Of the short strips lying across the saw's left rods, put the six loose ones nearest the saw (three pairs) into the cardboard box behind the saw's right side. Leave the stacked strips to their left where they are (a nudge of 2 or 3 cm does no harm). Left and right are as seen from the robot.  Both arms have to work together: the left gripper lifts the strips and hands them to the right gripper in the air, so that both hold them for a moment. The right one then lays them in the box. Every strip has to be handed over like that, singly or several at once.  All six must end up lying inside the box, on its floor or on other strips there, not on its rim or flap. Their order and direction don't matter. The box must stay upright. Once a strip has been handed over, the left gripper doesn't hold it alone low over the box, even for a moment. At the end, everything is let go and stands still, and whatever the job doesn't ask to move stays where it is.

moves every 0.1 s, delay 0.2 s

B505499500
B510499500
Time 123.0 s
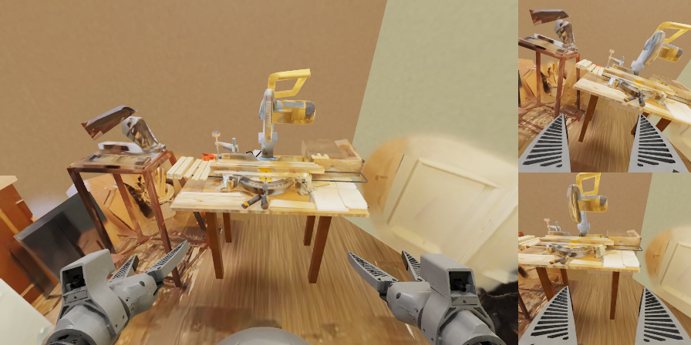C531 R568609331501538593600499499118e547565171 L438609332501537593595471510119e452565170 E500530

B515498500
B519498500
B521497499
B521497499
B521497499
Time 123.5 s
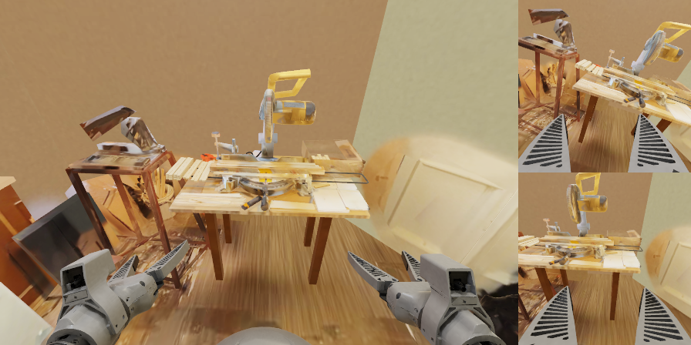C530 R571607335501538593600499499118e551563174 L442606336501537593595471510119e455563174 E500530

B521496500
B521496500
B522496500
B522496499
B522497499
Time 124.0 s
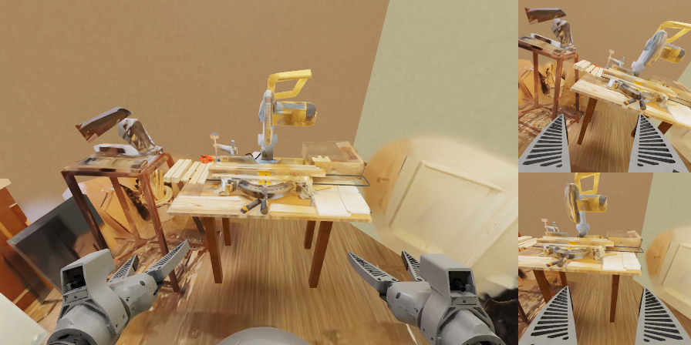C530 R571601337501538593600499499118e550557177 L441600339501537593595471510119e454556177 E500530

B522497499
B522497499
B522496499
B522496499
B522496499
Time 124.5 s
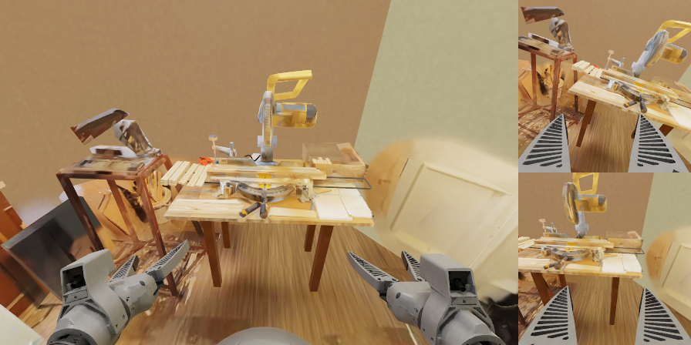C530 R571607336501538593600499499118e550562175 L441605337501537593595471510119e454562175 E500530

B521496499
B521496499
B521496499
B521497499
B522497499
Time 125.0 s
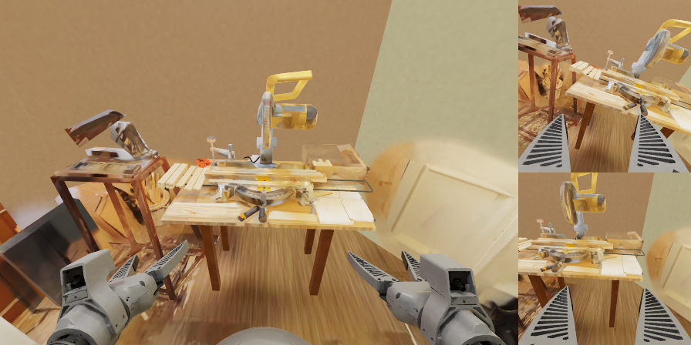C530 R572609337502538593600499498118e549564176 L443607340502537593595471509119e453564178 E500530

B522497499
B522496499
B522496499
B522496499
B522496499
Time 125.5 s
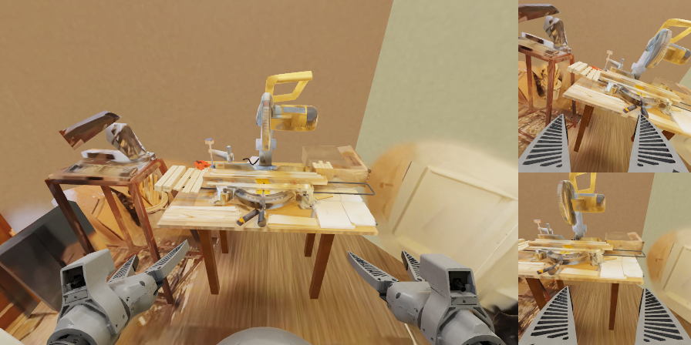C530 R570609334501538593600499500118e550564173 L441608335501537593595471511119e454564173 E500530

B522496499
B522496499
B521497499
B521497499
B521497499
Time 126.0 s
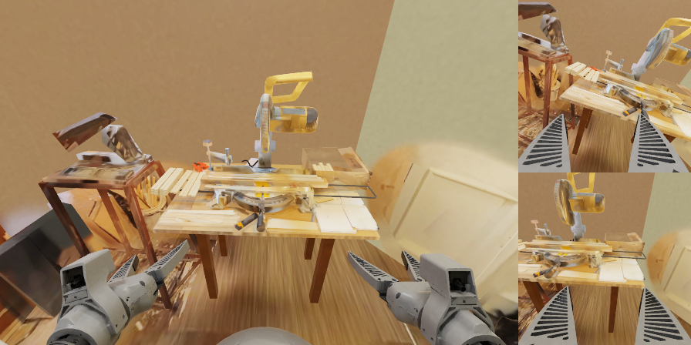C530 R571606336500538593600499500118e551562175 L441605336500537593595471511119e456561174 E500530

B521496499
B522496499
B522496499
B522496499
B522496499
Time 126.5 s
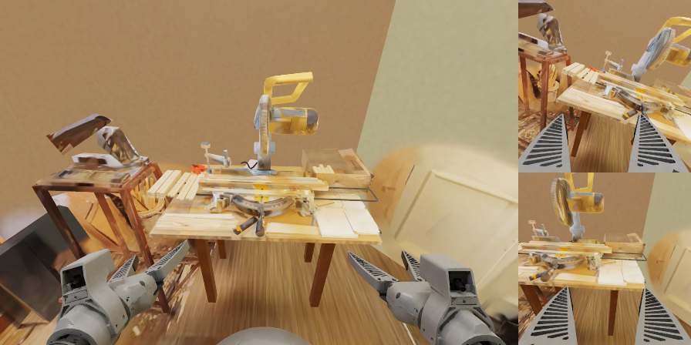C530 R572605337501538593600499500118e551561176 L442604338501537593595471511119e455560175 E500530

B522497499
B522497499
B522497499
B522496499
B521496499
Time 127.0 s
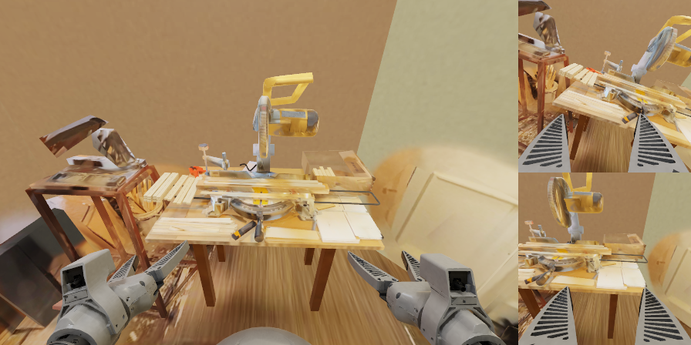C531 R573607336501538593600499500118e553563175 L443606337501537593595471511119e457562174 E500530

B521496499
B521496499
B521496499
B522496499
B522497498
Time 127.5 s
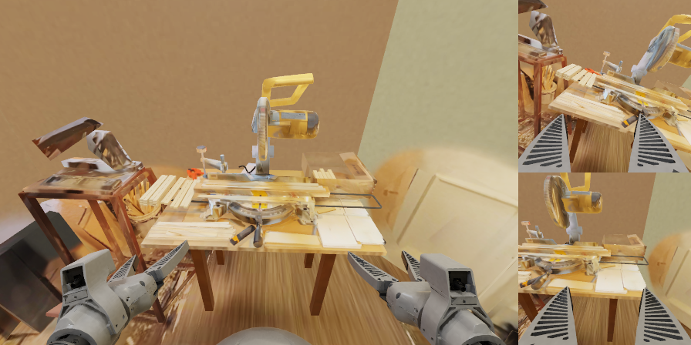C531 R571607331501538593600499499118e550563171 L442606333501537593595471510119e454563171 E500530

B522497499
B522497499
B522496499
B522496499
B522496499
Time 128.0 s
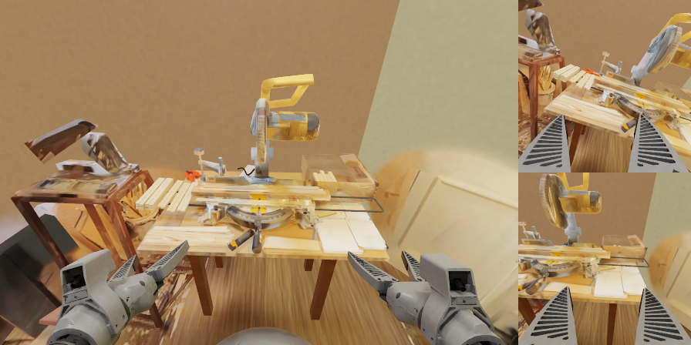C531 R571607333502538593600499499118e549563173 L441606335502537593595471510119e453562173 E500530

B522496499
B522496499
B521497499
B521497499
B521497499
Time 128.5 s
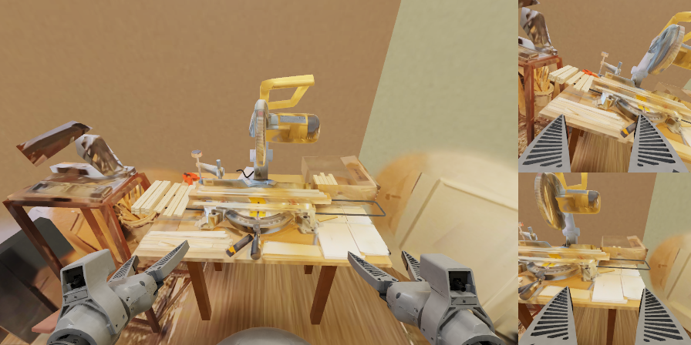C531 R570605337501538593600499499118e549561177 L441604339501537593595471510119e454560177 E500530

B521496499
B522496499
B522496499
B522496499
B522496499
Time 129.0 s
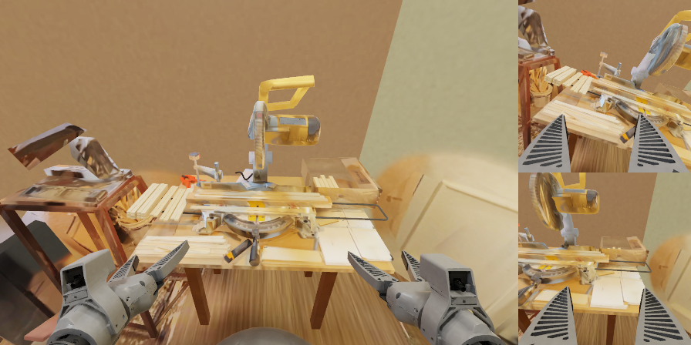C530 R571608334502538593600499499118e550564173 L442607336502537593595471510119e454563174 E500530

B522496499
B522497499
B522497499
B522497499
B521496499
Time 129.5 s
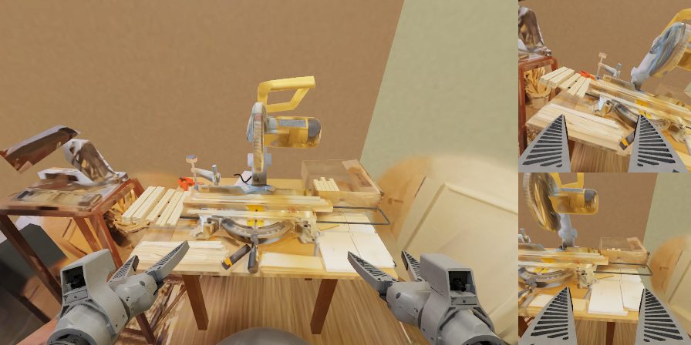C530 R568606329501538593600499500118e548562169 L438605330501537593595471511119e452561168 E500530

B521496499
B521496499
B522496499
B522497499
B522497499
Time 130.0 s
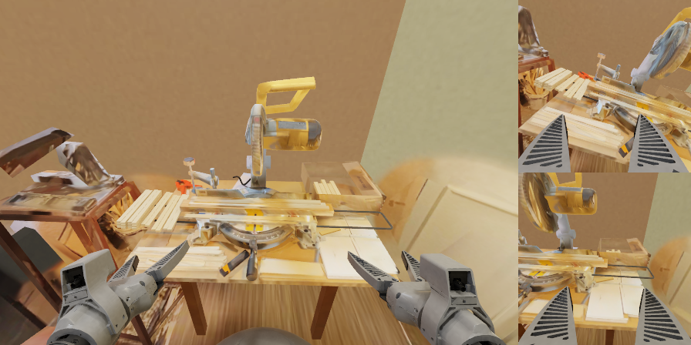C531 R568602337501538593600499499118e547558176 L439601339501537593595471510119e451558176 E500530

B522497499
B522496499
B522496499
B522496498
B522496498
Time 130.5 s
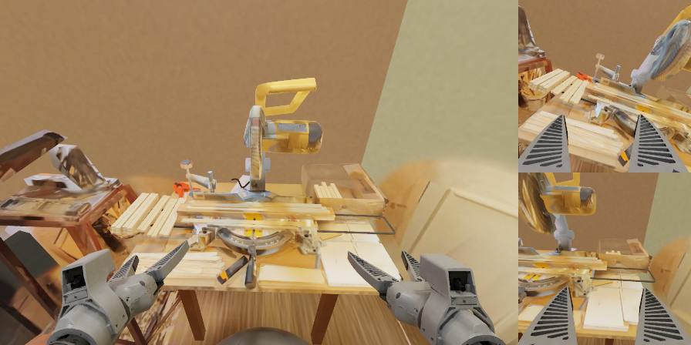C530 R572606337501538593600499500118e552562176 L442605338501537593595471511119e456562175 E500530

B521496499
B521496499
B521497499
B522497499
B522497499
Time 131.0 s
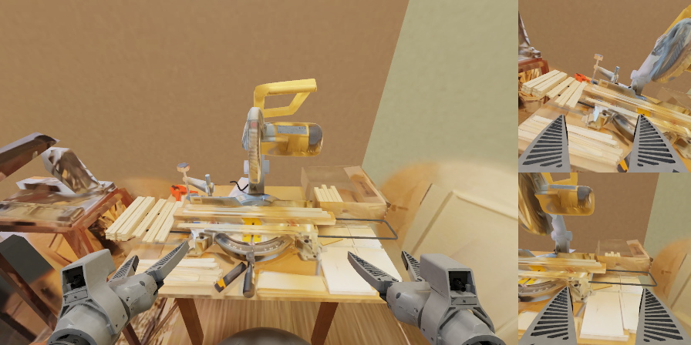C531 R571609335500538593600499501118e553565174 L441608334500537593595471512119e457564172 E500530

B522496499
B522496499
B522496499
B522496499
B522497499
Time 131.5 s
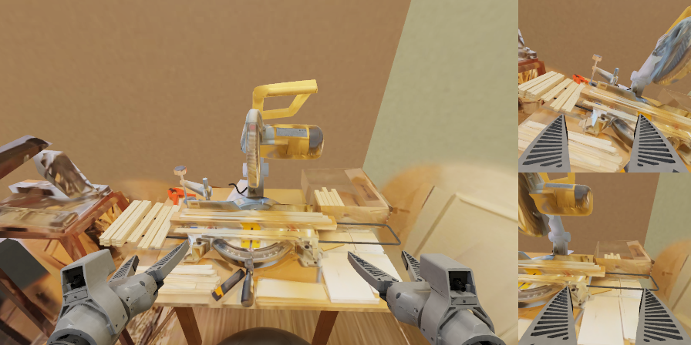C531 R569608335501538593600499500118e549564174 L440607336501537593595471511119e453563173 E500530

B521497499
B521497499
B521496499
B517497499
B512497499
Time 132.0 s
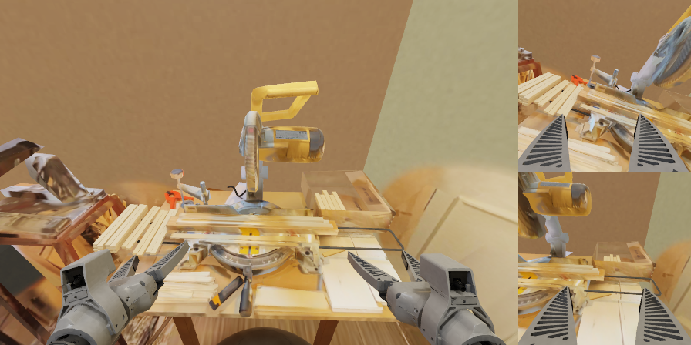C531 R570606334502538593600499499118e548562173 L440605336502537593595471510119e453561173 E500530

B507498499
hold
hold
hold
hold
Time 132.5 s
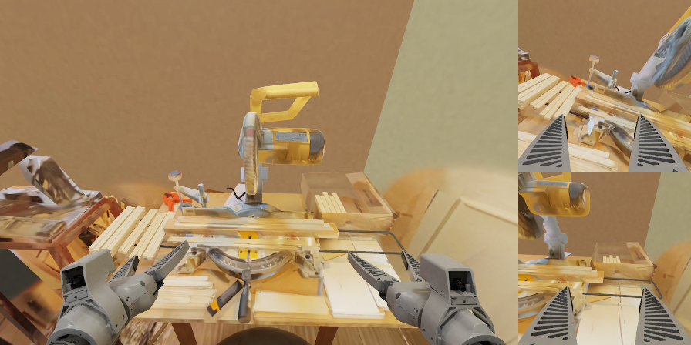C531 R569604336501538593600499499118e548560176 L439603338501537593595471510119e452559176 E500530

L499501500501499497500
L497503500502498494500
L493507502503496487487e496503501
L490510503504495482487e493506502
L488514504505494480483
L488514505506493478490
L487514505506492477484e497511506
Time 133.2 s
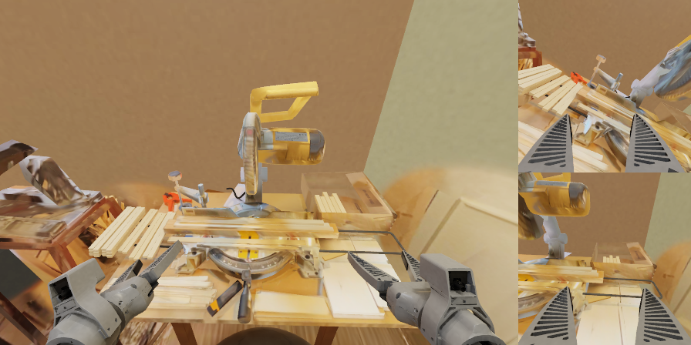C531 R569604336501538593600499499118e548560176 L436607339503533594587452514102e451561177 E500530

L487514504506493477490e488510504
L486516503505493478484
L487514504505493478490
L488514505505493477485e489512507
L488515505506493477490e482511506
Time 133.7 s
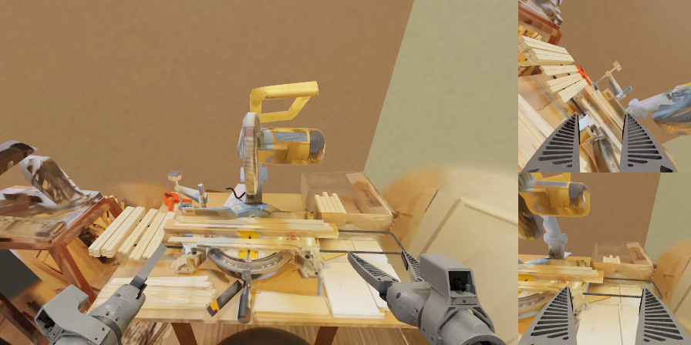C531 R569604336501538593600499499118e548560176 L430614341502523597559421517074e451567180 E500530

L485519504505493478484
L485518506505494478490
L482522509506494477484e480518514
L479526512506494477490e472520517
L474532515503497485492
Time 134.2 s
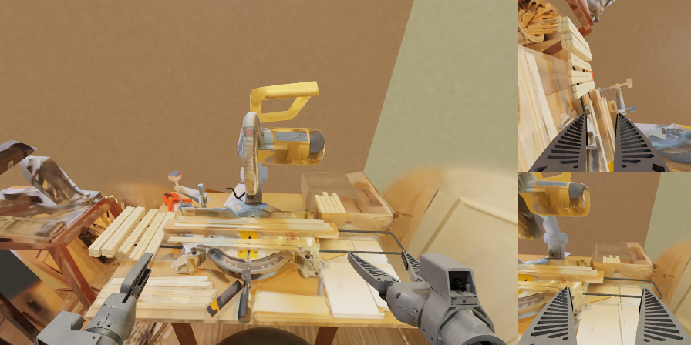C531 R569604336501538593600499499118e548560176 L423622343498514599520403514047e447573185 E500530

L472532518502500491500
L481522516502501496500
L489513512
L495505506
L498501502e493500502
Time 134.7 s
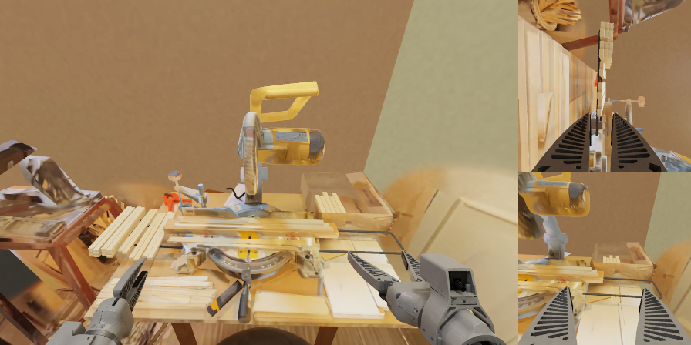C531 R569604336501538593600499499118e548560176 L412636350497511599499401511036e435582195 E500530

Le494499500
hold
L499501498
L499500499
hold
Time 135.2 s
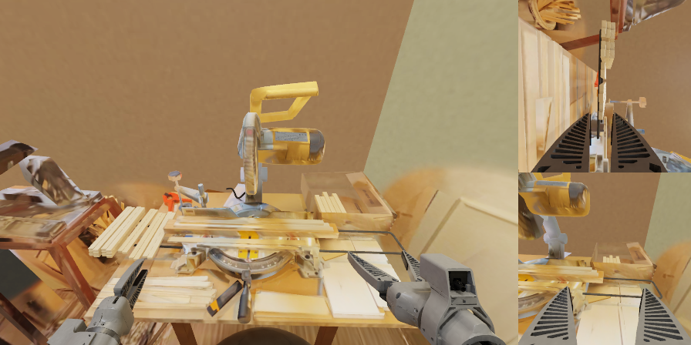C531 R569604336501538593600499499118e548560176 L412637351498510599500401510036e433583196 E500530

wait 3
L500501507
L500502515
L499504528500501500495
L499504536500501500495
L499502536500500500495
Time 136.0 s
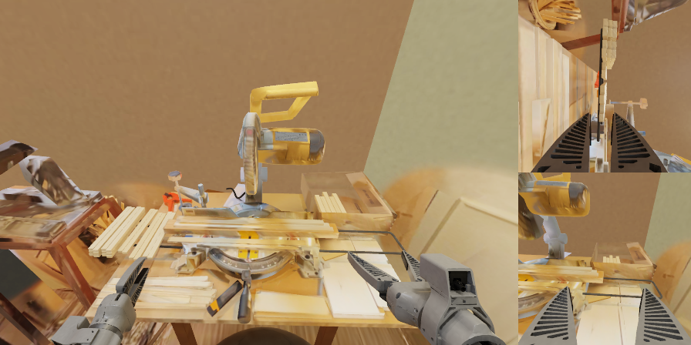C531 R569604336501538593600499499118e548560176 L411638355497510599499401510035e432585199 E500530

L499500533500500500495
L499500523500500501495
L499500516
L500501507
L500501503
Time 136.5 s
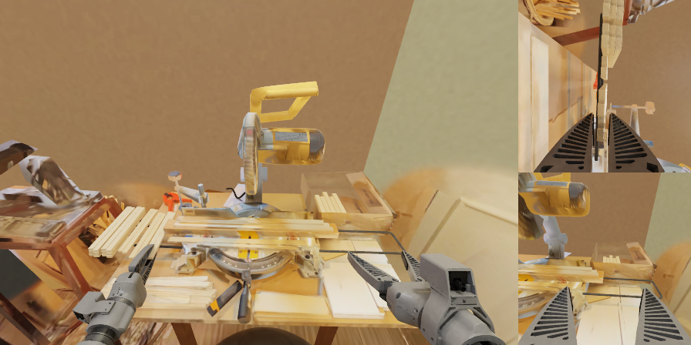C531 R569604336501538593600499499118e548560176 L411639368497510599498401510026e430591209 E500530

hold
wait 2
L501498501503501501495
L500494501507500500495
L501494501505500500495
L502497500502500500495
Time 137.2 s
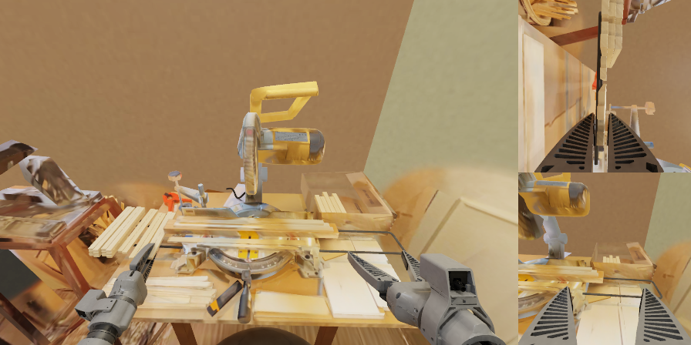C531 R569604336501538593600499499118e548560176 L411638370497507600499400507022e430592211 E500530

L501497500501501500495
L501497500501501500495
L501498500501500500495
L500497500501500500495
L500498500500500500495
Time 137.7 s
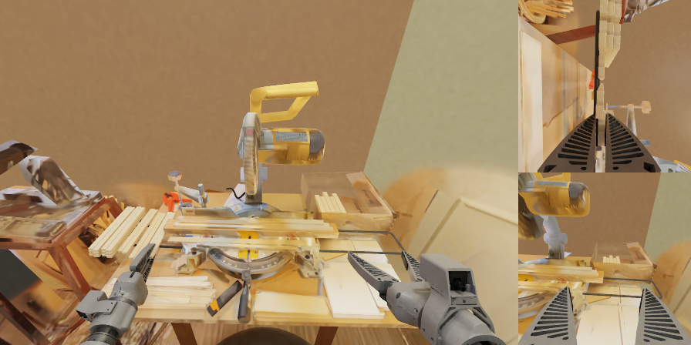C531 R569604336501538593600499499118e548560176 L411638370498504600499400504013e429592211 E500530

L500498500500500500495
R496499500500497499500 L498493498502500500495
R492499500500494497500 L497487496504499500508
R482498500499486494500 L494471487507499500500
R475498501499480492500 L492460480508500501500
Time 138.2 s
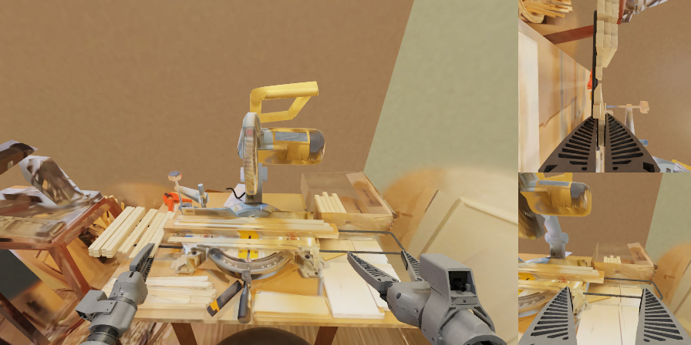C531 R569604336501538593600498500118e548560176 L411637370498504600499400504011e430592211 E500530

R469497502499476491500 L497457465507505502500
R468498502499474490500 L503459454507510502500
R467498502498474490500 L518467452505517504500
R467497502498474490500 L530473456504522506500
R468496502499474490494 L541481468503525507500
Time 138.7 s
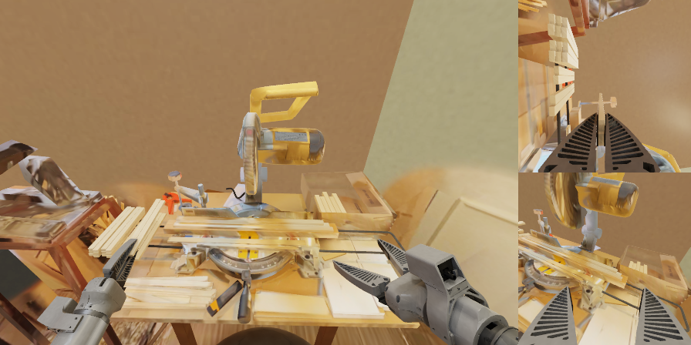C531 R556603337472543586591483538118e568568180 L409616355506489599501401489011e425584201 E500530

R468497502499474490494 L547491479501526508500
R469497503499474489500e562511552 L551496489500526508500
R470497503500474489500e561505559 L552497493501526508500
R470497502500474489500 L554498496501526508500
R471496503499474489500 L553497498501526509500
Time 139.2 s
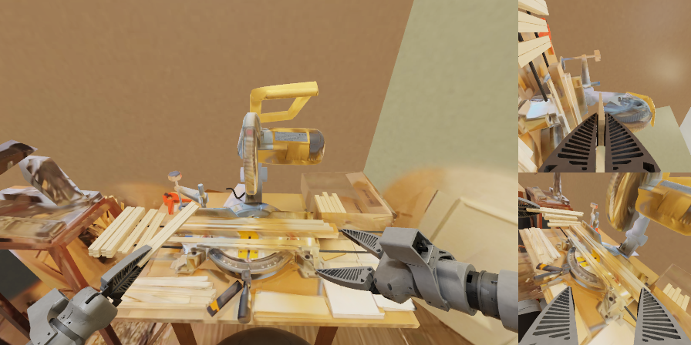C531 R542602337448551568565473570113e594576198 L427608343544487589507402483011e407573200 E500530

R471496504499474488500 L553497499501526509500
R473496505500475488500 L552497499501526509500e474498547
R477495505501477489500 L551496499501526509500e477499552
R480493506501479491500 L551495500501526508500
R488493507502486493495 L550495501502525508500
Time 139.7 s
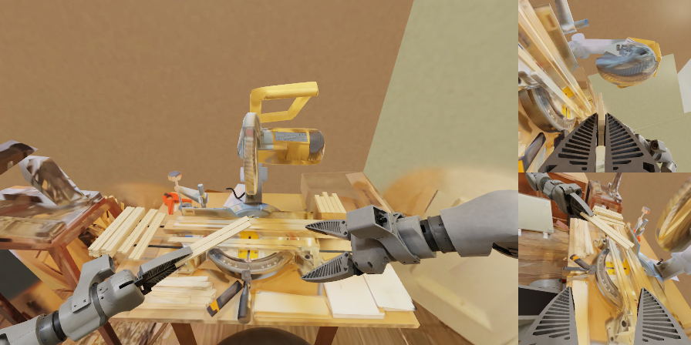C531 R525602337433565536519468593113e618571234 L457608341582496557511403477011e391570222 E500530

R495492509503492495495 L548494502503525509500
R497496504501496498500e499501514 L542493503503523508500
R500496503e495509506 L536492505503520508500
R500497502 L524492506502513506500e496485546
L514492506502508503500e496485532
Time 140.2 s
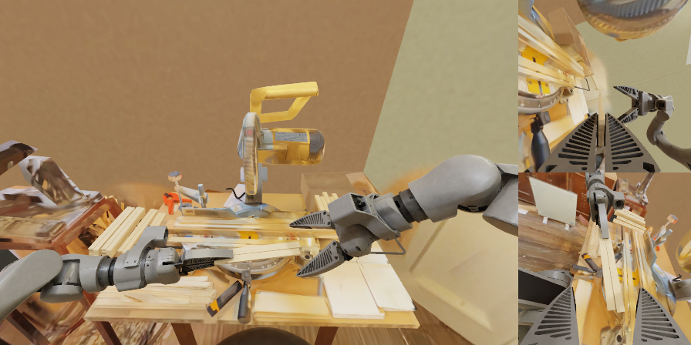C531 R520601338433570524498466594108e624563253 L483608338598507517512405471011e385568251 E500530

L504497506502503502500
L500497505
L499500502
hold
hold
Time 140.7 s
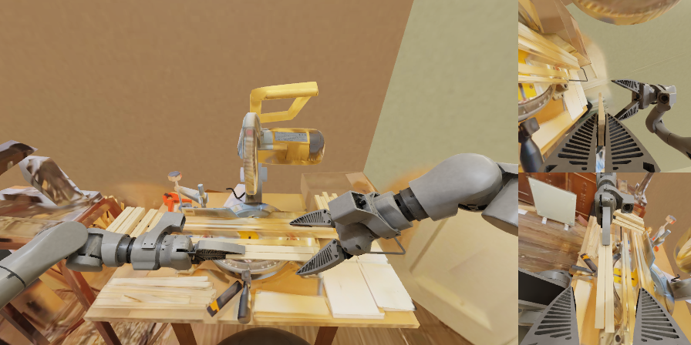C531 R520601339433570524499466594108e624565253 L488605340599511506512406467011e384565263 E500530

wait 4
R496503502
R493507505
R488511510
R484514512e492511515
R486512512e490515513
R486508510
R490506507
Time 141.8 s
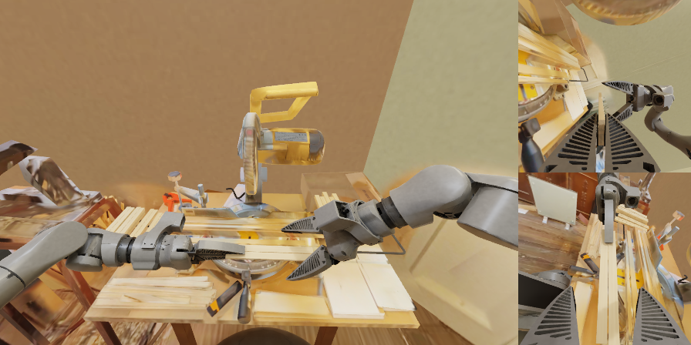C531 R515608340433571523498467595108e622567257 L488605340599511506513406467011e384564263 E500530

R495503506
R498501503501500500492
R500501500501500499492
R500500499501500500484
R500500500500500500484e498504498
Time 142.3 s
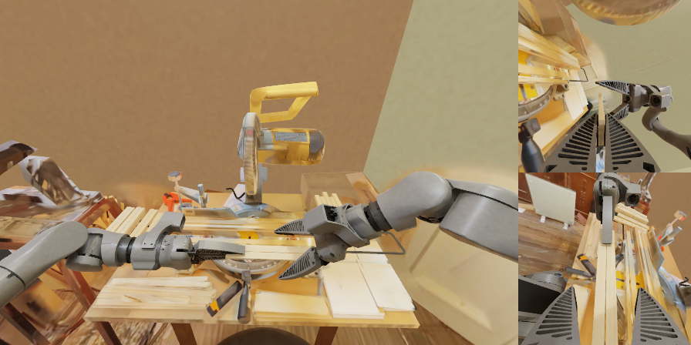C531 R511611342433570524498466594102e620570260 L488605340599511506513406467012e384564263 E500530

R500500500500500500484e498504499
R500500500500501500484
R500500500500501500484
R500500499500500500484
R500500499500500500484
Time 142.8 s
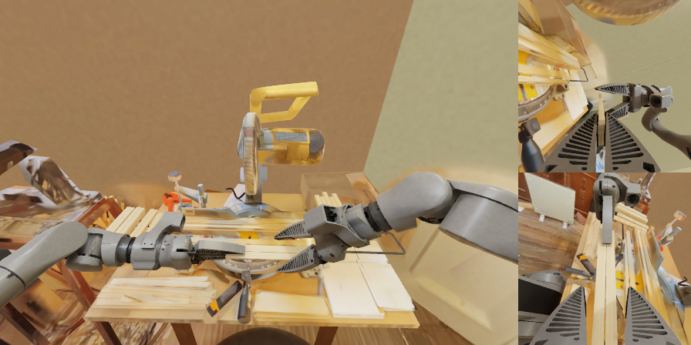C531 R511610342433571525498466594072e619571259 L488605340599511506513406467012e384564263 E500530

R500500499500500500484
R500500500500500500484
R500500500500500500484
R500500500500500500491
R500499500500500500495
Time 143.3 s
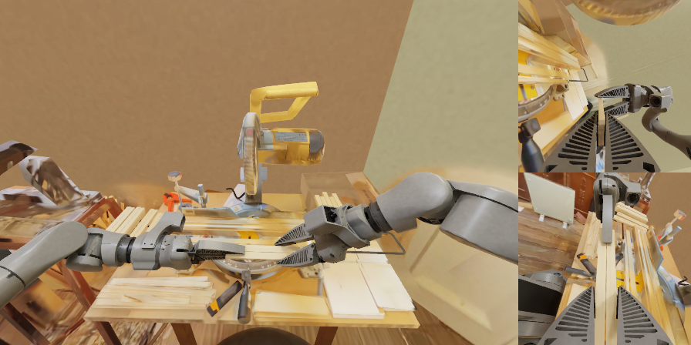C531 R511611342434571525498466594037e619571259 L488605340599511507513406467012e384564263 E500530

R500500500500500500495
R500500500500500500495 L500500500500500500539
R500500500500500500507 L499500500500500500539
R508501501500501500500 L491499499500499500524
R516502502499503501500 L484498499e492484496
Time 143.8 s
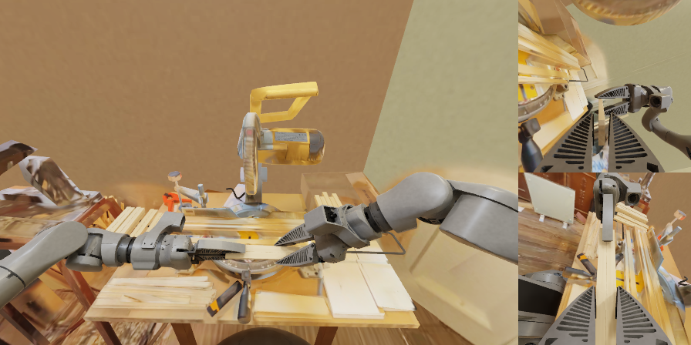C531 R511611342434571525498466594035e620571258 L488605340599511506512406467036e384564263 E500530

R535507502496510501500 L464499498499494499500e487476485
R550509504495515501500 L446498498498490498500
R555513503492520502500e497507457 L443510496495483497500
R554512503490524503500e491513463 L447517497494477496500
R554507507491525503500 L453527494492475495495
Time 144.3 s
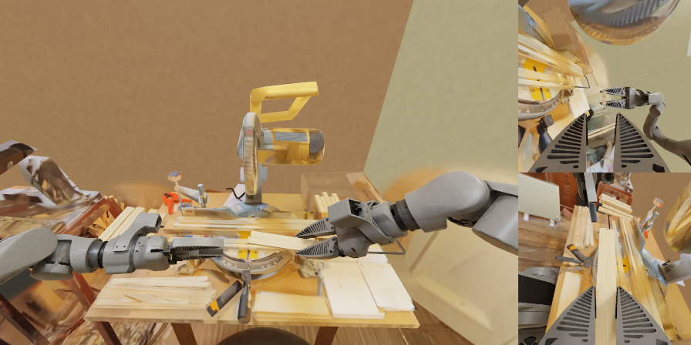C531 R527609347437570534514467593035e621569249 L472603341598508517514406468049e380557255 E500530

R553504509492525503500 L458528492492475494495
R551502513492525503500 L460524495493475494495
R550501516493525503500 L459521497494474494495
R548499525494526503500 L458520498495474494495
R544499531494526503500 L457519499495474494500
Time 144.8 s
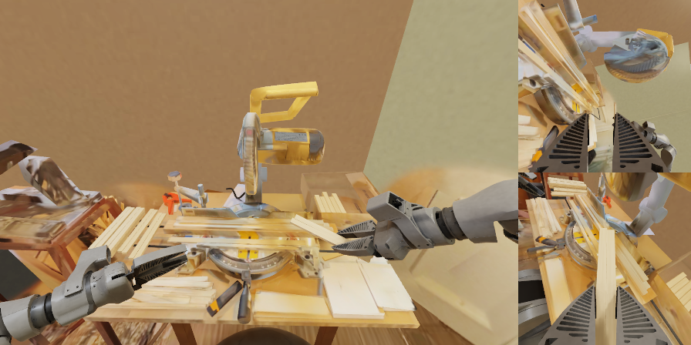C531 R554611352452573549554481582035e617574240 L448612343582505556517403483042e382558228 E500530

R538499541494525502500 L456518500495474494500e532515452
R534497549495525502500 L456517501495474494500e536516456
R530495560496525501500 L456518502496473494500
R530500570494528501500e508468570 L456519504496473494500
R529500584494531500500e494473585 L457522506496473494500
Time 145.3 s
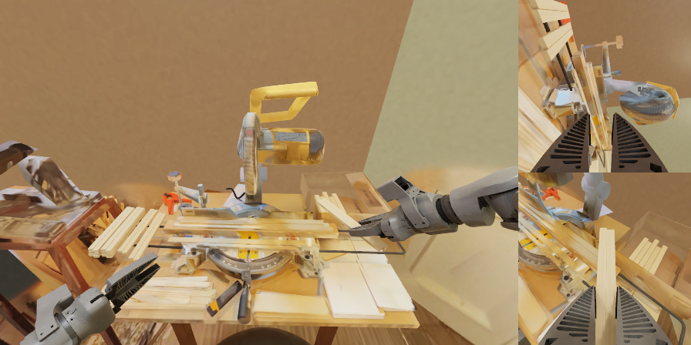C531 R570613367469577556582492557035e615576255 L426621344550505586512401498039e396565206 E500530

R528497596494533500500e478480596 L458524508496474494500
R524494605494534500500e464481602 L462523510497476495500
R518491610494533500500e452478604 L466521512498479496500
R512488603495530500500e448473595 L476514509498485497500
R505483591497524500500e450469580 L485510507499490498500
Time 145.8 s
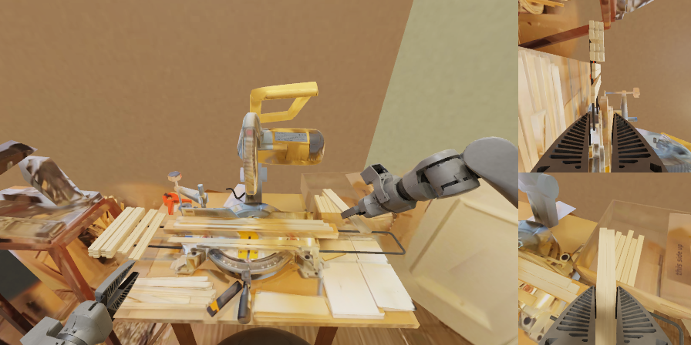C531 R576620393486582555596499527035e611571280 L407633347510509599503400509039e413574197 E500530

R499478562501514501500 L494504504500496499500
R498486534501507501500 L498502501
R500495514500504500500
R500496506e502494502
R500498502e506496499
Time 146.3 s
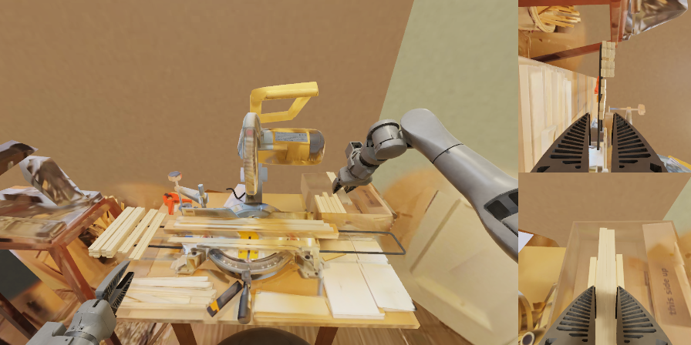C530 R578618422500585553600500500035e595562307 L402637350499510600499400510039e419578197 E500530

R504495503
R501497501
hold
hold
hold
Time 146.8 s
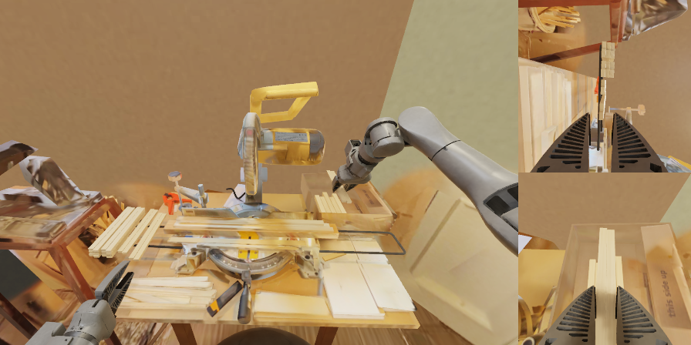C530 R578617423502585553600499498035e595561308 L402637350499510600500400510039e419579197 E500530

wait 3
R500508502 L499501508
R500515505 L498502515
R500530508 L499500528500500499495
R498540511e497505499 L499501536501500499495
R497541509e496506499 L498499536501500500495
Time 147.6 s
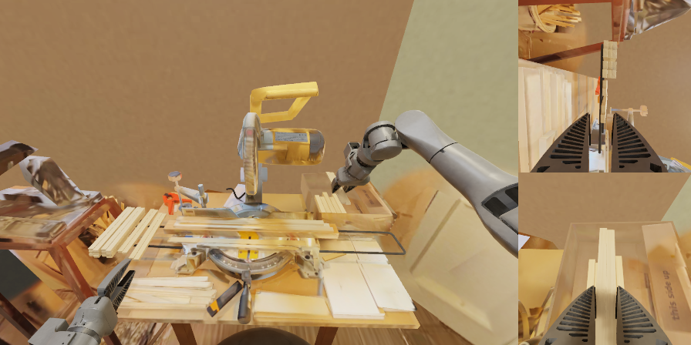C530 R578619424502585553600499498035e595561308 L401638352499511599500401511039e418580199 E500530

R501530512 L498499532501500500495
R500525508 L499498523501499500495
R499522504 L499499516501499500495
R500515502 L499499508501500500495
R499511500 L500500503
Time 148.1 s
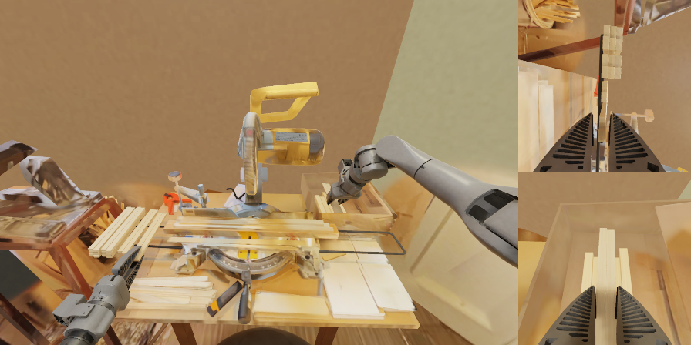C530 R578638429502585553600499498035e592564308 L401639367499510599499401510027e416586210 E500530

R499506500500501500514 L501495501504500501495
R500504499500501500513 L501490502507500501495
R500502499500500500509 L501493502505500500495
L502496501502500500495
L503497501501500500495
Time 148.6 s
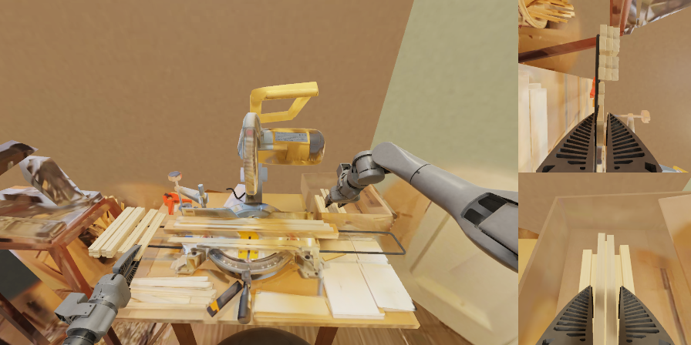C530 R578642429502585553600499497046e591565307 L401637368499505600499400505018e416587212 E500530

L502497501501500500495
L502497501501500500495
L502497501501500500495
L501498501501500500495
L500498501501500500508
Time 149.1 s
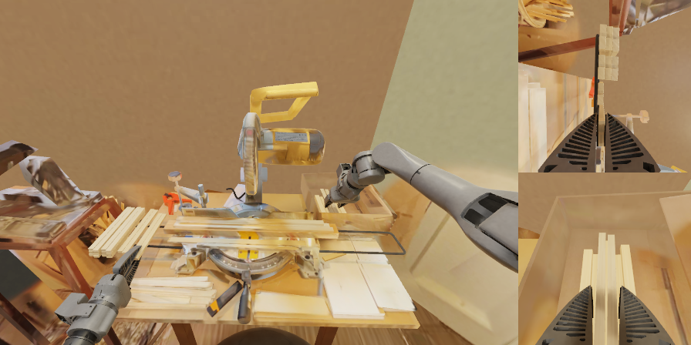C530 R577642429502585553600500497046e591565307 L401637368499505600499400505011e416587212 E500530

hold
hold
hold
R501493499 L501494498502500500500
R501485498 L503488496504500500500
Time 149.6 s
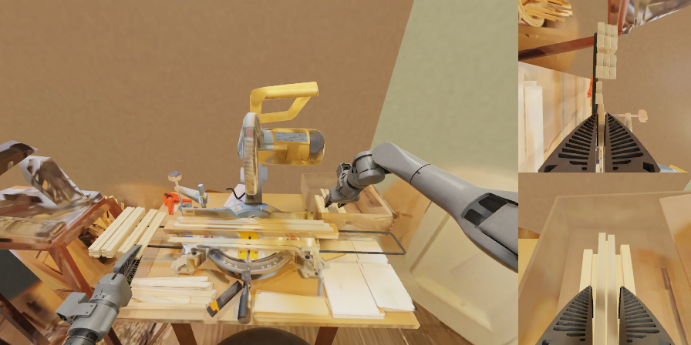C530 R577642429502585553600500497046e591565307 L401637368499504600499400504011e416587212 E500530

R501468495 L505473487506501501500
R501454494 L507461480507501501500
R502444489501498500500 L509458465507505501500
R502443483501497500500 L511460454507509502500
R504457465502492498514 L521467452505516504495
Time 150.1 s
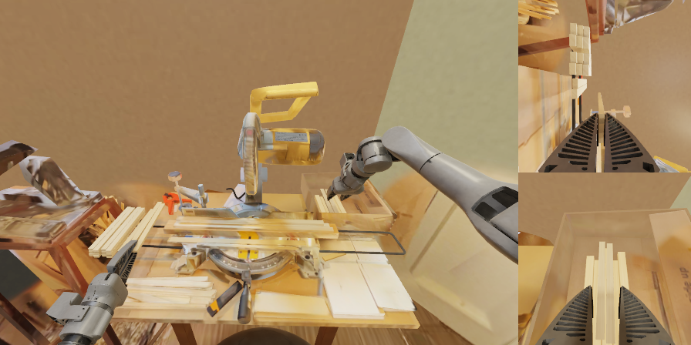C530 R577628427501585553600500497046e595562306 L403624363501494600500400494009e416584207 E500530

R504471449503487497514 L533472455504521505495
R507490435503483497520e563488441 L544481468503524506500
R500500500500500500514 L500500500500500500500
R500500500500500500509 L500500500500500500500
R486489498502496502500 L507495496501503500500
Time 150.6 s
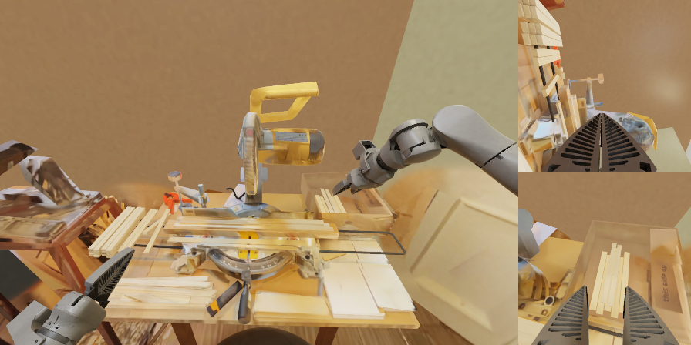C531 R578611409494582556599499513066e612559294 L414610345527486595504401485000e407570198 E500530

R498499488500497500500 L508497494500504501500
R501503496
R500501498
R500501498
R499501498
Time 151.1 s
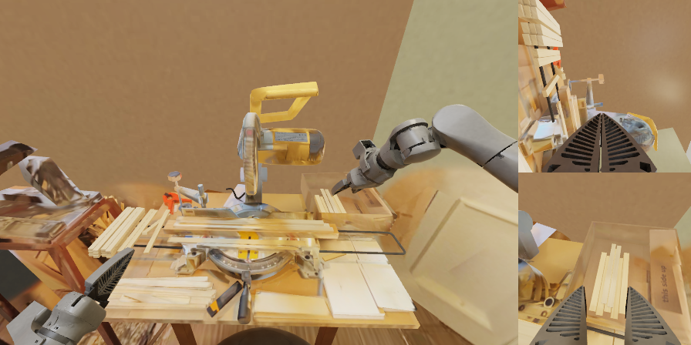C531 R576610409492582557599500514071e612558294 L414610344527486595504401484000e407570198 E500530

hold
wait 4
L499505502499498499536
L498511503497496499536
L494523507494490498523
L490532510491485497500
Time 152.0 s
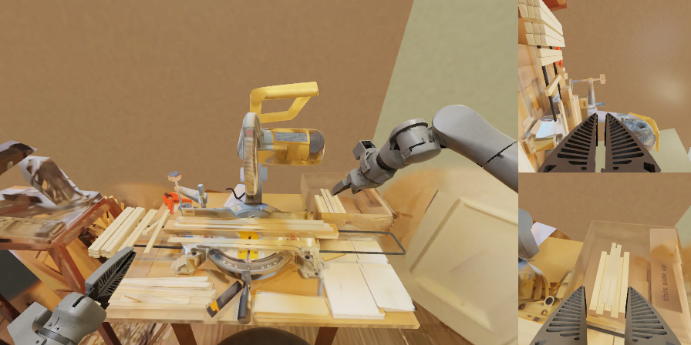C531 R576610409492582557599500514071e612558294 L415612344526488596504401486022e409571197 E500530

L487538514489482496500
L486540516489482496500
L488535518492485497500
L490529520494488498500
L492519516497493498500
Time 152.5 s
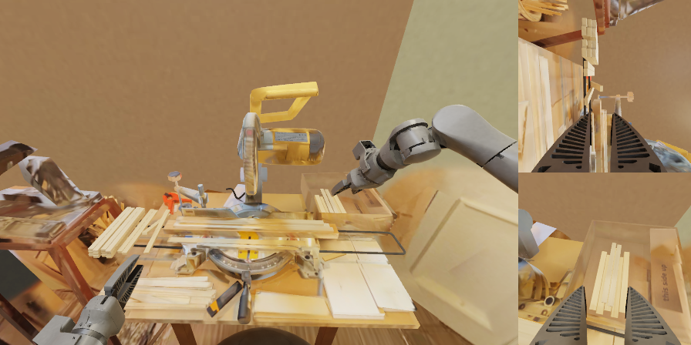C531 R576610409492582557599500514071e612558294 L411628349504504600501400504035e420577195 E500530

L495512511498496499500
L497506505
L499502502
hold
hold
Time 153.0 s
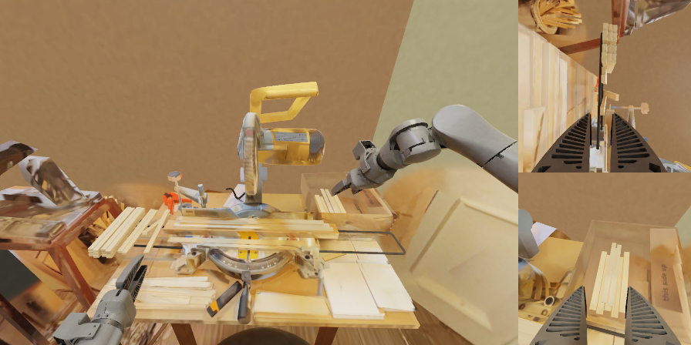C531 R576610409492582557599500514071e612558294 L409637356494510599499401510035e426583199 E500530

L499501507
L499502513
L498502522501500500496
L498502528
L498502528500500500495
L497501525500500500495
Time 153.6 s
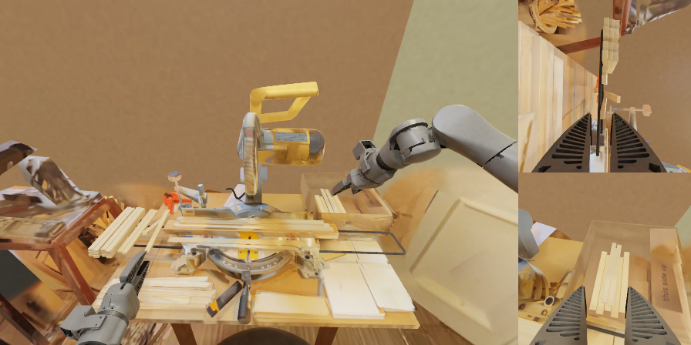C531 R576610409492582557599500514071e612558294 L409638362493510599498401510033e426586203 E500530

L498500517500500500495
L499500511
L499501505
L499501502
hold
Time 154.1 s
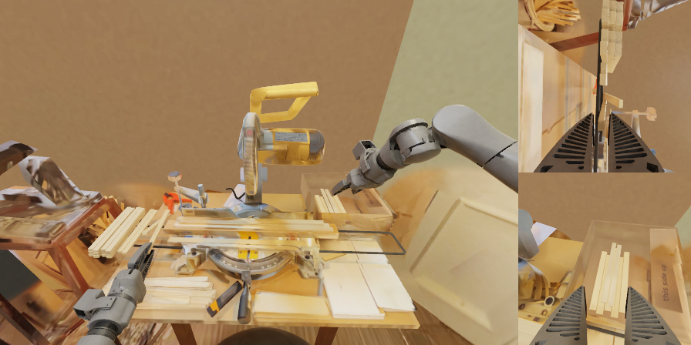C531 R576610409492582557599500514071e612558294 L408639370493510599498401510026e424590210 E500530

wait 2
L500497500504500500495
L500493500507500501495
L500494500505500501495
L501496500502500500495
L501497500501500500495
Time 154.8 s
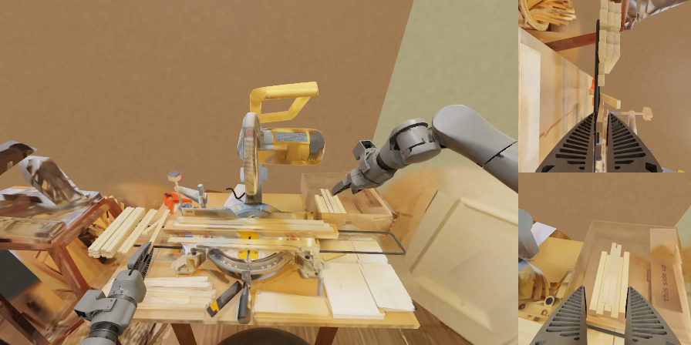C531 R576610409492582557599500514071e612558294 L408638371493505600499400505020e424591212 E500530

L501498500501500500495
L501498500501500500495
L500498500501500500495
L500499500500500500495
L500499500500500500495
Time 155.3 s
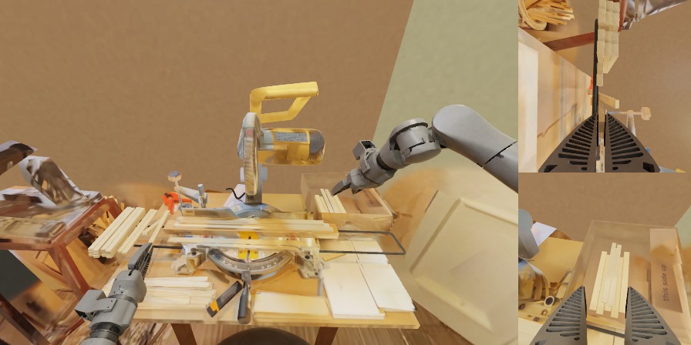C531 R576610409492582557599500514071e612558294 L408637371493504600499400504011e424591212 E500530

L500499500500500500495
L500499500500500500508
R501499492501497499500 L502495498502500500500
R501499484501495499500 L505492496503501500500
R505501465502491498511 L506477487506502500500
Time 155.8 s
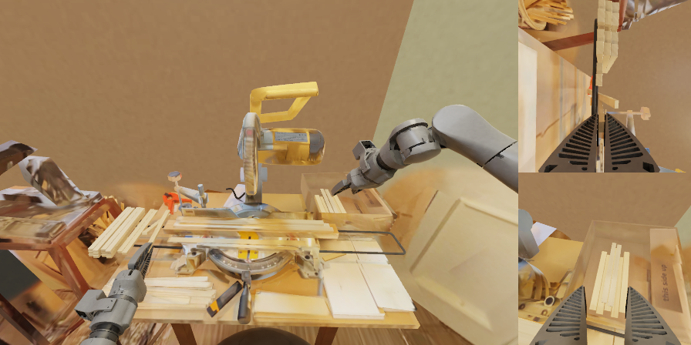C531 R576610409492582557599500514071e612558294 L408637371493504600499400504010e424591212 E500530

R507501449503487498511e540478443 L507463480507502501500
R509504437503485497516e545460426 L504457466507505502500
R510505433504484496511 L504457455507509502500
R502509430503481495514 L514464452506516504500
R489517417502474495510e496542426 L525469453505521505500
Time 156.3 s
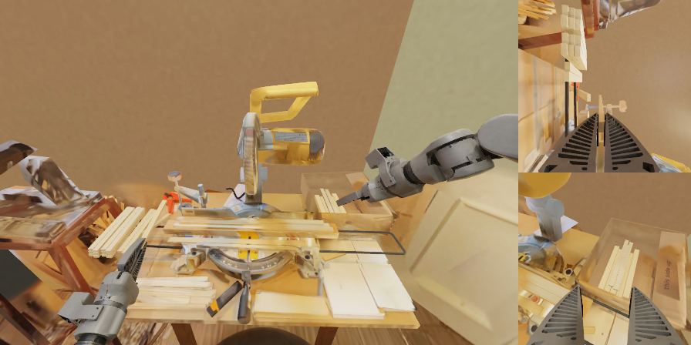C531 R575606392481578559595498532084e626549274 L410624364496494600501400494010e424587205 E500530

R477521405502469495511e492547420 L537479466504525506500
R478520399502467495508e492539411 L545488478502527507500
R477518403503467494508e494525415 L549494488501527508500
R471516410503467493505e496512425 L550495492500527508500e466490525
R459514424502467494500e498501448 L551496495501527509500
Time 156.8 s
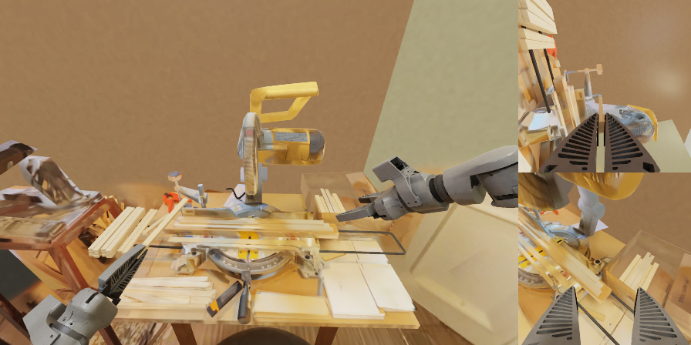C531 R567602376467572561581488558102e627555255 L422609345532486594506402483010e407571198 E500530

R450512444502471496500 L551495497501527508500
R449500469504475498500 L551496498501527508500
R448495478506475498500 L551495498501527508500
R448494481506475497500 L550494498501527508500
R449492482506475498500 L549494499502526509500
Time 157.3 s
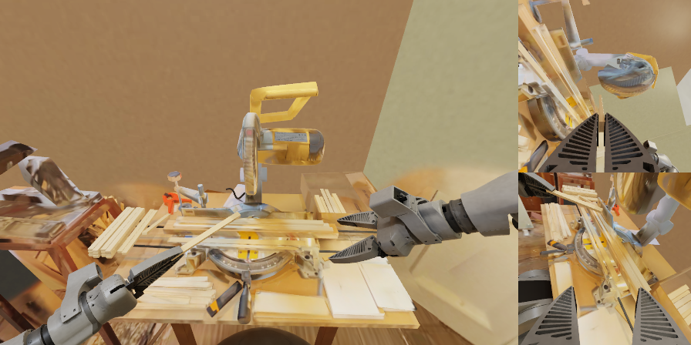C530 R549604348446572545543478587105e627557236 L448608342572493569511403478010e391567215 E500530

R455492485506477498500e504488529 L548494500502526509500
R459492487506480498500e503487530 L547492500502526509500
R473488497507486498500 L540490503502524508500
R482491498505491499500 L535489505503521507500
R492496498502496499500 L522489507503514505500
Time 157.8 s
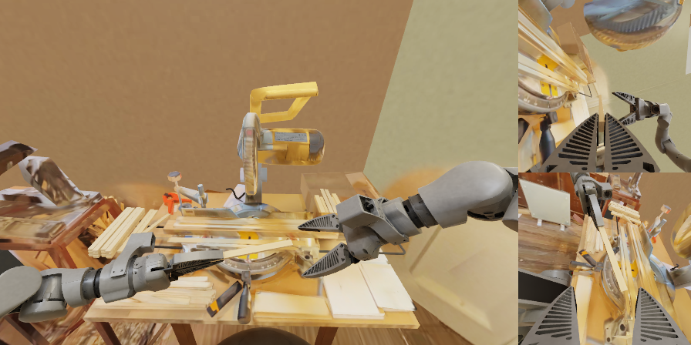C530 R525603339434571526506470595105e629550248 L475608339596504529513405473010e382564244 E500530

R497498499 L513489508503508502500
Re498512501 L505495504501504501500
Re498513501 L501497503
R499493505 L499499501
R500497502 L499500499
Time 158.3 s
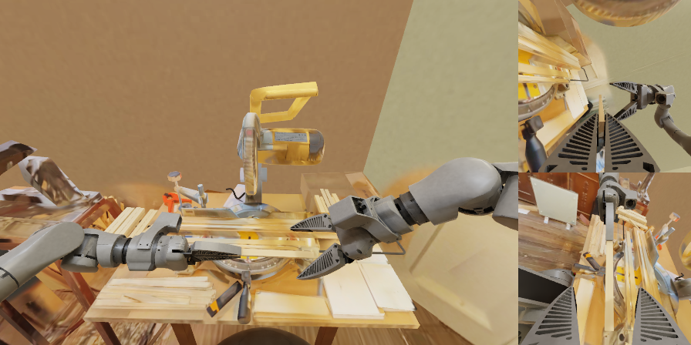C530 R521602337433571523498467594105e630548252 L486605340599511506513406467010e383562263 E500530

R499501498 L500500499
hold
hold
hold
hold
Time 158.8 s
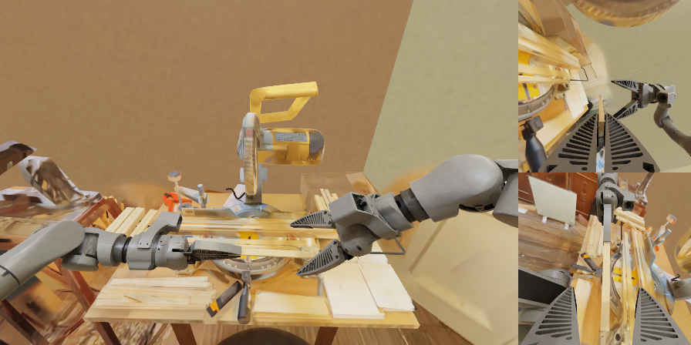C530 R521601338433570524498466594105e629549252 L486605340599511506513406467010e383562264 E500530

hold
hold
R497505502500500500495
R494508504500500500495
R488511508501500500486e501494515
R484516511501501500490e497510520
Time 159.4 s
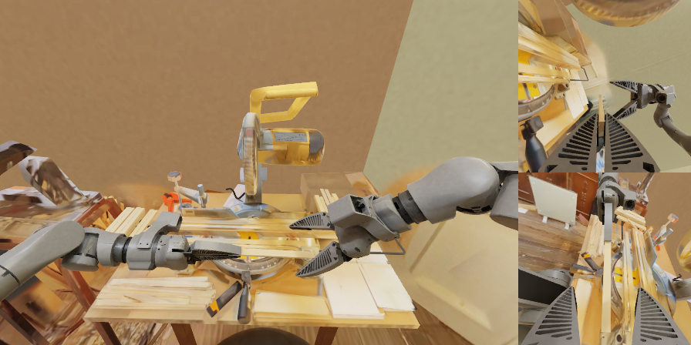C530 R520602338433571524498466594104e629549253 L486605340599511506513406467010e383562264 E500530

R483505519504501500495
R484497522506501501500
R487496514504500501500
R492500506e487531501
R496499502501500501492e489527496
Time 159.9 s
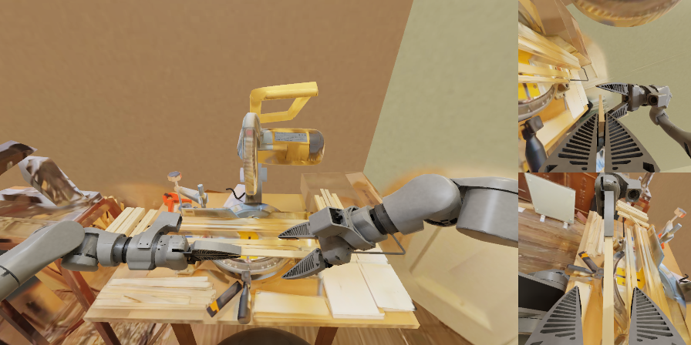C530 R513611341434571524499466594090e627555259 L486605340599511506513406467010e383562264 E500530

R496502494499500502492
R499504494498500500484
R499501497499500500484e498505499
R500499501500500500484e498505499
R500500500500500500484
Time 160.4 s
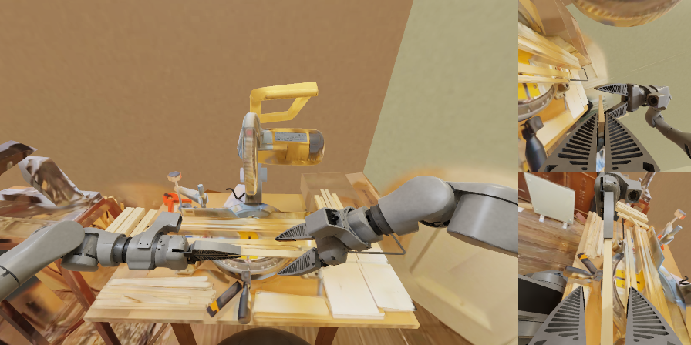C530 R512612341433570525499466594076e624563259 L486605340599511506513406467010e383562264 E500530

R500501500500500500484
R500501500500500500484
R500500500500500500484
R500500501500500500484
R500500501500500500484
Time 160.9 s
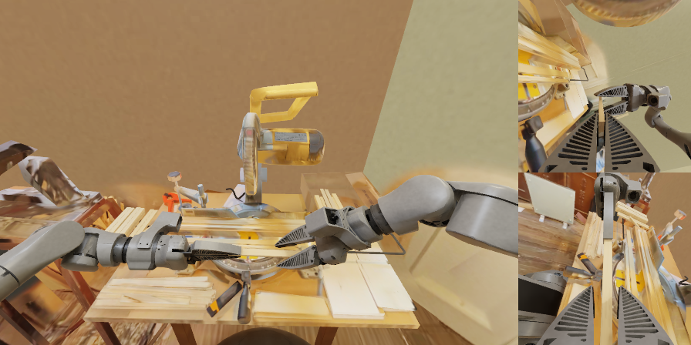C530 R512611341433570524498466594038e624564259 L486605340599511506513406467010e383562264 E500530

R500500501500500500484
R500500500500500500491
R500500500500500500495
R500500500500500500495
R500500500500500500495 L499500500500500500540
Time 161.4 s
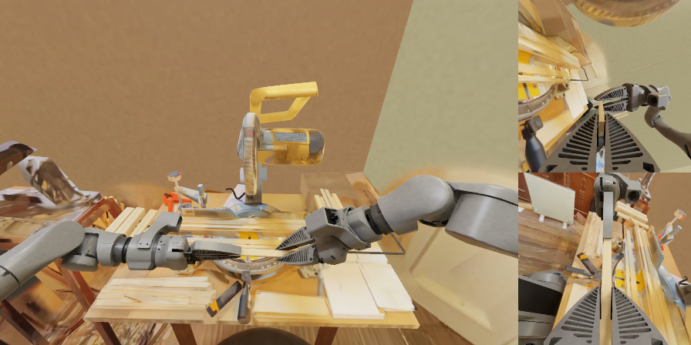C530 R512612341433570525499466594017e624564259 L486605340599511506513406467010e383562264 E500530

R500500500500500500507 L499500500500500500540
R509501500500502500500 L491498499500499500525
R517502501499504501500e499507481 L484497499500498499505
R535508500496510501500e498509465 L465498499499494499500e488477486
R548511501494515502500 L449499499498491499500e486471479
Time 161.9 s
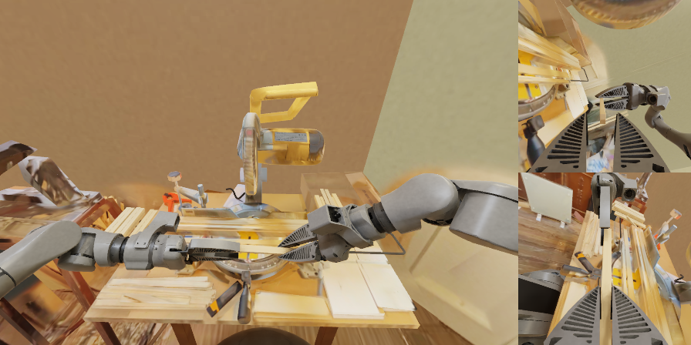C530 R514610343434570527500464593017e624563257 L484605340599511507513406467048e382561262 E500530

R555515500491520503500 L446507502494484501500
R554512502490524503500 L452511505491479500500
R554507506490526504500 L459521501489477500495
R553503509491525504500 L464521501489477499495
R552502513492525503500 L467520502490477499495
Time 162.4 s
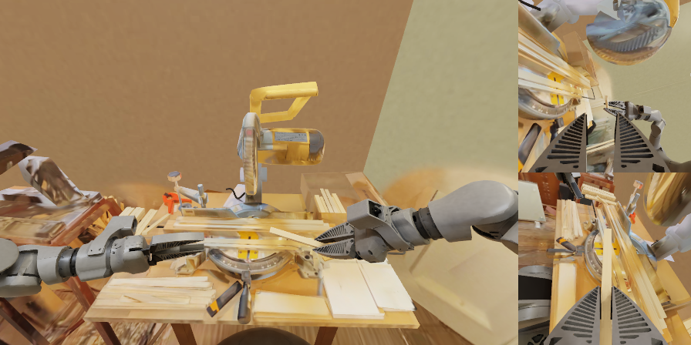C531 R540611348443571542531472591017e622568241 L460602345594510532518404477048e378552247 E500530

R551500517493525503500 L466517505490476499495
R547498525494526503500 L466515506491476499495
R545498532494526503500 L466515506491476499500
R538497543494525502500 L465513508491476499500
R534496552495525502500 L464512508491476499500
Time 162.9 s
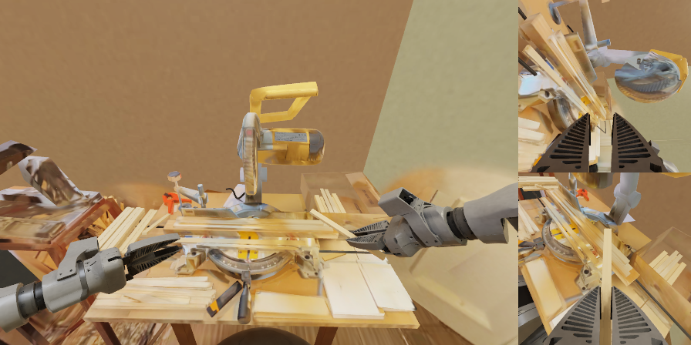C531 R565612357461575554569486571017e618573241 L442608349573517566522402501038e382554222 E500530

R526491564496525502500 L463512509492476499500e524509462
R527497572495527501500e505471573 L463511511492475499500e526512466
R526498585494530500500e492475586 L463511515493475499500
R524496596494531500500e475481596 L464512517493475499500
R520492604495532500500e461482601 L465514521493475499500
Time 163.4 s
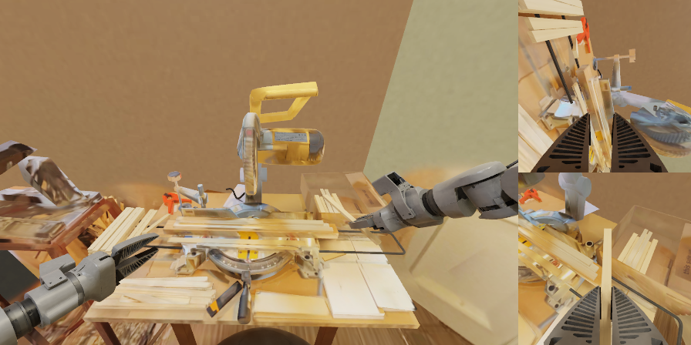C530 R573616376475579556589496546017e616573264 L424615355541528587516404524038e392559205 E500530

R514488608495531500500e450479601 L465514525493475499500
R507486600496527500500e448474590 L469514527494478499500
R500482587498521501500e451470574 L472512527496480499500
R495479557501512502500 L480507522498486500500
R496488532501507502500 L487502516499491500500
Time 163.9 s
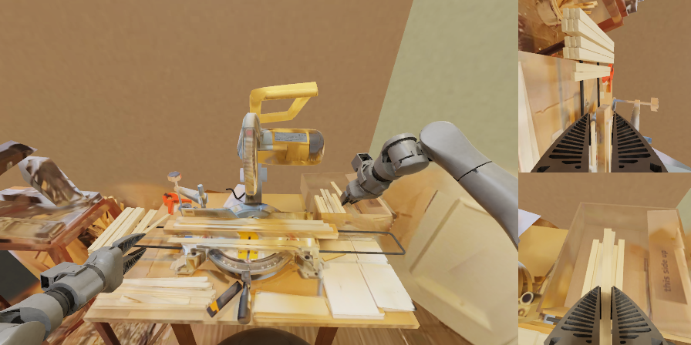C530 R580621413498585552600498507017e602567297 L408625365505541591501409541038e402570203 E500530

R498495514501503501500 L494499509500496500500
R499497506e503495502 L497497504
R500498502e505496499 L499498501
R501496502
R499497501
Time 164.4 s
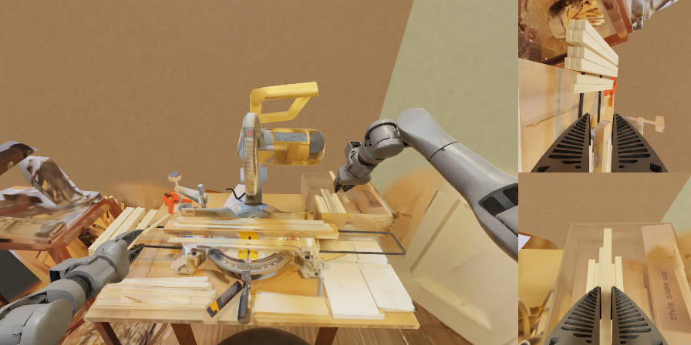C530 R579618424501585553600499498017e594561308 L404627370495543590496410542038e405578208 E500530

hold
hold
hold
hold
hold
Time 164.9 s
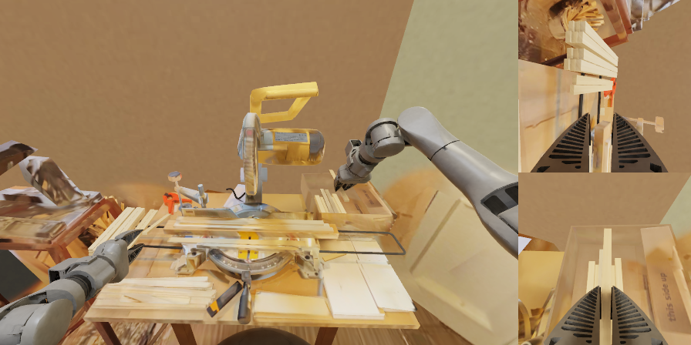C530 R579617425501584553600500498017e594561308 L404626370495542590496409542038e405578209 E500530

hold
R504507501 L500503507
R507514503 L499506513
R514528506 L496511522500500501495
R518538507 L496513528500500501495
R518539506e505501496 L496511528500500500495
R515535505e503501497 L495508525500499500495
R513523507 L496506517500500500495
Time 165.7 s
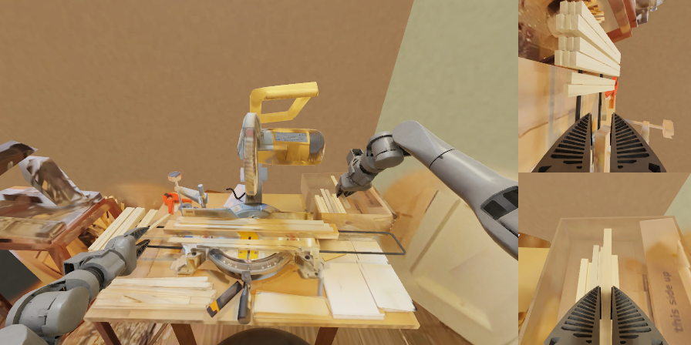C530 R583626427501584554600500499017e595562307 L404631377495543590497410543033e404581216 E500530

R507519505 L497504512501500500495
R502514502 L499502506501500500495
R500510500 L501500502
R500506499500501500515 L500499501500500500495
R500505499500501500515 L500499501500500500495
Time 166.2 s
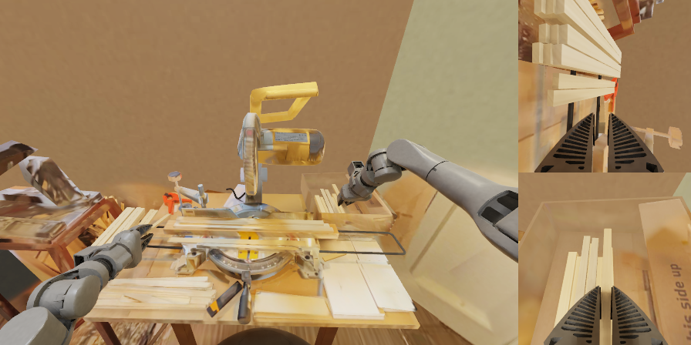C530 R587639429501584554600500498017e595563306 L403633385494542590496409542023e403584224 E500530

R499502500500500500510 L500499501500500500495
L500499500500500500495
L500499500500500500495
L500500500500500500495
L500500500500500500495
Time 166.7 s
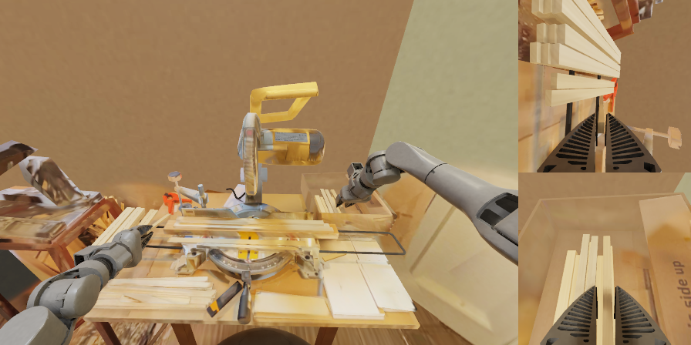C530 R587641429502584554600500497030e595564306 L403633385494542590496409542014e403585224 E500530

L500500500500500500495
L500500500500500500495
R500493499 L500497497502500501495
R499486498 L500493494504500501508
R498467496 L501486485510501500500
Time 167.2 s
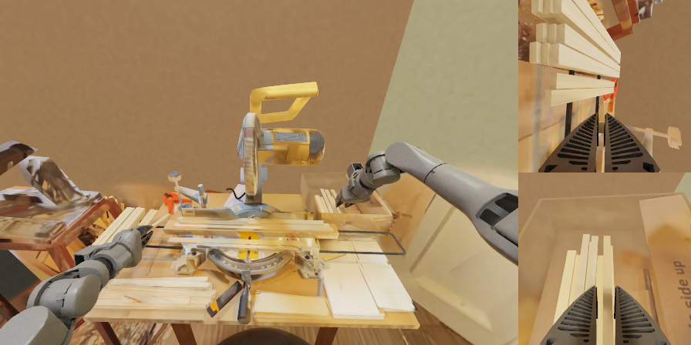C530 R587641429502584554600500497030e595564306 L403633385494542591496409542010e404584223 E500530

R498453494 L503479479515502501500
R498445487500498499505 L506478468519503501500
R498445480501496499505 L507475462523504501500
R498459462502491499517 L508479449521507501500
R498475446503486498515 L510481441517509502500
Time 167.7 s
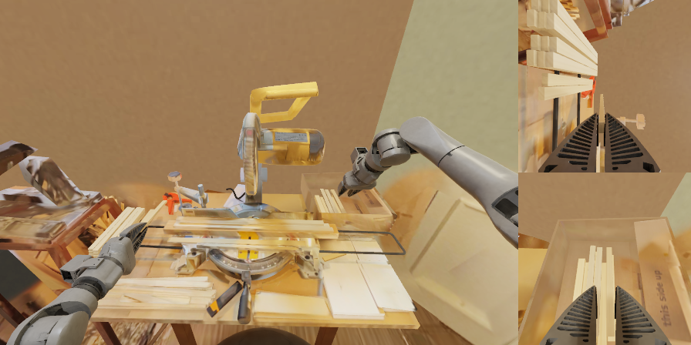C530 R585621425500584554600500499032e600560304 L404621377497516599499401516010e406580212 E500530

R501493433503483496524e560487437 L522484441513515504500
R500502428503482497518e559476427 L532486446511519505500
R503501429503483497525 L542491461507523506500e479479500
R502505428503483496518 L548495473504525507500
R495507427503480496523 L552496484502527507500
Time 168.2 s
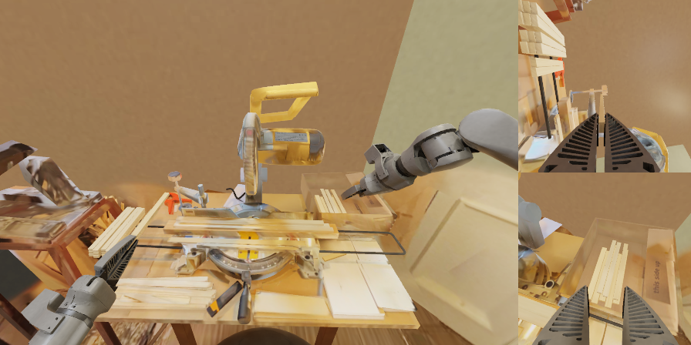C530 R581608399486580559597498525064e621554281 L414609352520488597505401487010e403569201 E500530

R483513418502475495516e500530427 L553498490501527508500
R467518406502469495518e494544423 L553497494501527508500
R465519396502466495511e492541413 L553496495501526508500
R465517398502466495512e494528414 L553496495501526508500e478495542
R463516404502465494508e495515422 L553496495501527508500
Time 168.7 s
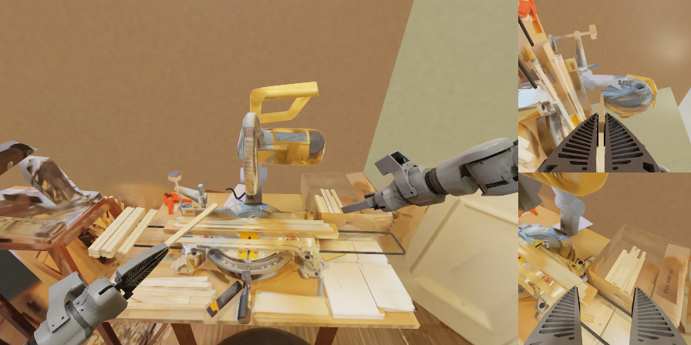C530 R573602381472573562585489551096e628552258 L440608345562491578510402480010e390563213 E500530

R453514419503466494507e497504443 L552495496501527507500
R446510439503469496500e499497468 L551494497502526508500
R444503462503473498500 L550493498502526508500
R447496476505475498500 L549491499502526508500
R446494479506474498500 L542489502503523508500
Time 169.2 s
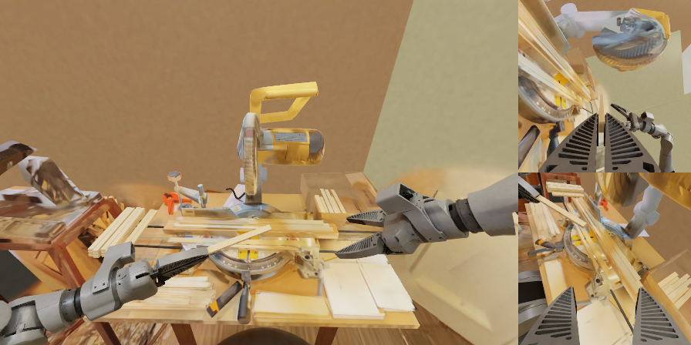C530 R555605351451572549552479583106e626558236 L465608341589500546512404475010e381560235 E500530

R446493480506474498500 L536487504504521507500
R453492485506477498500e504487530 L525489505503514504500
R458492487506479498500e503485531 L514488508503508502500
R472487496507486498500 L507494503501504501500
R482490499505491499500 L502495502
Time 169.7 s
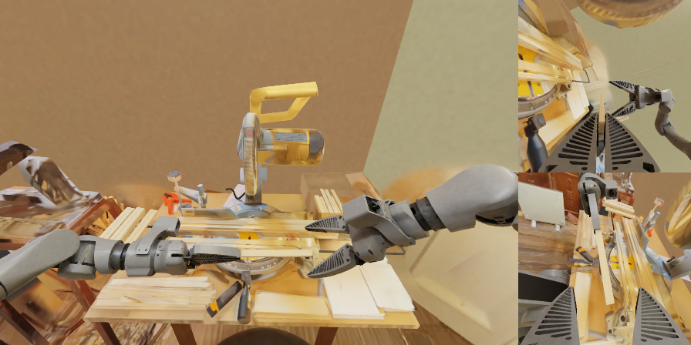C530 R527604339435571528509471595106e629551246 L486607339599511509513406468011e382559262 E500530

R490496498502496500500
R496498500
hold
hold
hold
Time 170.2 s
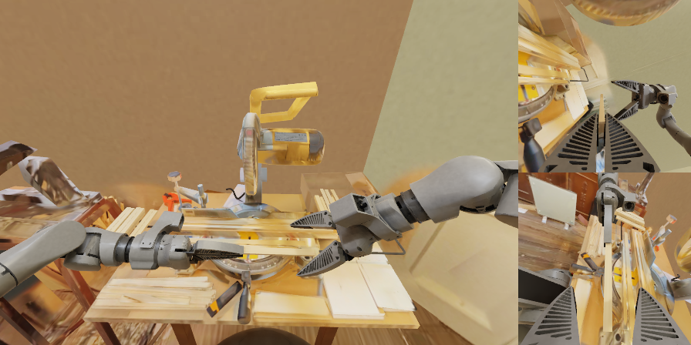C530 R521601338433570524498466594106e630546252 L487605340599512506513407467011e382559265 E500530

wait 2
R496502502500500499494
R493506505500501499494
R489511508500501498485
R484509515502502499490
R483502520505501499495e490534522
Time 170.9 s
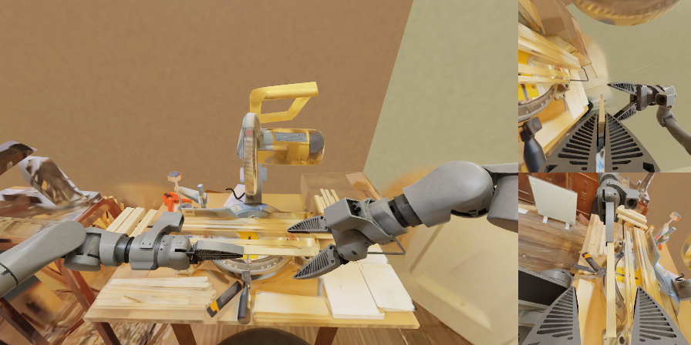C530 R519604338434571523498467594100e630545254 L487606340599512506513406467011e382559265 E500530

R482499522506500499500e485544518
R484495514504500501500
R491497508
R497501501501500501492e492518497
R499501499500500500492e492519495
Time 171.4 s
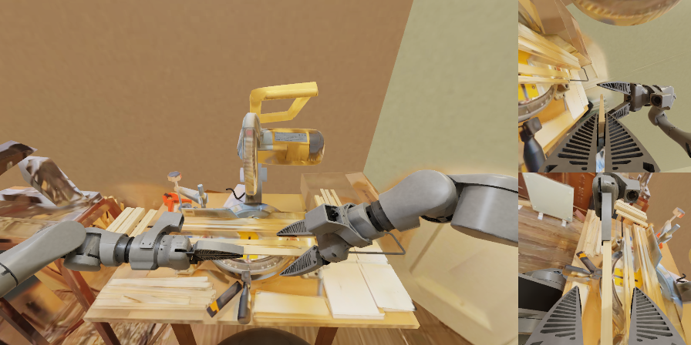C530 R512610342435572526499466594089e626558261 L487606340599512506513406467011e382559265 E500530

R498505493498500500484
R499502497499500500484
R500502499500500500484
R500502499500500500484
R501501500500500500484
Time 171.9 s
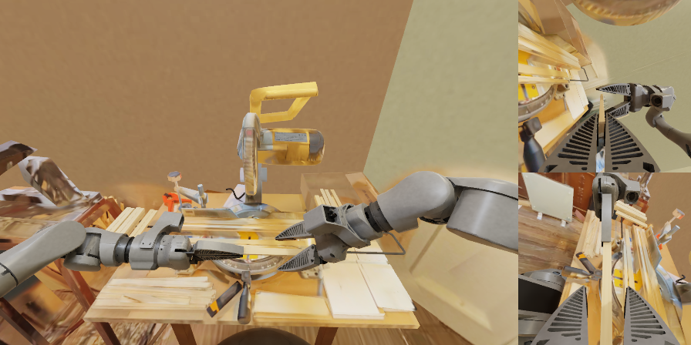C530 R512610342435571526499465594066e624563261 L487605340599512506513406467011e382559265 E500530

R500500501500500500484
R500500500500500500484
R500500500500500500484
R500500500500500500484
R500500499500500500485
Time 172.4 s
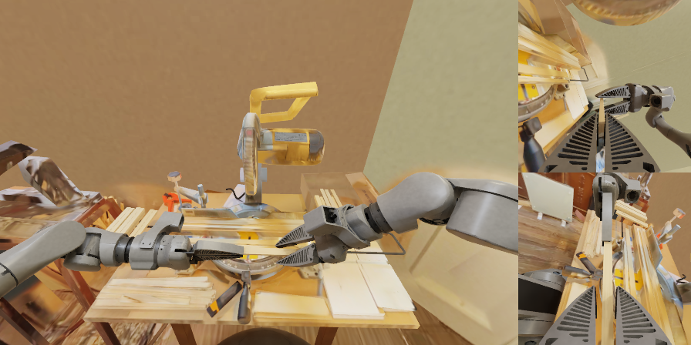C530 R512610342435571526499465594031e624563260 L487605340599512506513406467011e382559265 E500530

R500500499500500500491
R500500499500500500495
R500500500500500500495
R500500500500500500495
R500500500500500500507 L499500500500500500540
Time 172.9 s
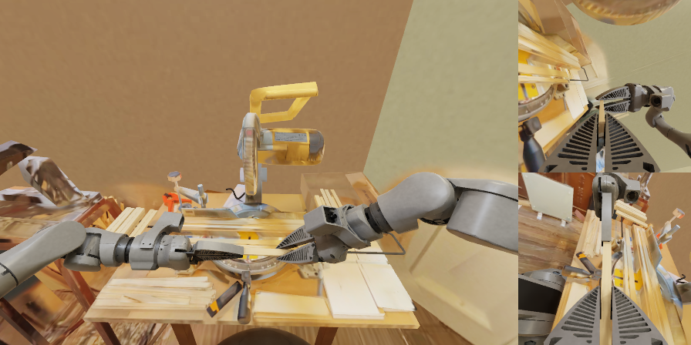C530 R512610342435571526499465594017e624563260 L487606340599512506513406467011e382559265 E500530

L499500500500500500540
R508501500499502500500 L491499500500499499525
R517502501499504501500e499507482 L483499499500498499505
R536507503497510501500e499509464 L463501498499494500500
R549512500493515502500 L447502497498492500500
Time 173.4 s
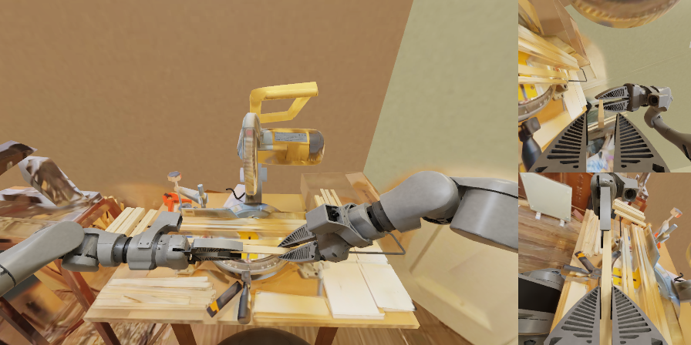C530 R514609343436571528501464593017e624563258 L485604340599510507511406467049e381558263 E500530

R555515500491520503500 L441511498496485498500
R555513502490524504500 L441518501495479497500
R555509506490526504500 L444528498493476496495
R554505509491525504500 L447531498492475496495
R553503514493525503500 L448530500492474495495
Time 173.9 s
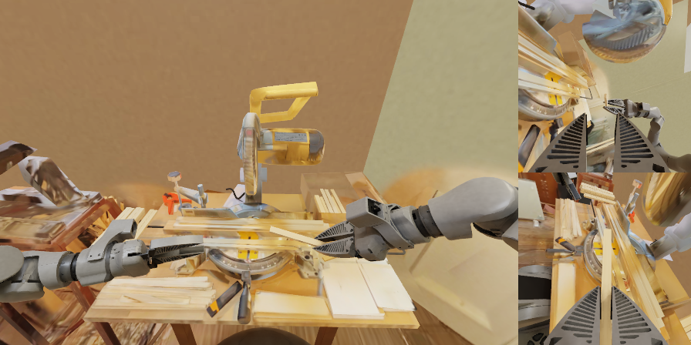C530 R537610348443571541528470591017e622567242 L462603343596506527514405471049e377551252 E500530

R553502518493526503500 L447527501493474495495
R548500525493526503500 L447525502494475495495
R545498534494526503500 L447524503494475495496e518518454
R539497544495526503500 L446523504494474495500e522519456
R535496552496526502500 L447520504495474494500
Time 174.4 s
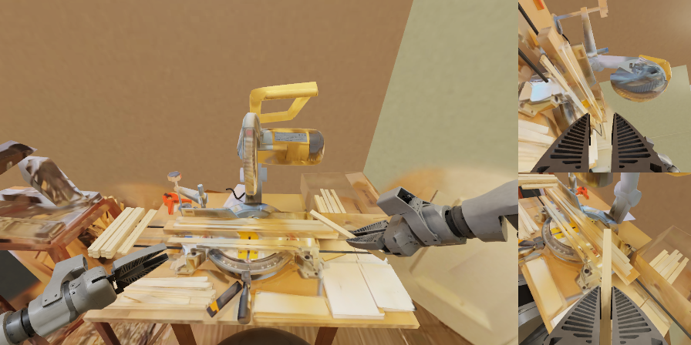C530 R565612357462576553569486571017e618573242 L433614346573503568515402488038e381556227 E500530

R529495563496525501500 L449521505495474495500
R528499573495527501500e503473572 L449522506495474495500
R527498586495529501500e489479585 L451524508496475495500
R524494597495531500500e473485594 L453526511496475496500
R518490604496530500500e460485598 L461526513496477496500
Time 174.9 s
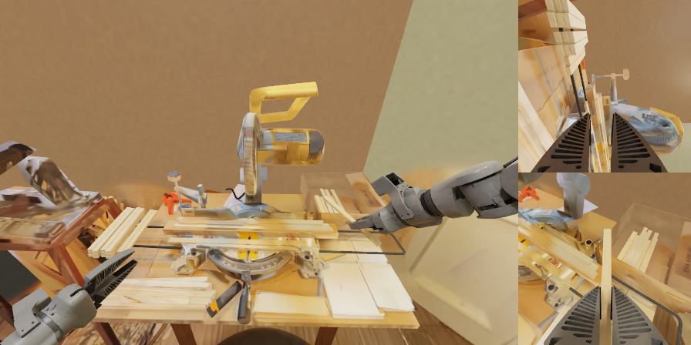C530 R573616376476580556589495545017e616572265 L406625350536506593508400503037e392564210 E500530

R511488605496529501500e450482597 L467524513497479496500e532528493
R504483596498524501500e450476583 L477517510499485497500e524522498
R497480579500518502500e455473564 L487510507499491498500
R494485550501511503500 L494505503499496500500
R496491531501507502500 L499501502
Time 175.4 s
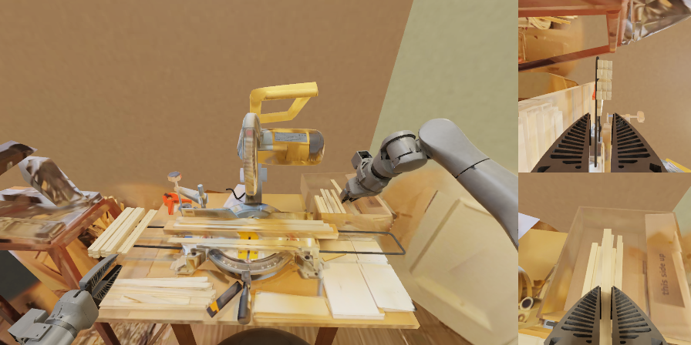C530 R580620414499585553600498506017e601566299 L390636355504510599500400510037e404575206 E500530

R498496514500503500500
R497497506e501493504
R499498502e505495500
R502495503
R500496502
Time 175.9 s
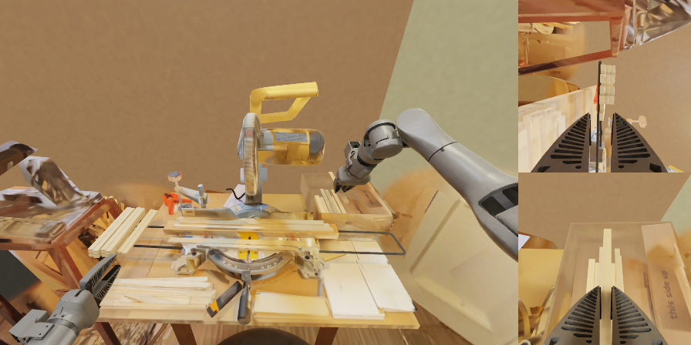C530 R579618424502585553600499498017e594561308 L389636356502510599499401510037e405576206 E500530

R498498501
R498498501
hold
hold
hold
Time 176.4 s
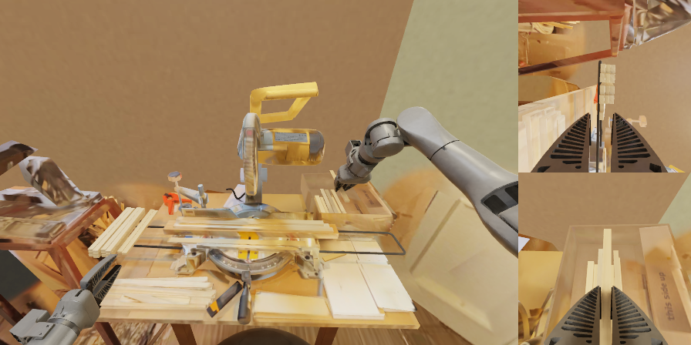C530 R579617425502585553600499497017e594560308 L389637356502510599499401510037e406576206 E500530

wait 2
R496507502500500502500 L500501506
R492514503500500503500 L500502512
R485527505500500505500 L499503522500500500495
R477537507500500508500e497508497 L498503529500500500495
R478540506499500508500e496508497 L498501529500500500495
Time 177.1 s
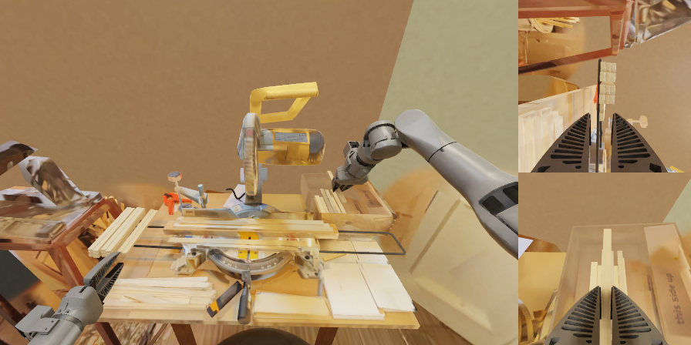C530 R576620426499584554600503498017e594561308 L390637359502510599499401510036e405578208 E500530

R486534508500501506500 L498501526500500500495
R491527506500501503500 L498501518500500500495
R494525501500500502500 L498500512
R498518500 L498501505
R501513499 L498501501
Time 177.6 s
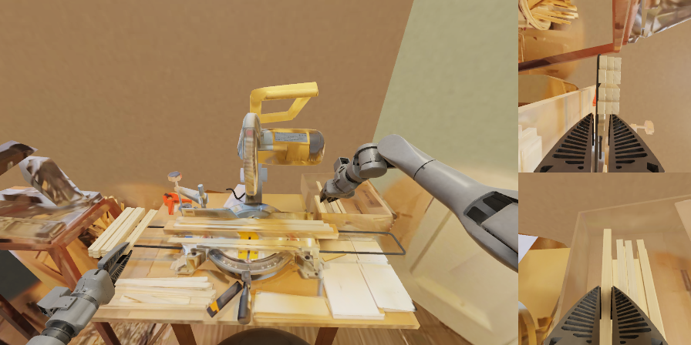C530 R567636429490584554599513498017e591565307 L390638371502510599499401510026e404582217 E500530

R501507499500500499514 L498498499504500500495
R501505499500500499513 L498494499507500500495
R501504499500500499509 L500495500505500500495
R502503499 L500497500502500500495
R502503498 L500499500500500500495
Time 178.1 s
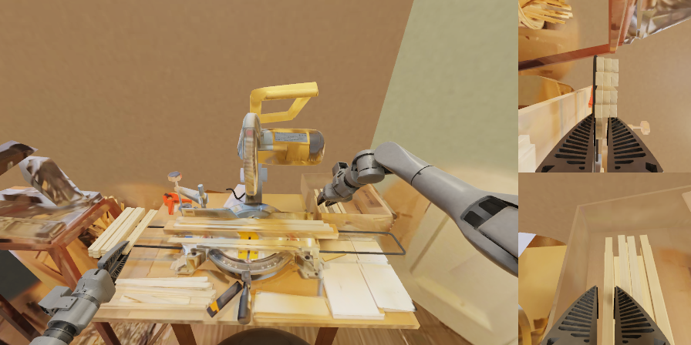C530 R566640430489584554599514498028e590566307 L389637371502506600500400506021e404583219 E500530

R502502498 L500500499500500500495
R502502499 L499500499500500500495
L499500499500500500495
L499500499500500500495
L499500499500500500495
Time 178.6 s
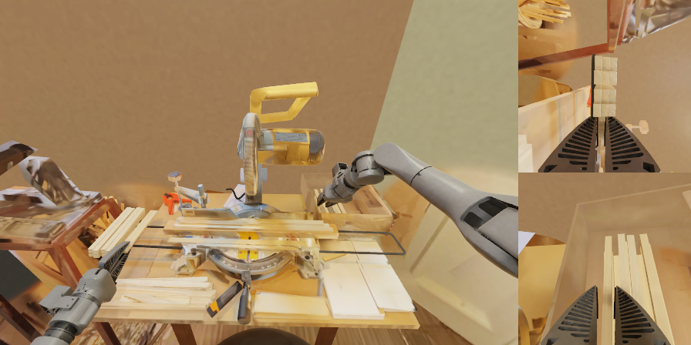C530 R567640429490584554599513498028e590566307 L390636372502504600500400504011e404583219 E500530

L499499499500500500495
R503493499 L501494498502500500508
R505486498500500498500 L503488496504500499500
R510469495499500496500 L507472488507500500500
R513454494500500494500 L510460481508501500500
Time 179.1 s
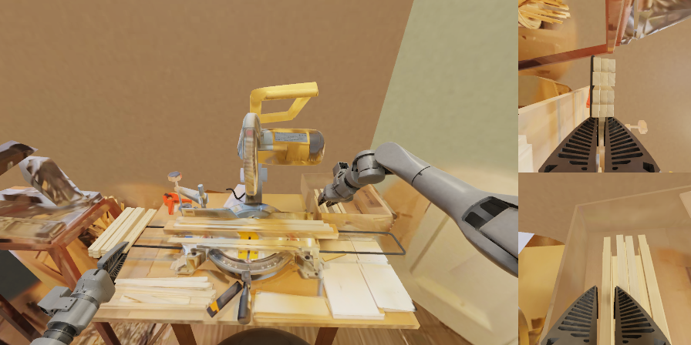C530 R568639429491584554599513498028e591566307 L389635371502503600499400503010e404582217 E500530

R516444490501498493500 L517459467507505501500
R517445483501496492500 L523463457506509502500
R516457466503491493517 L535470454505514503500
R512469451504486495517 L544474455505518504500
R512490435503484495526e563488443 L553482466504522506500
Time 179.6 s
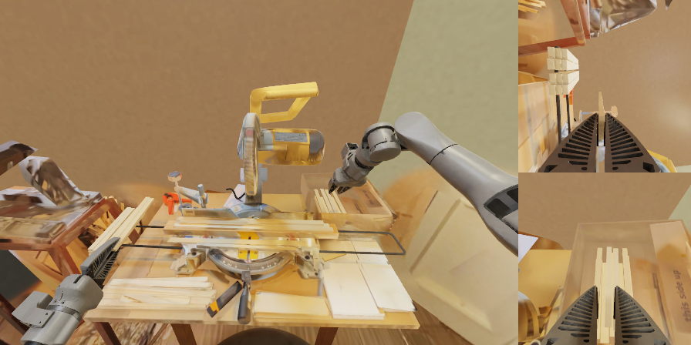C530 R574619424498584553600503499028e596561307 L395618359508491599501400491010e405577207 E500530

R509499430503483496519e564479431 L558488477502525507500
R511499429504482497526 L558493487501526508500
R511502428503482496518 L557495492501526508500e478492524
R504508425502480495524e529466418 L558496496501526508500e479496530
R499508426503478495517e502527429 L557494499502525508500
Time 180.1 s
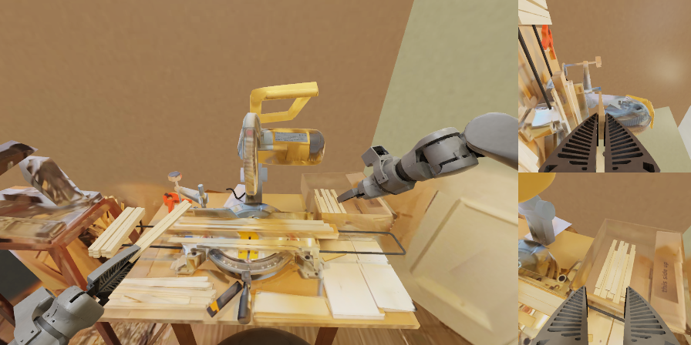C530 R576607397485579560596498527066e623554279 L420609344545487588506402483011e395565206 E500530

R482515416502473496519e491553428 L557495499502525508500
R478520401501469497512e490552414 L556494499501525508500
R479519400502468496512e492538410 L556494499501526509500
R477517403502467494508e494522415 L556493499502526509500
R466515414502466494507e496508433 L555491500503526508500
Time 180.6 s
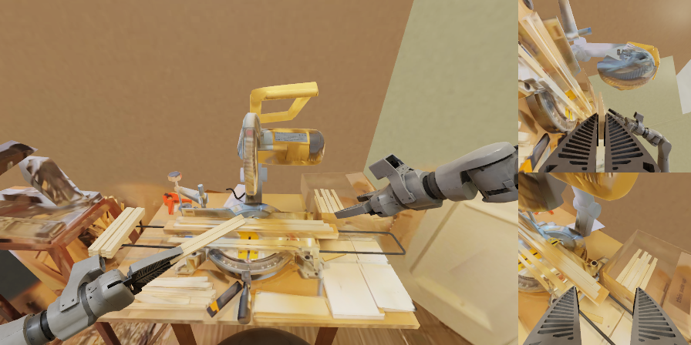C530 R566602376467572561580487559099e628553256 L452608341583496556511403478011e384562227 E500530

R454513430502467495500e498499457 L554491501503525508500
R446507454503472498500 L546490504504522508500
R446497474505475498500 L540489506504520507500
R445494479506474498500 L528489506503514505500
R446492481507474498500 L517488508503508503500
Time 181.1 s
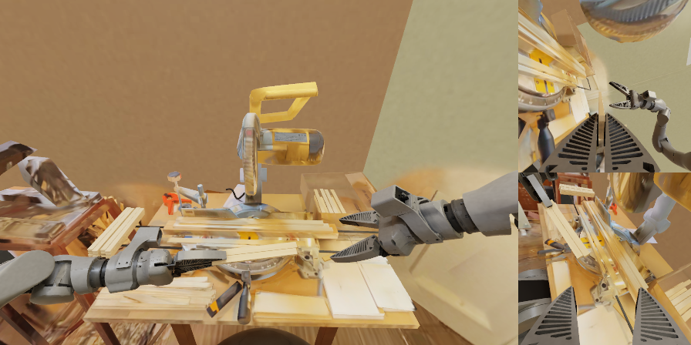C530 R547604348446572544540477588106e627556237 L479608338598508516512405471011e381560253 E500530

R453492485506477498500 L508495504502503502500
R459492487506480498500e504484532 L503498503
R471493492504486498500e502491525
R482490500505491499500
R492491503503496499500 Le498494504
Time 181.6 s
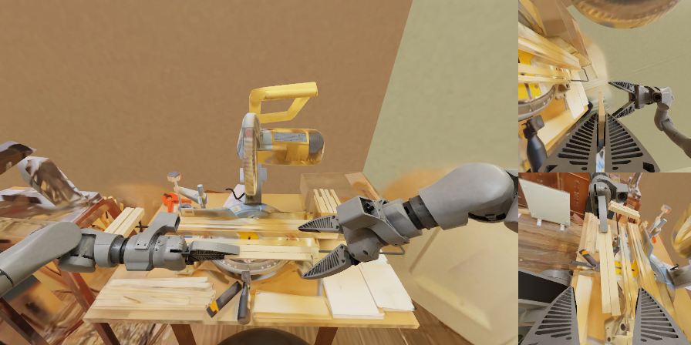C530 R524604338434571525504469595106e629549248 L485605340599511507513406467011e382560263 E500530

R497496501 Le498494504
R500498501
hold
hold
hold
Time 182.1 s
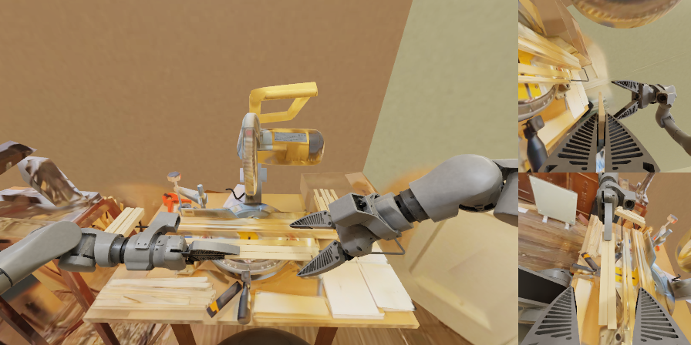C530 R521601338433571524498466594106e630546252 L485605340599512507513406467011e382559264 E500530

hold
hold
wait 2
R496503503
R493507505501499500500
R488512510e499506518
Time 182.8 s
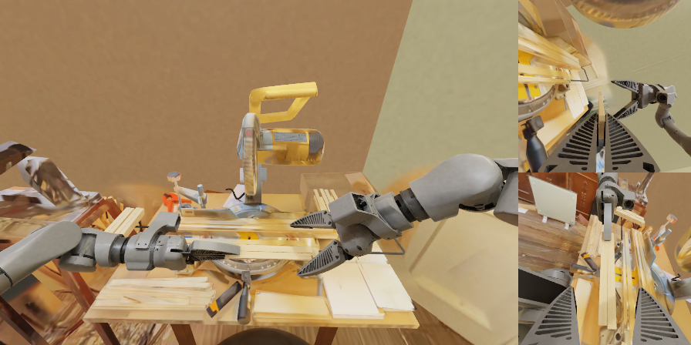C530 R520601338433571524498466594106e630547253 L485605340599511507513406467011e382559264 E500530

R483510517503498500500
R481503523506499500500e489537522
R480500524507499500500e483545518
R482496514504499502500
R490499506
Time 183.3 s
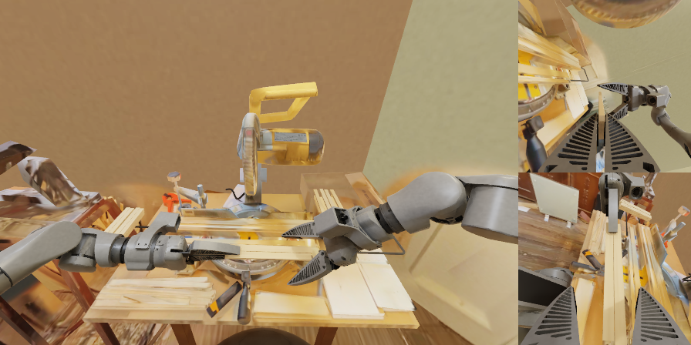C530 R515611340434572522496467594106e628553259 L485605340599511507513406467011e382559264 E500530

R497502502500500500492e492517499
R500501499500500500492e493516496
R499502497500500500484
R500504497500500500484
R501502499500500500484
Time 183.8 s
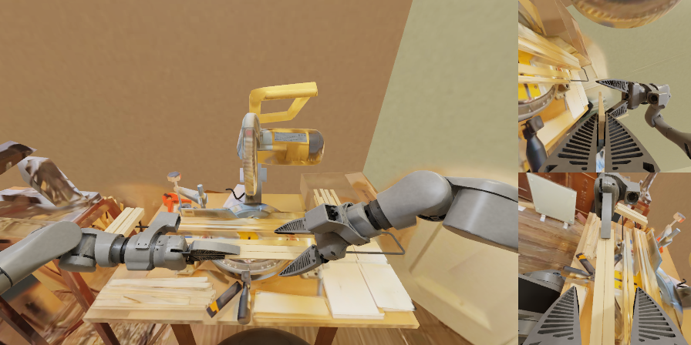C530 R511610343433570524496465593095e624563261 L485605340599511507513406467011e382559264 E500530

R501501500500500500484
R500500500500500500484
R500500500500500500484
R500500500500500500484
R500500500500500500484
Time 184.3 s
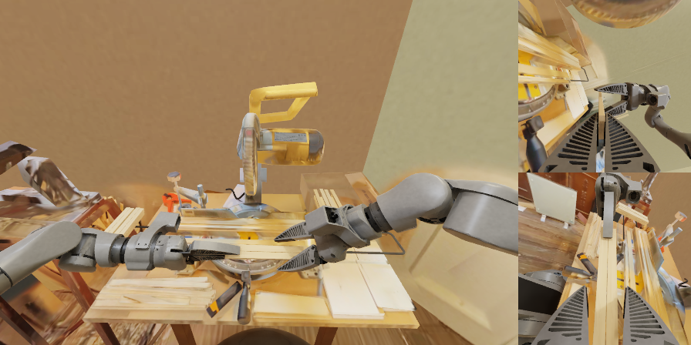C530 R511611342433570524496465594061e623564260 L485605340599511507513406467011e382559264 E500530

R500500500500500500484
R500500500500500500486
R500500500500500500492
R500500500500500500494
R500500500500500500495
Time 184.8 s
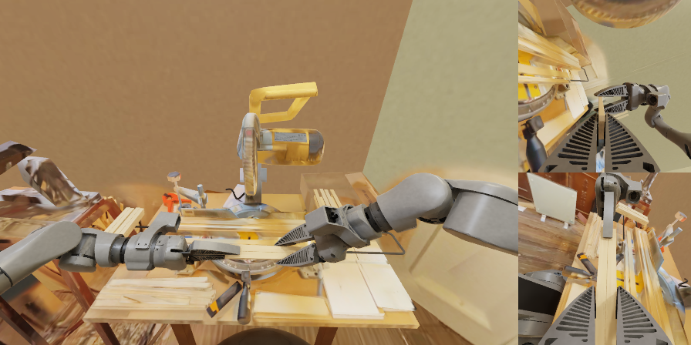C530 R511611342433570524496465594036e623564260 L485605340599511507513406467011e382559264 E500530

R500500500500500500495 L499500500500500500540
R500500500500500500507 L499500500500500500540
R509501501500502500500 L493500499500500499524
R517503502499504500500e499506484 L487499499500499499505
R536508502496510501500e500507468 L471500498499497500500
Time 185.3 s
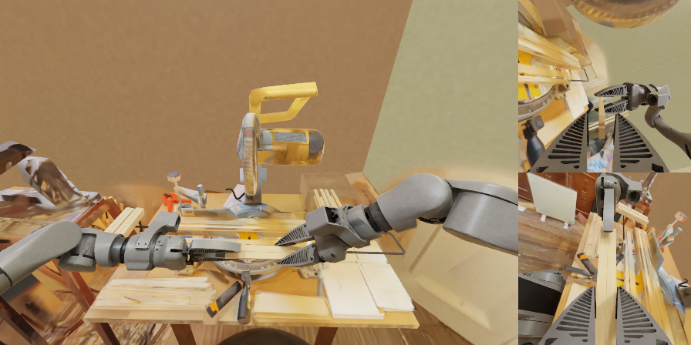C530 R512611343433570524497465593036e623564259 L485605340599511507512406467047e381558264 E500530

R550511503494516502500 L459499496498495500500
R555516500490521502500 L452500490497490499500
R554513501489524503500 L451500484496486498500
R554507505490525503500e489517469 L460508475494486498500
R554505506491525504500 L469511472493486497500
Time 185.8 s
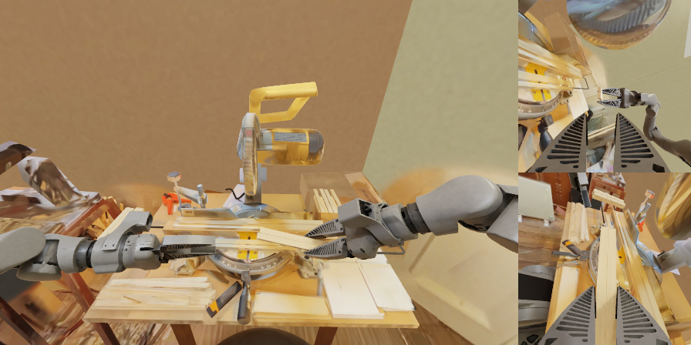C530 R534610349439570538521469593036e623566245 L467600340598508518514406468049e378551256 E500530

R553502512492526504500 L480511478494490498500e502502457
R551502515492526503500 L488510483495493498500
R548500523493526502500 L495506492498497500500
R544498531494526502500 L499505495
R538498542495526502500 L500503498
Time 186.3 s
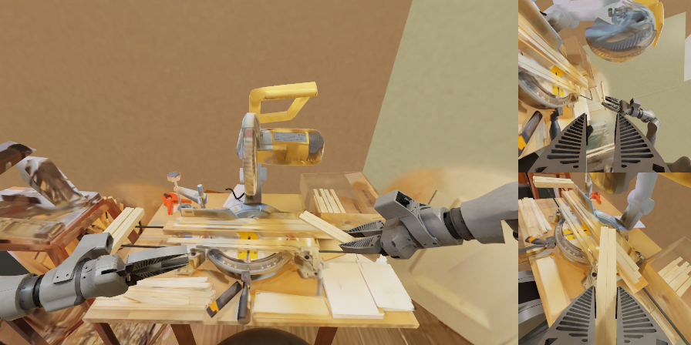C530 R560611354456574551561483577036e619572239 L455601333594506535515404476049e377547237 E500530

R535496550495526502500 L499503498
R527493562496525503500e509476565 L499503498
R528498572494527501500e505472574 L499503498
R526499585494530500500e494474586
R524496596494531500500e476481596
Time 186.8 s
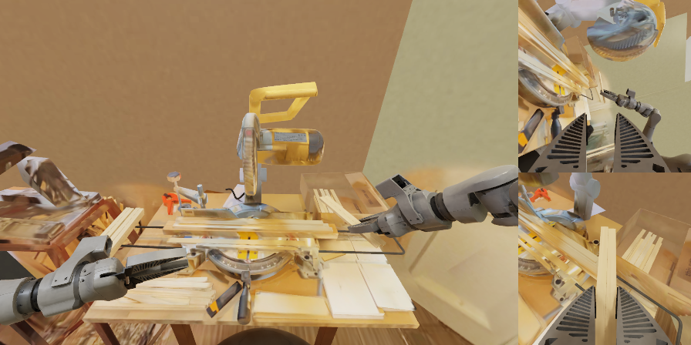C530 R572614372472578556586494551036e616574259 L455601332593507535516404476049e377547236 E500530

R521493604495532500500e461483601
R515489609495531500500e449480602
R507486600496527500500e447474592
R500481587498522501500e450469575
R495479558501513502500
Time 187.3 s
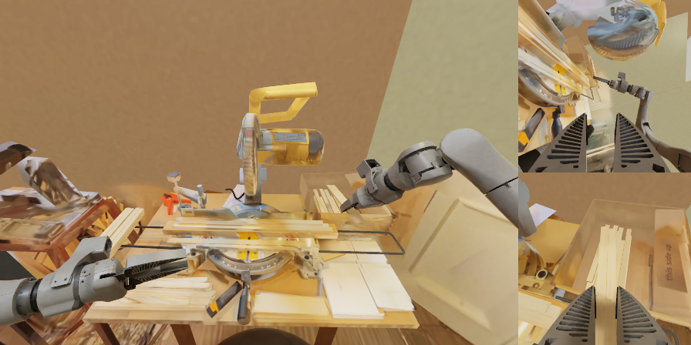C530 R579622404493584554599498515036e607570289 L455602332593507535516404476049e377547236 E500530

R496487533501506502500
R498495514
R499497506e502494503
R500498502e504497500
R502496502
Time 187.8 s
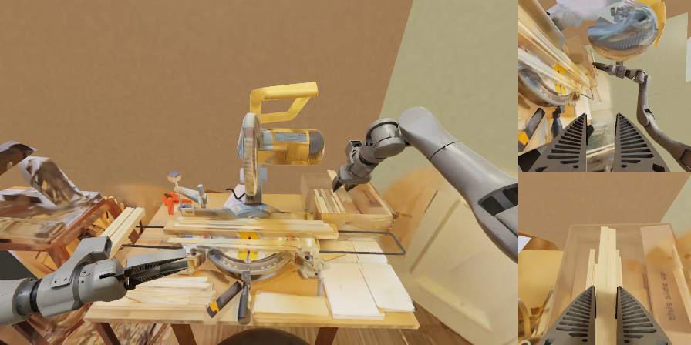C530 R579618424501585553600500499036e593561309 L455602332593507535516404476049e377547236 E500530

R500497501
R500498501
hold
hold
hold
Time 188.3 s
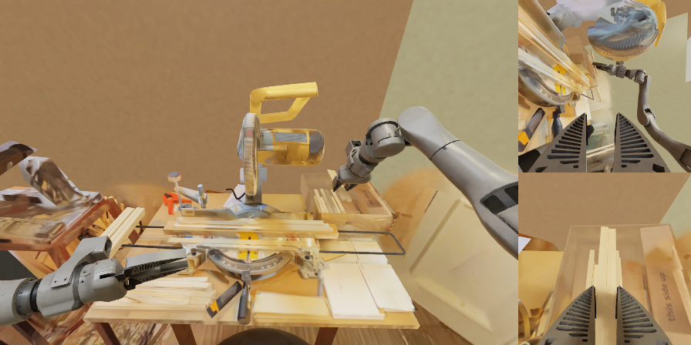C530 R579617425501585553600500498036e594560309 L455602332593507535516404476049e377547236 E500530

hold
R499507502
R498514503
R499527506
R497538508500501499500
R497539506e497506498
R496535504e498505498
R502523506
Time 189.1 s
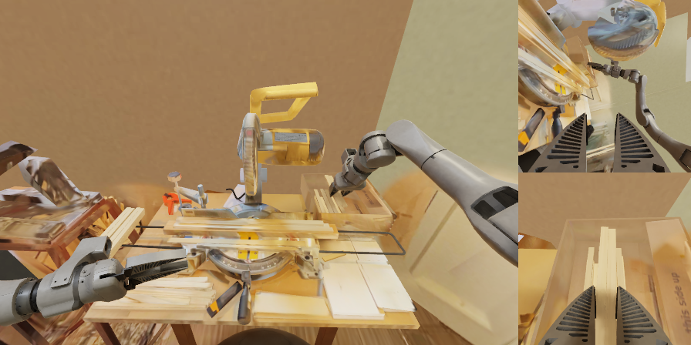C530 R577628428501585553600499498036e592563308 L455602332593507535516404476049e377547236 E500530

R502519504
R500514501
R501510499
R501506499499500500514
R501505499499500500512
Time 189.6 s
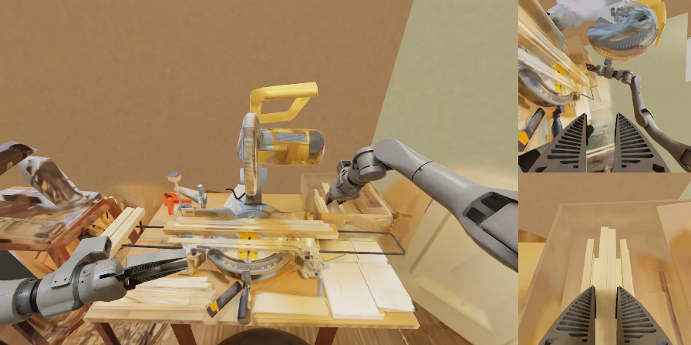C530 R577638429501584554600500498036e591565307 L455602332593507535516404476049e377547236 E500530

R501502500500500500508
hold
hold
R502502499
R501502499
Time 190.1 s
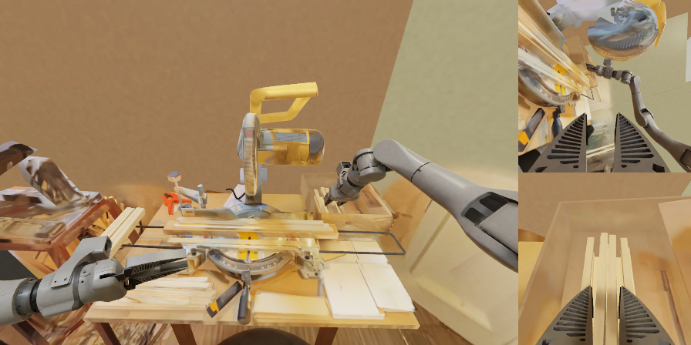C530 R577639429501585553600500498046e591565307 L455602332593507535516404476049e377547236 E500530

hold
hold
R501492499
R501484498
R501469494
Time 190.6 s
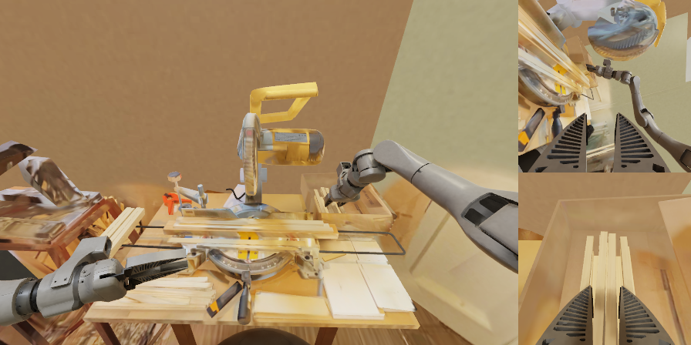C530 R577639429501585553600500497046e591565307 L455602332593507535516404476049e377547236 E500530

R501455492
R502447485
R502446477
R504461466
R504475460e544485474
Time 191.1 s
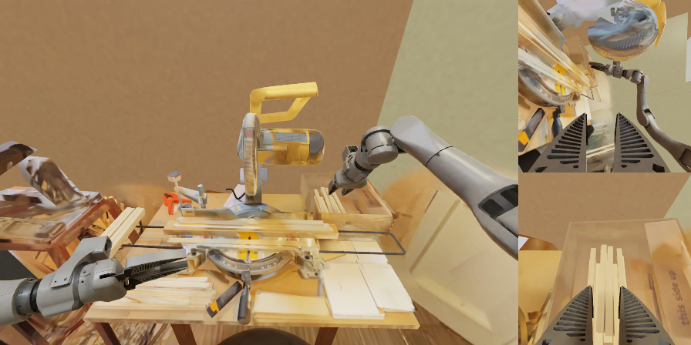C530 R577622426501584554600501497046e595562308 L455602332593507535516404476049e377547236 E500530

R505490466e544479475
R515484483502502498500
R508490494
R502499497e506494498
Re503495500
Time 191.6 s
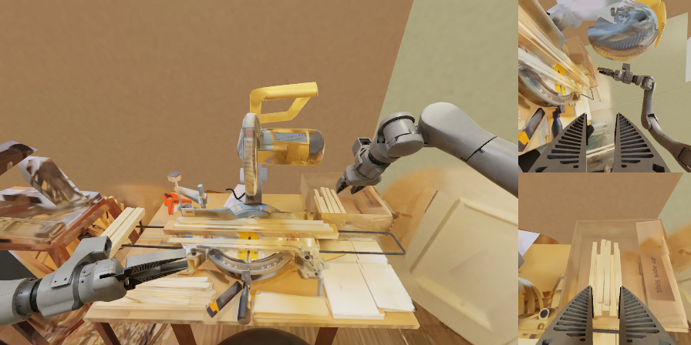C530 R578609411501584554600500498046e610556298 L455602332593507535516404476049e377547236 E500530

R499496501
R498497500
R498498500
hold
hold
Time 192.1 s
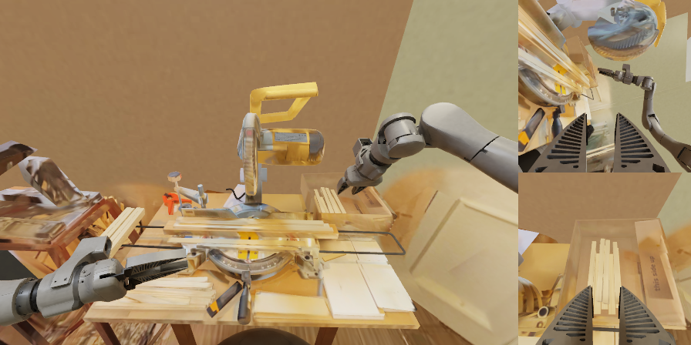C530 R578610410502584554600499498046e611555297 L455602332593507535516404476049e377547236 E500530

hold
hold
hold
hold
hold
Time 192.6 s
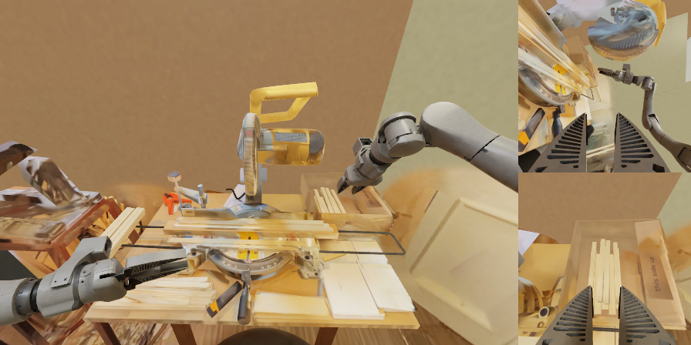C530 R578609410502584554600500498046e611555298 L455602332593507535516404476049e377547236 E500530

hold
hold
hold
hold
hold
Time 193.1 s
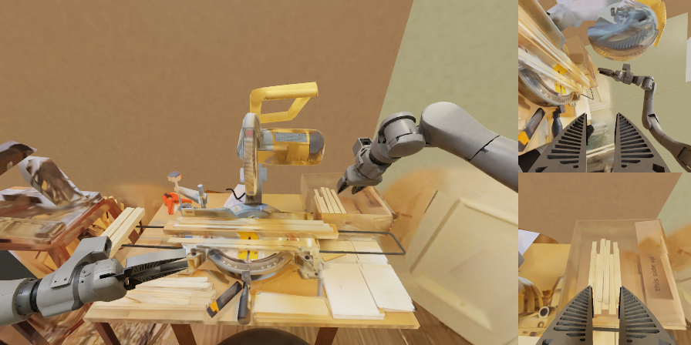C530 R578609410502584554600500498046e611555298 L455602332593507535516404476049e377547236 E500530

hold
hold
hold
hold
hold
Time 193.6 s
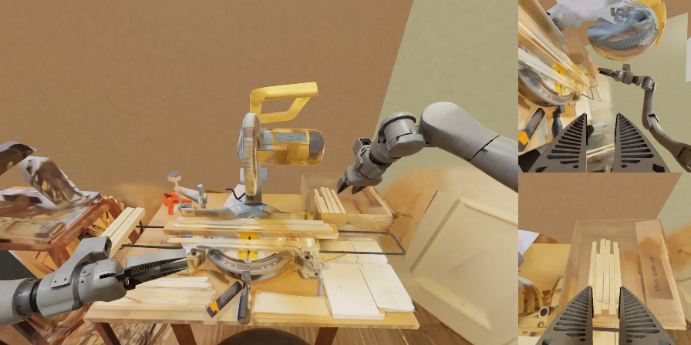C530 R578609410502584554600500498046e611555298 L455602332593507535516404476049e377547236 E500530

done
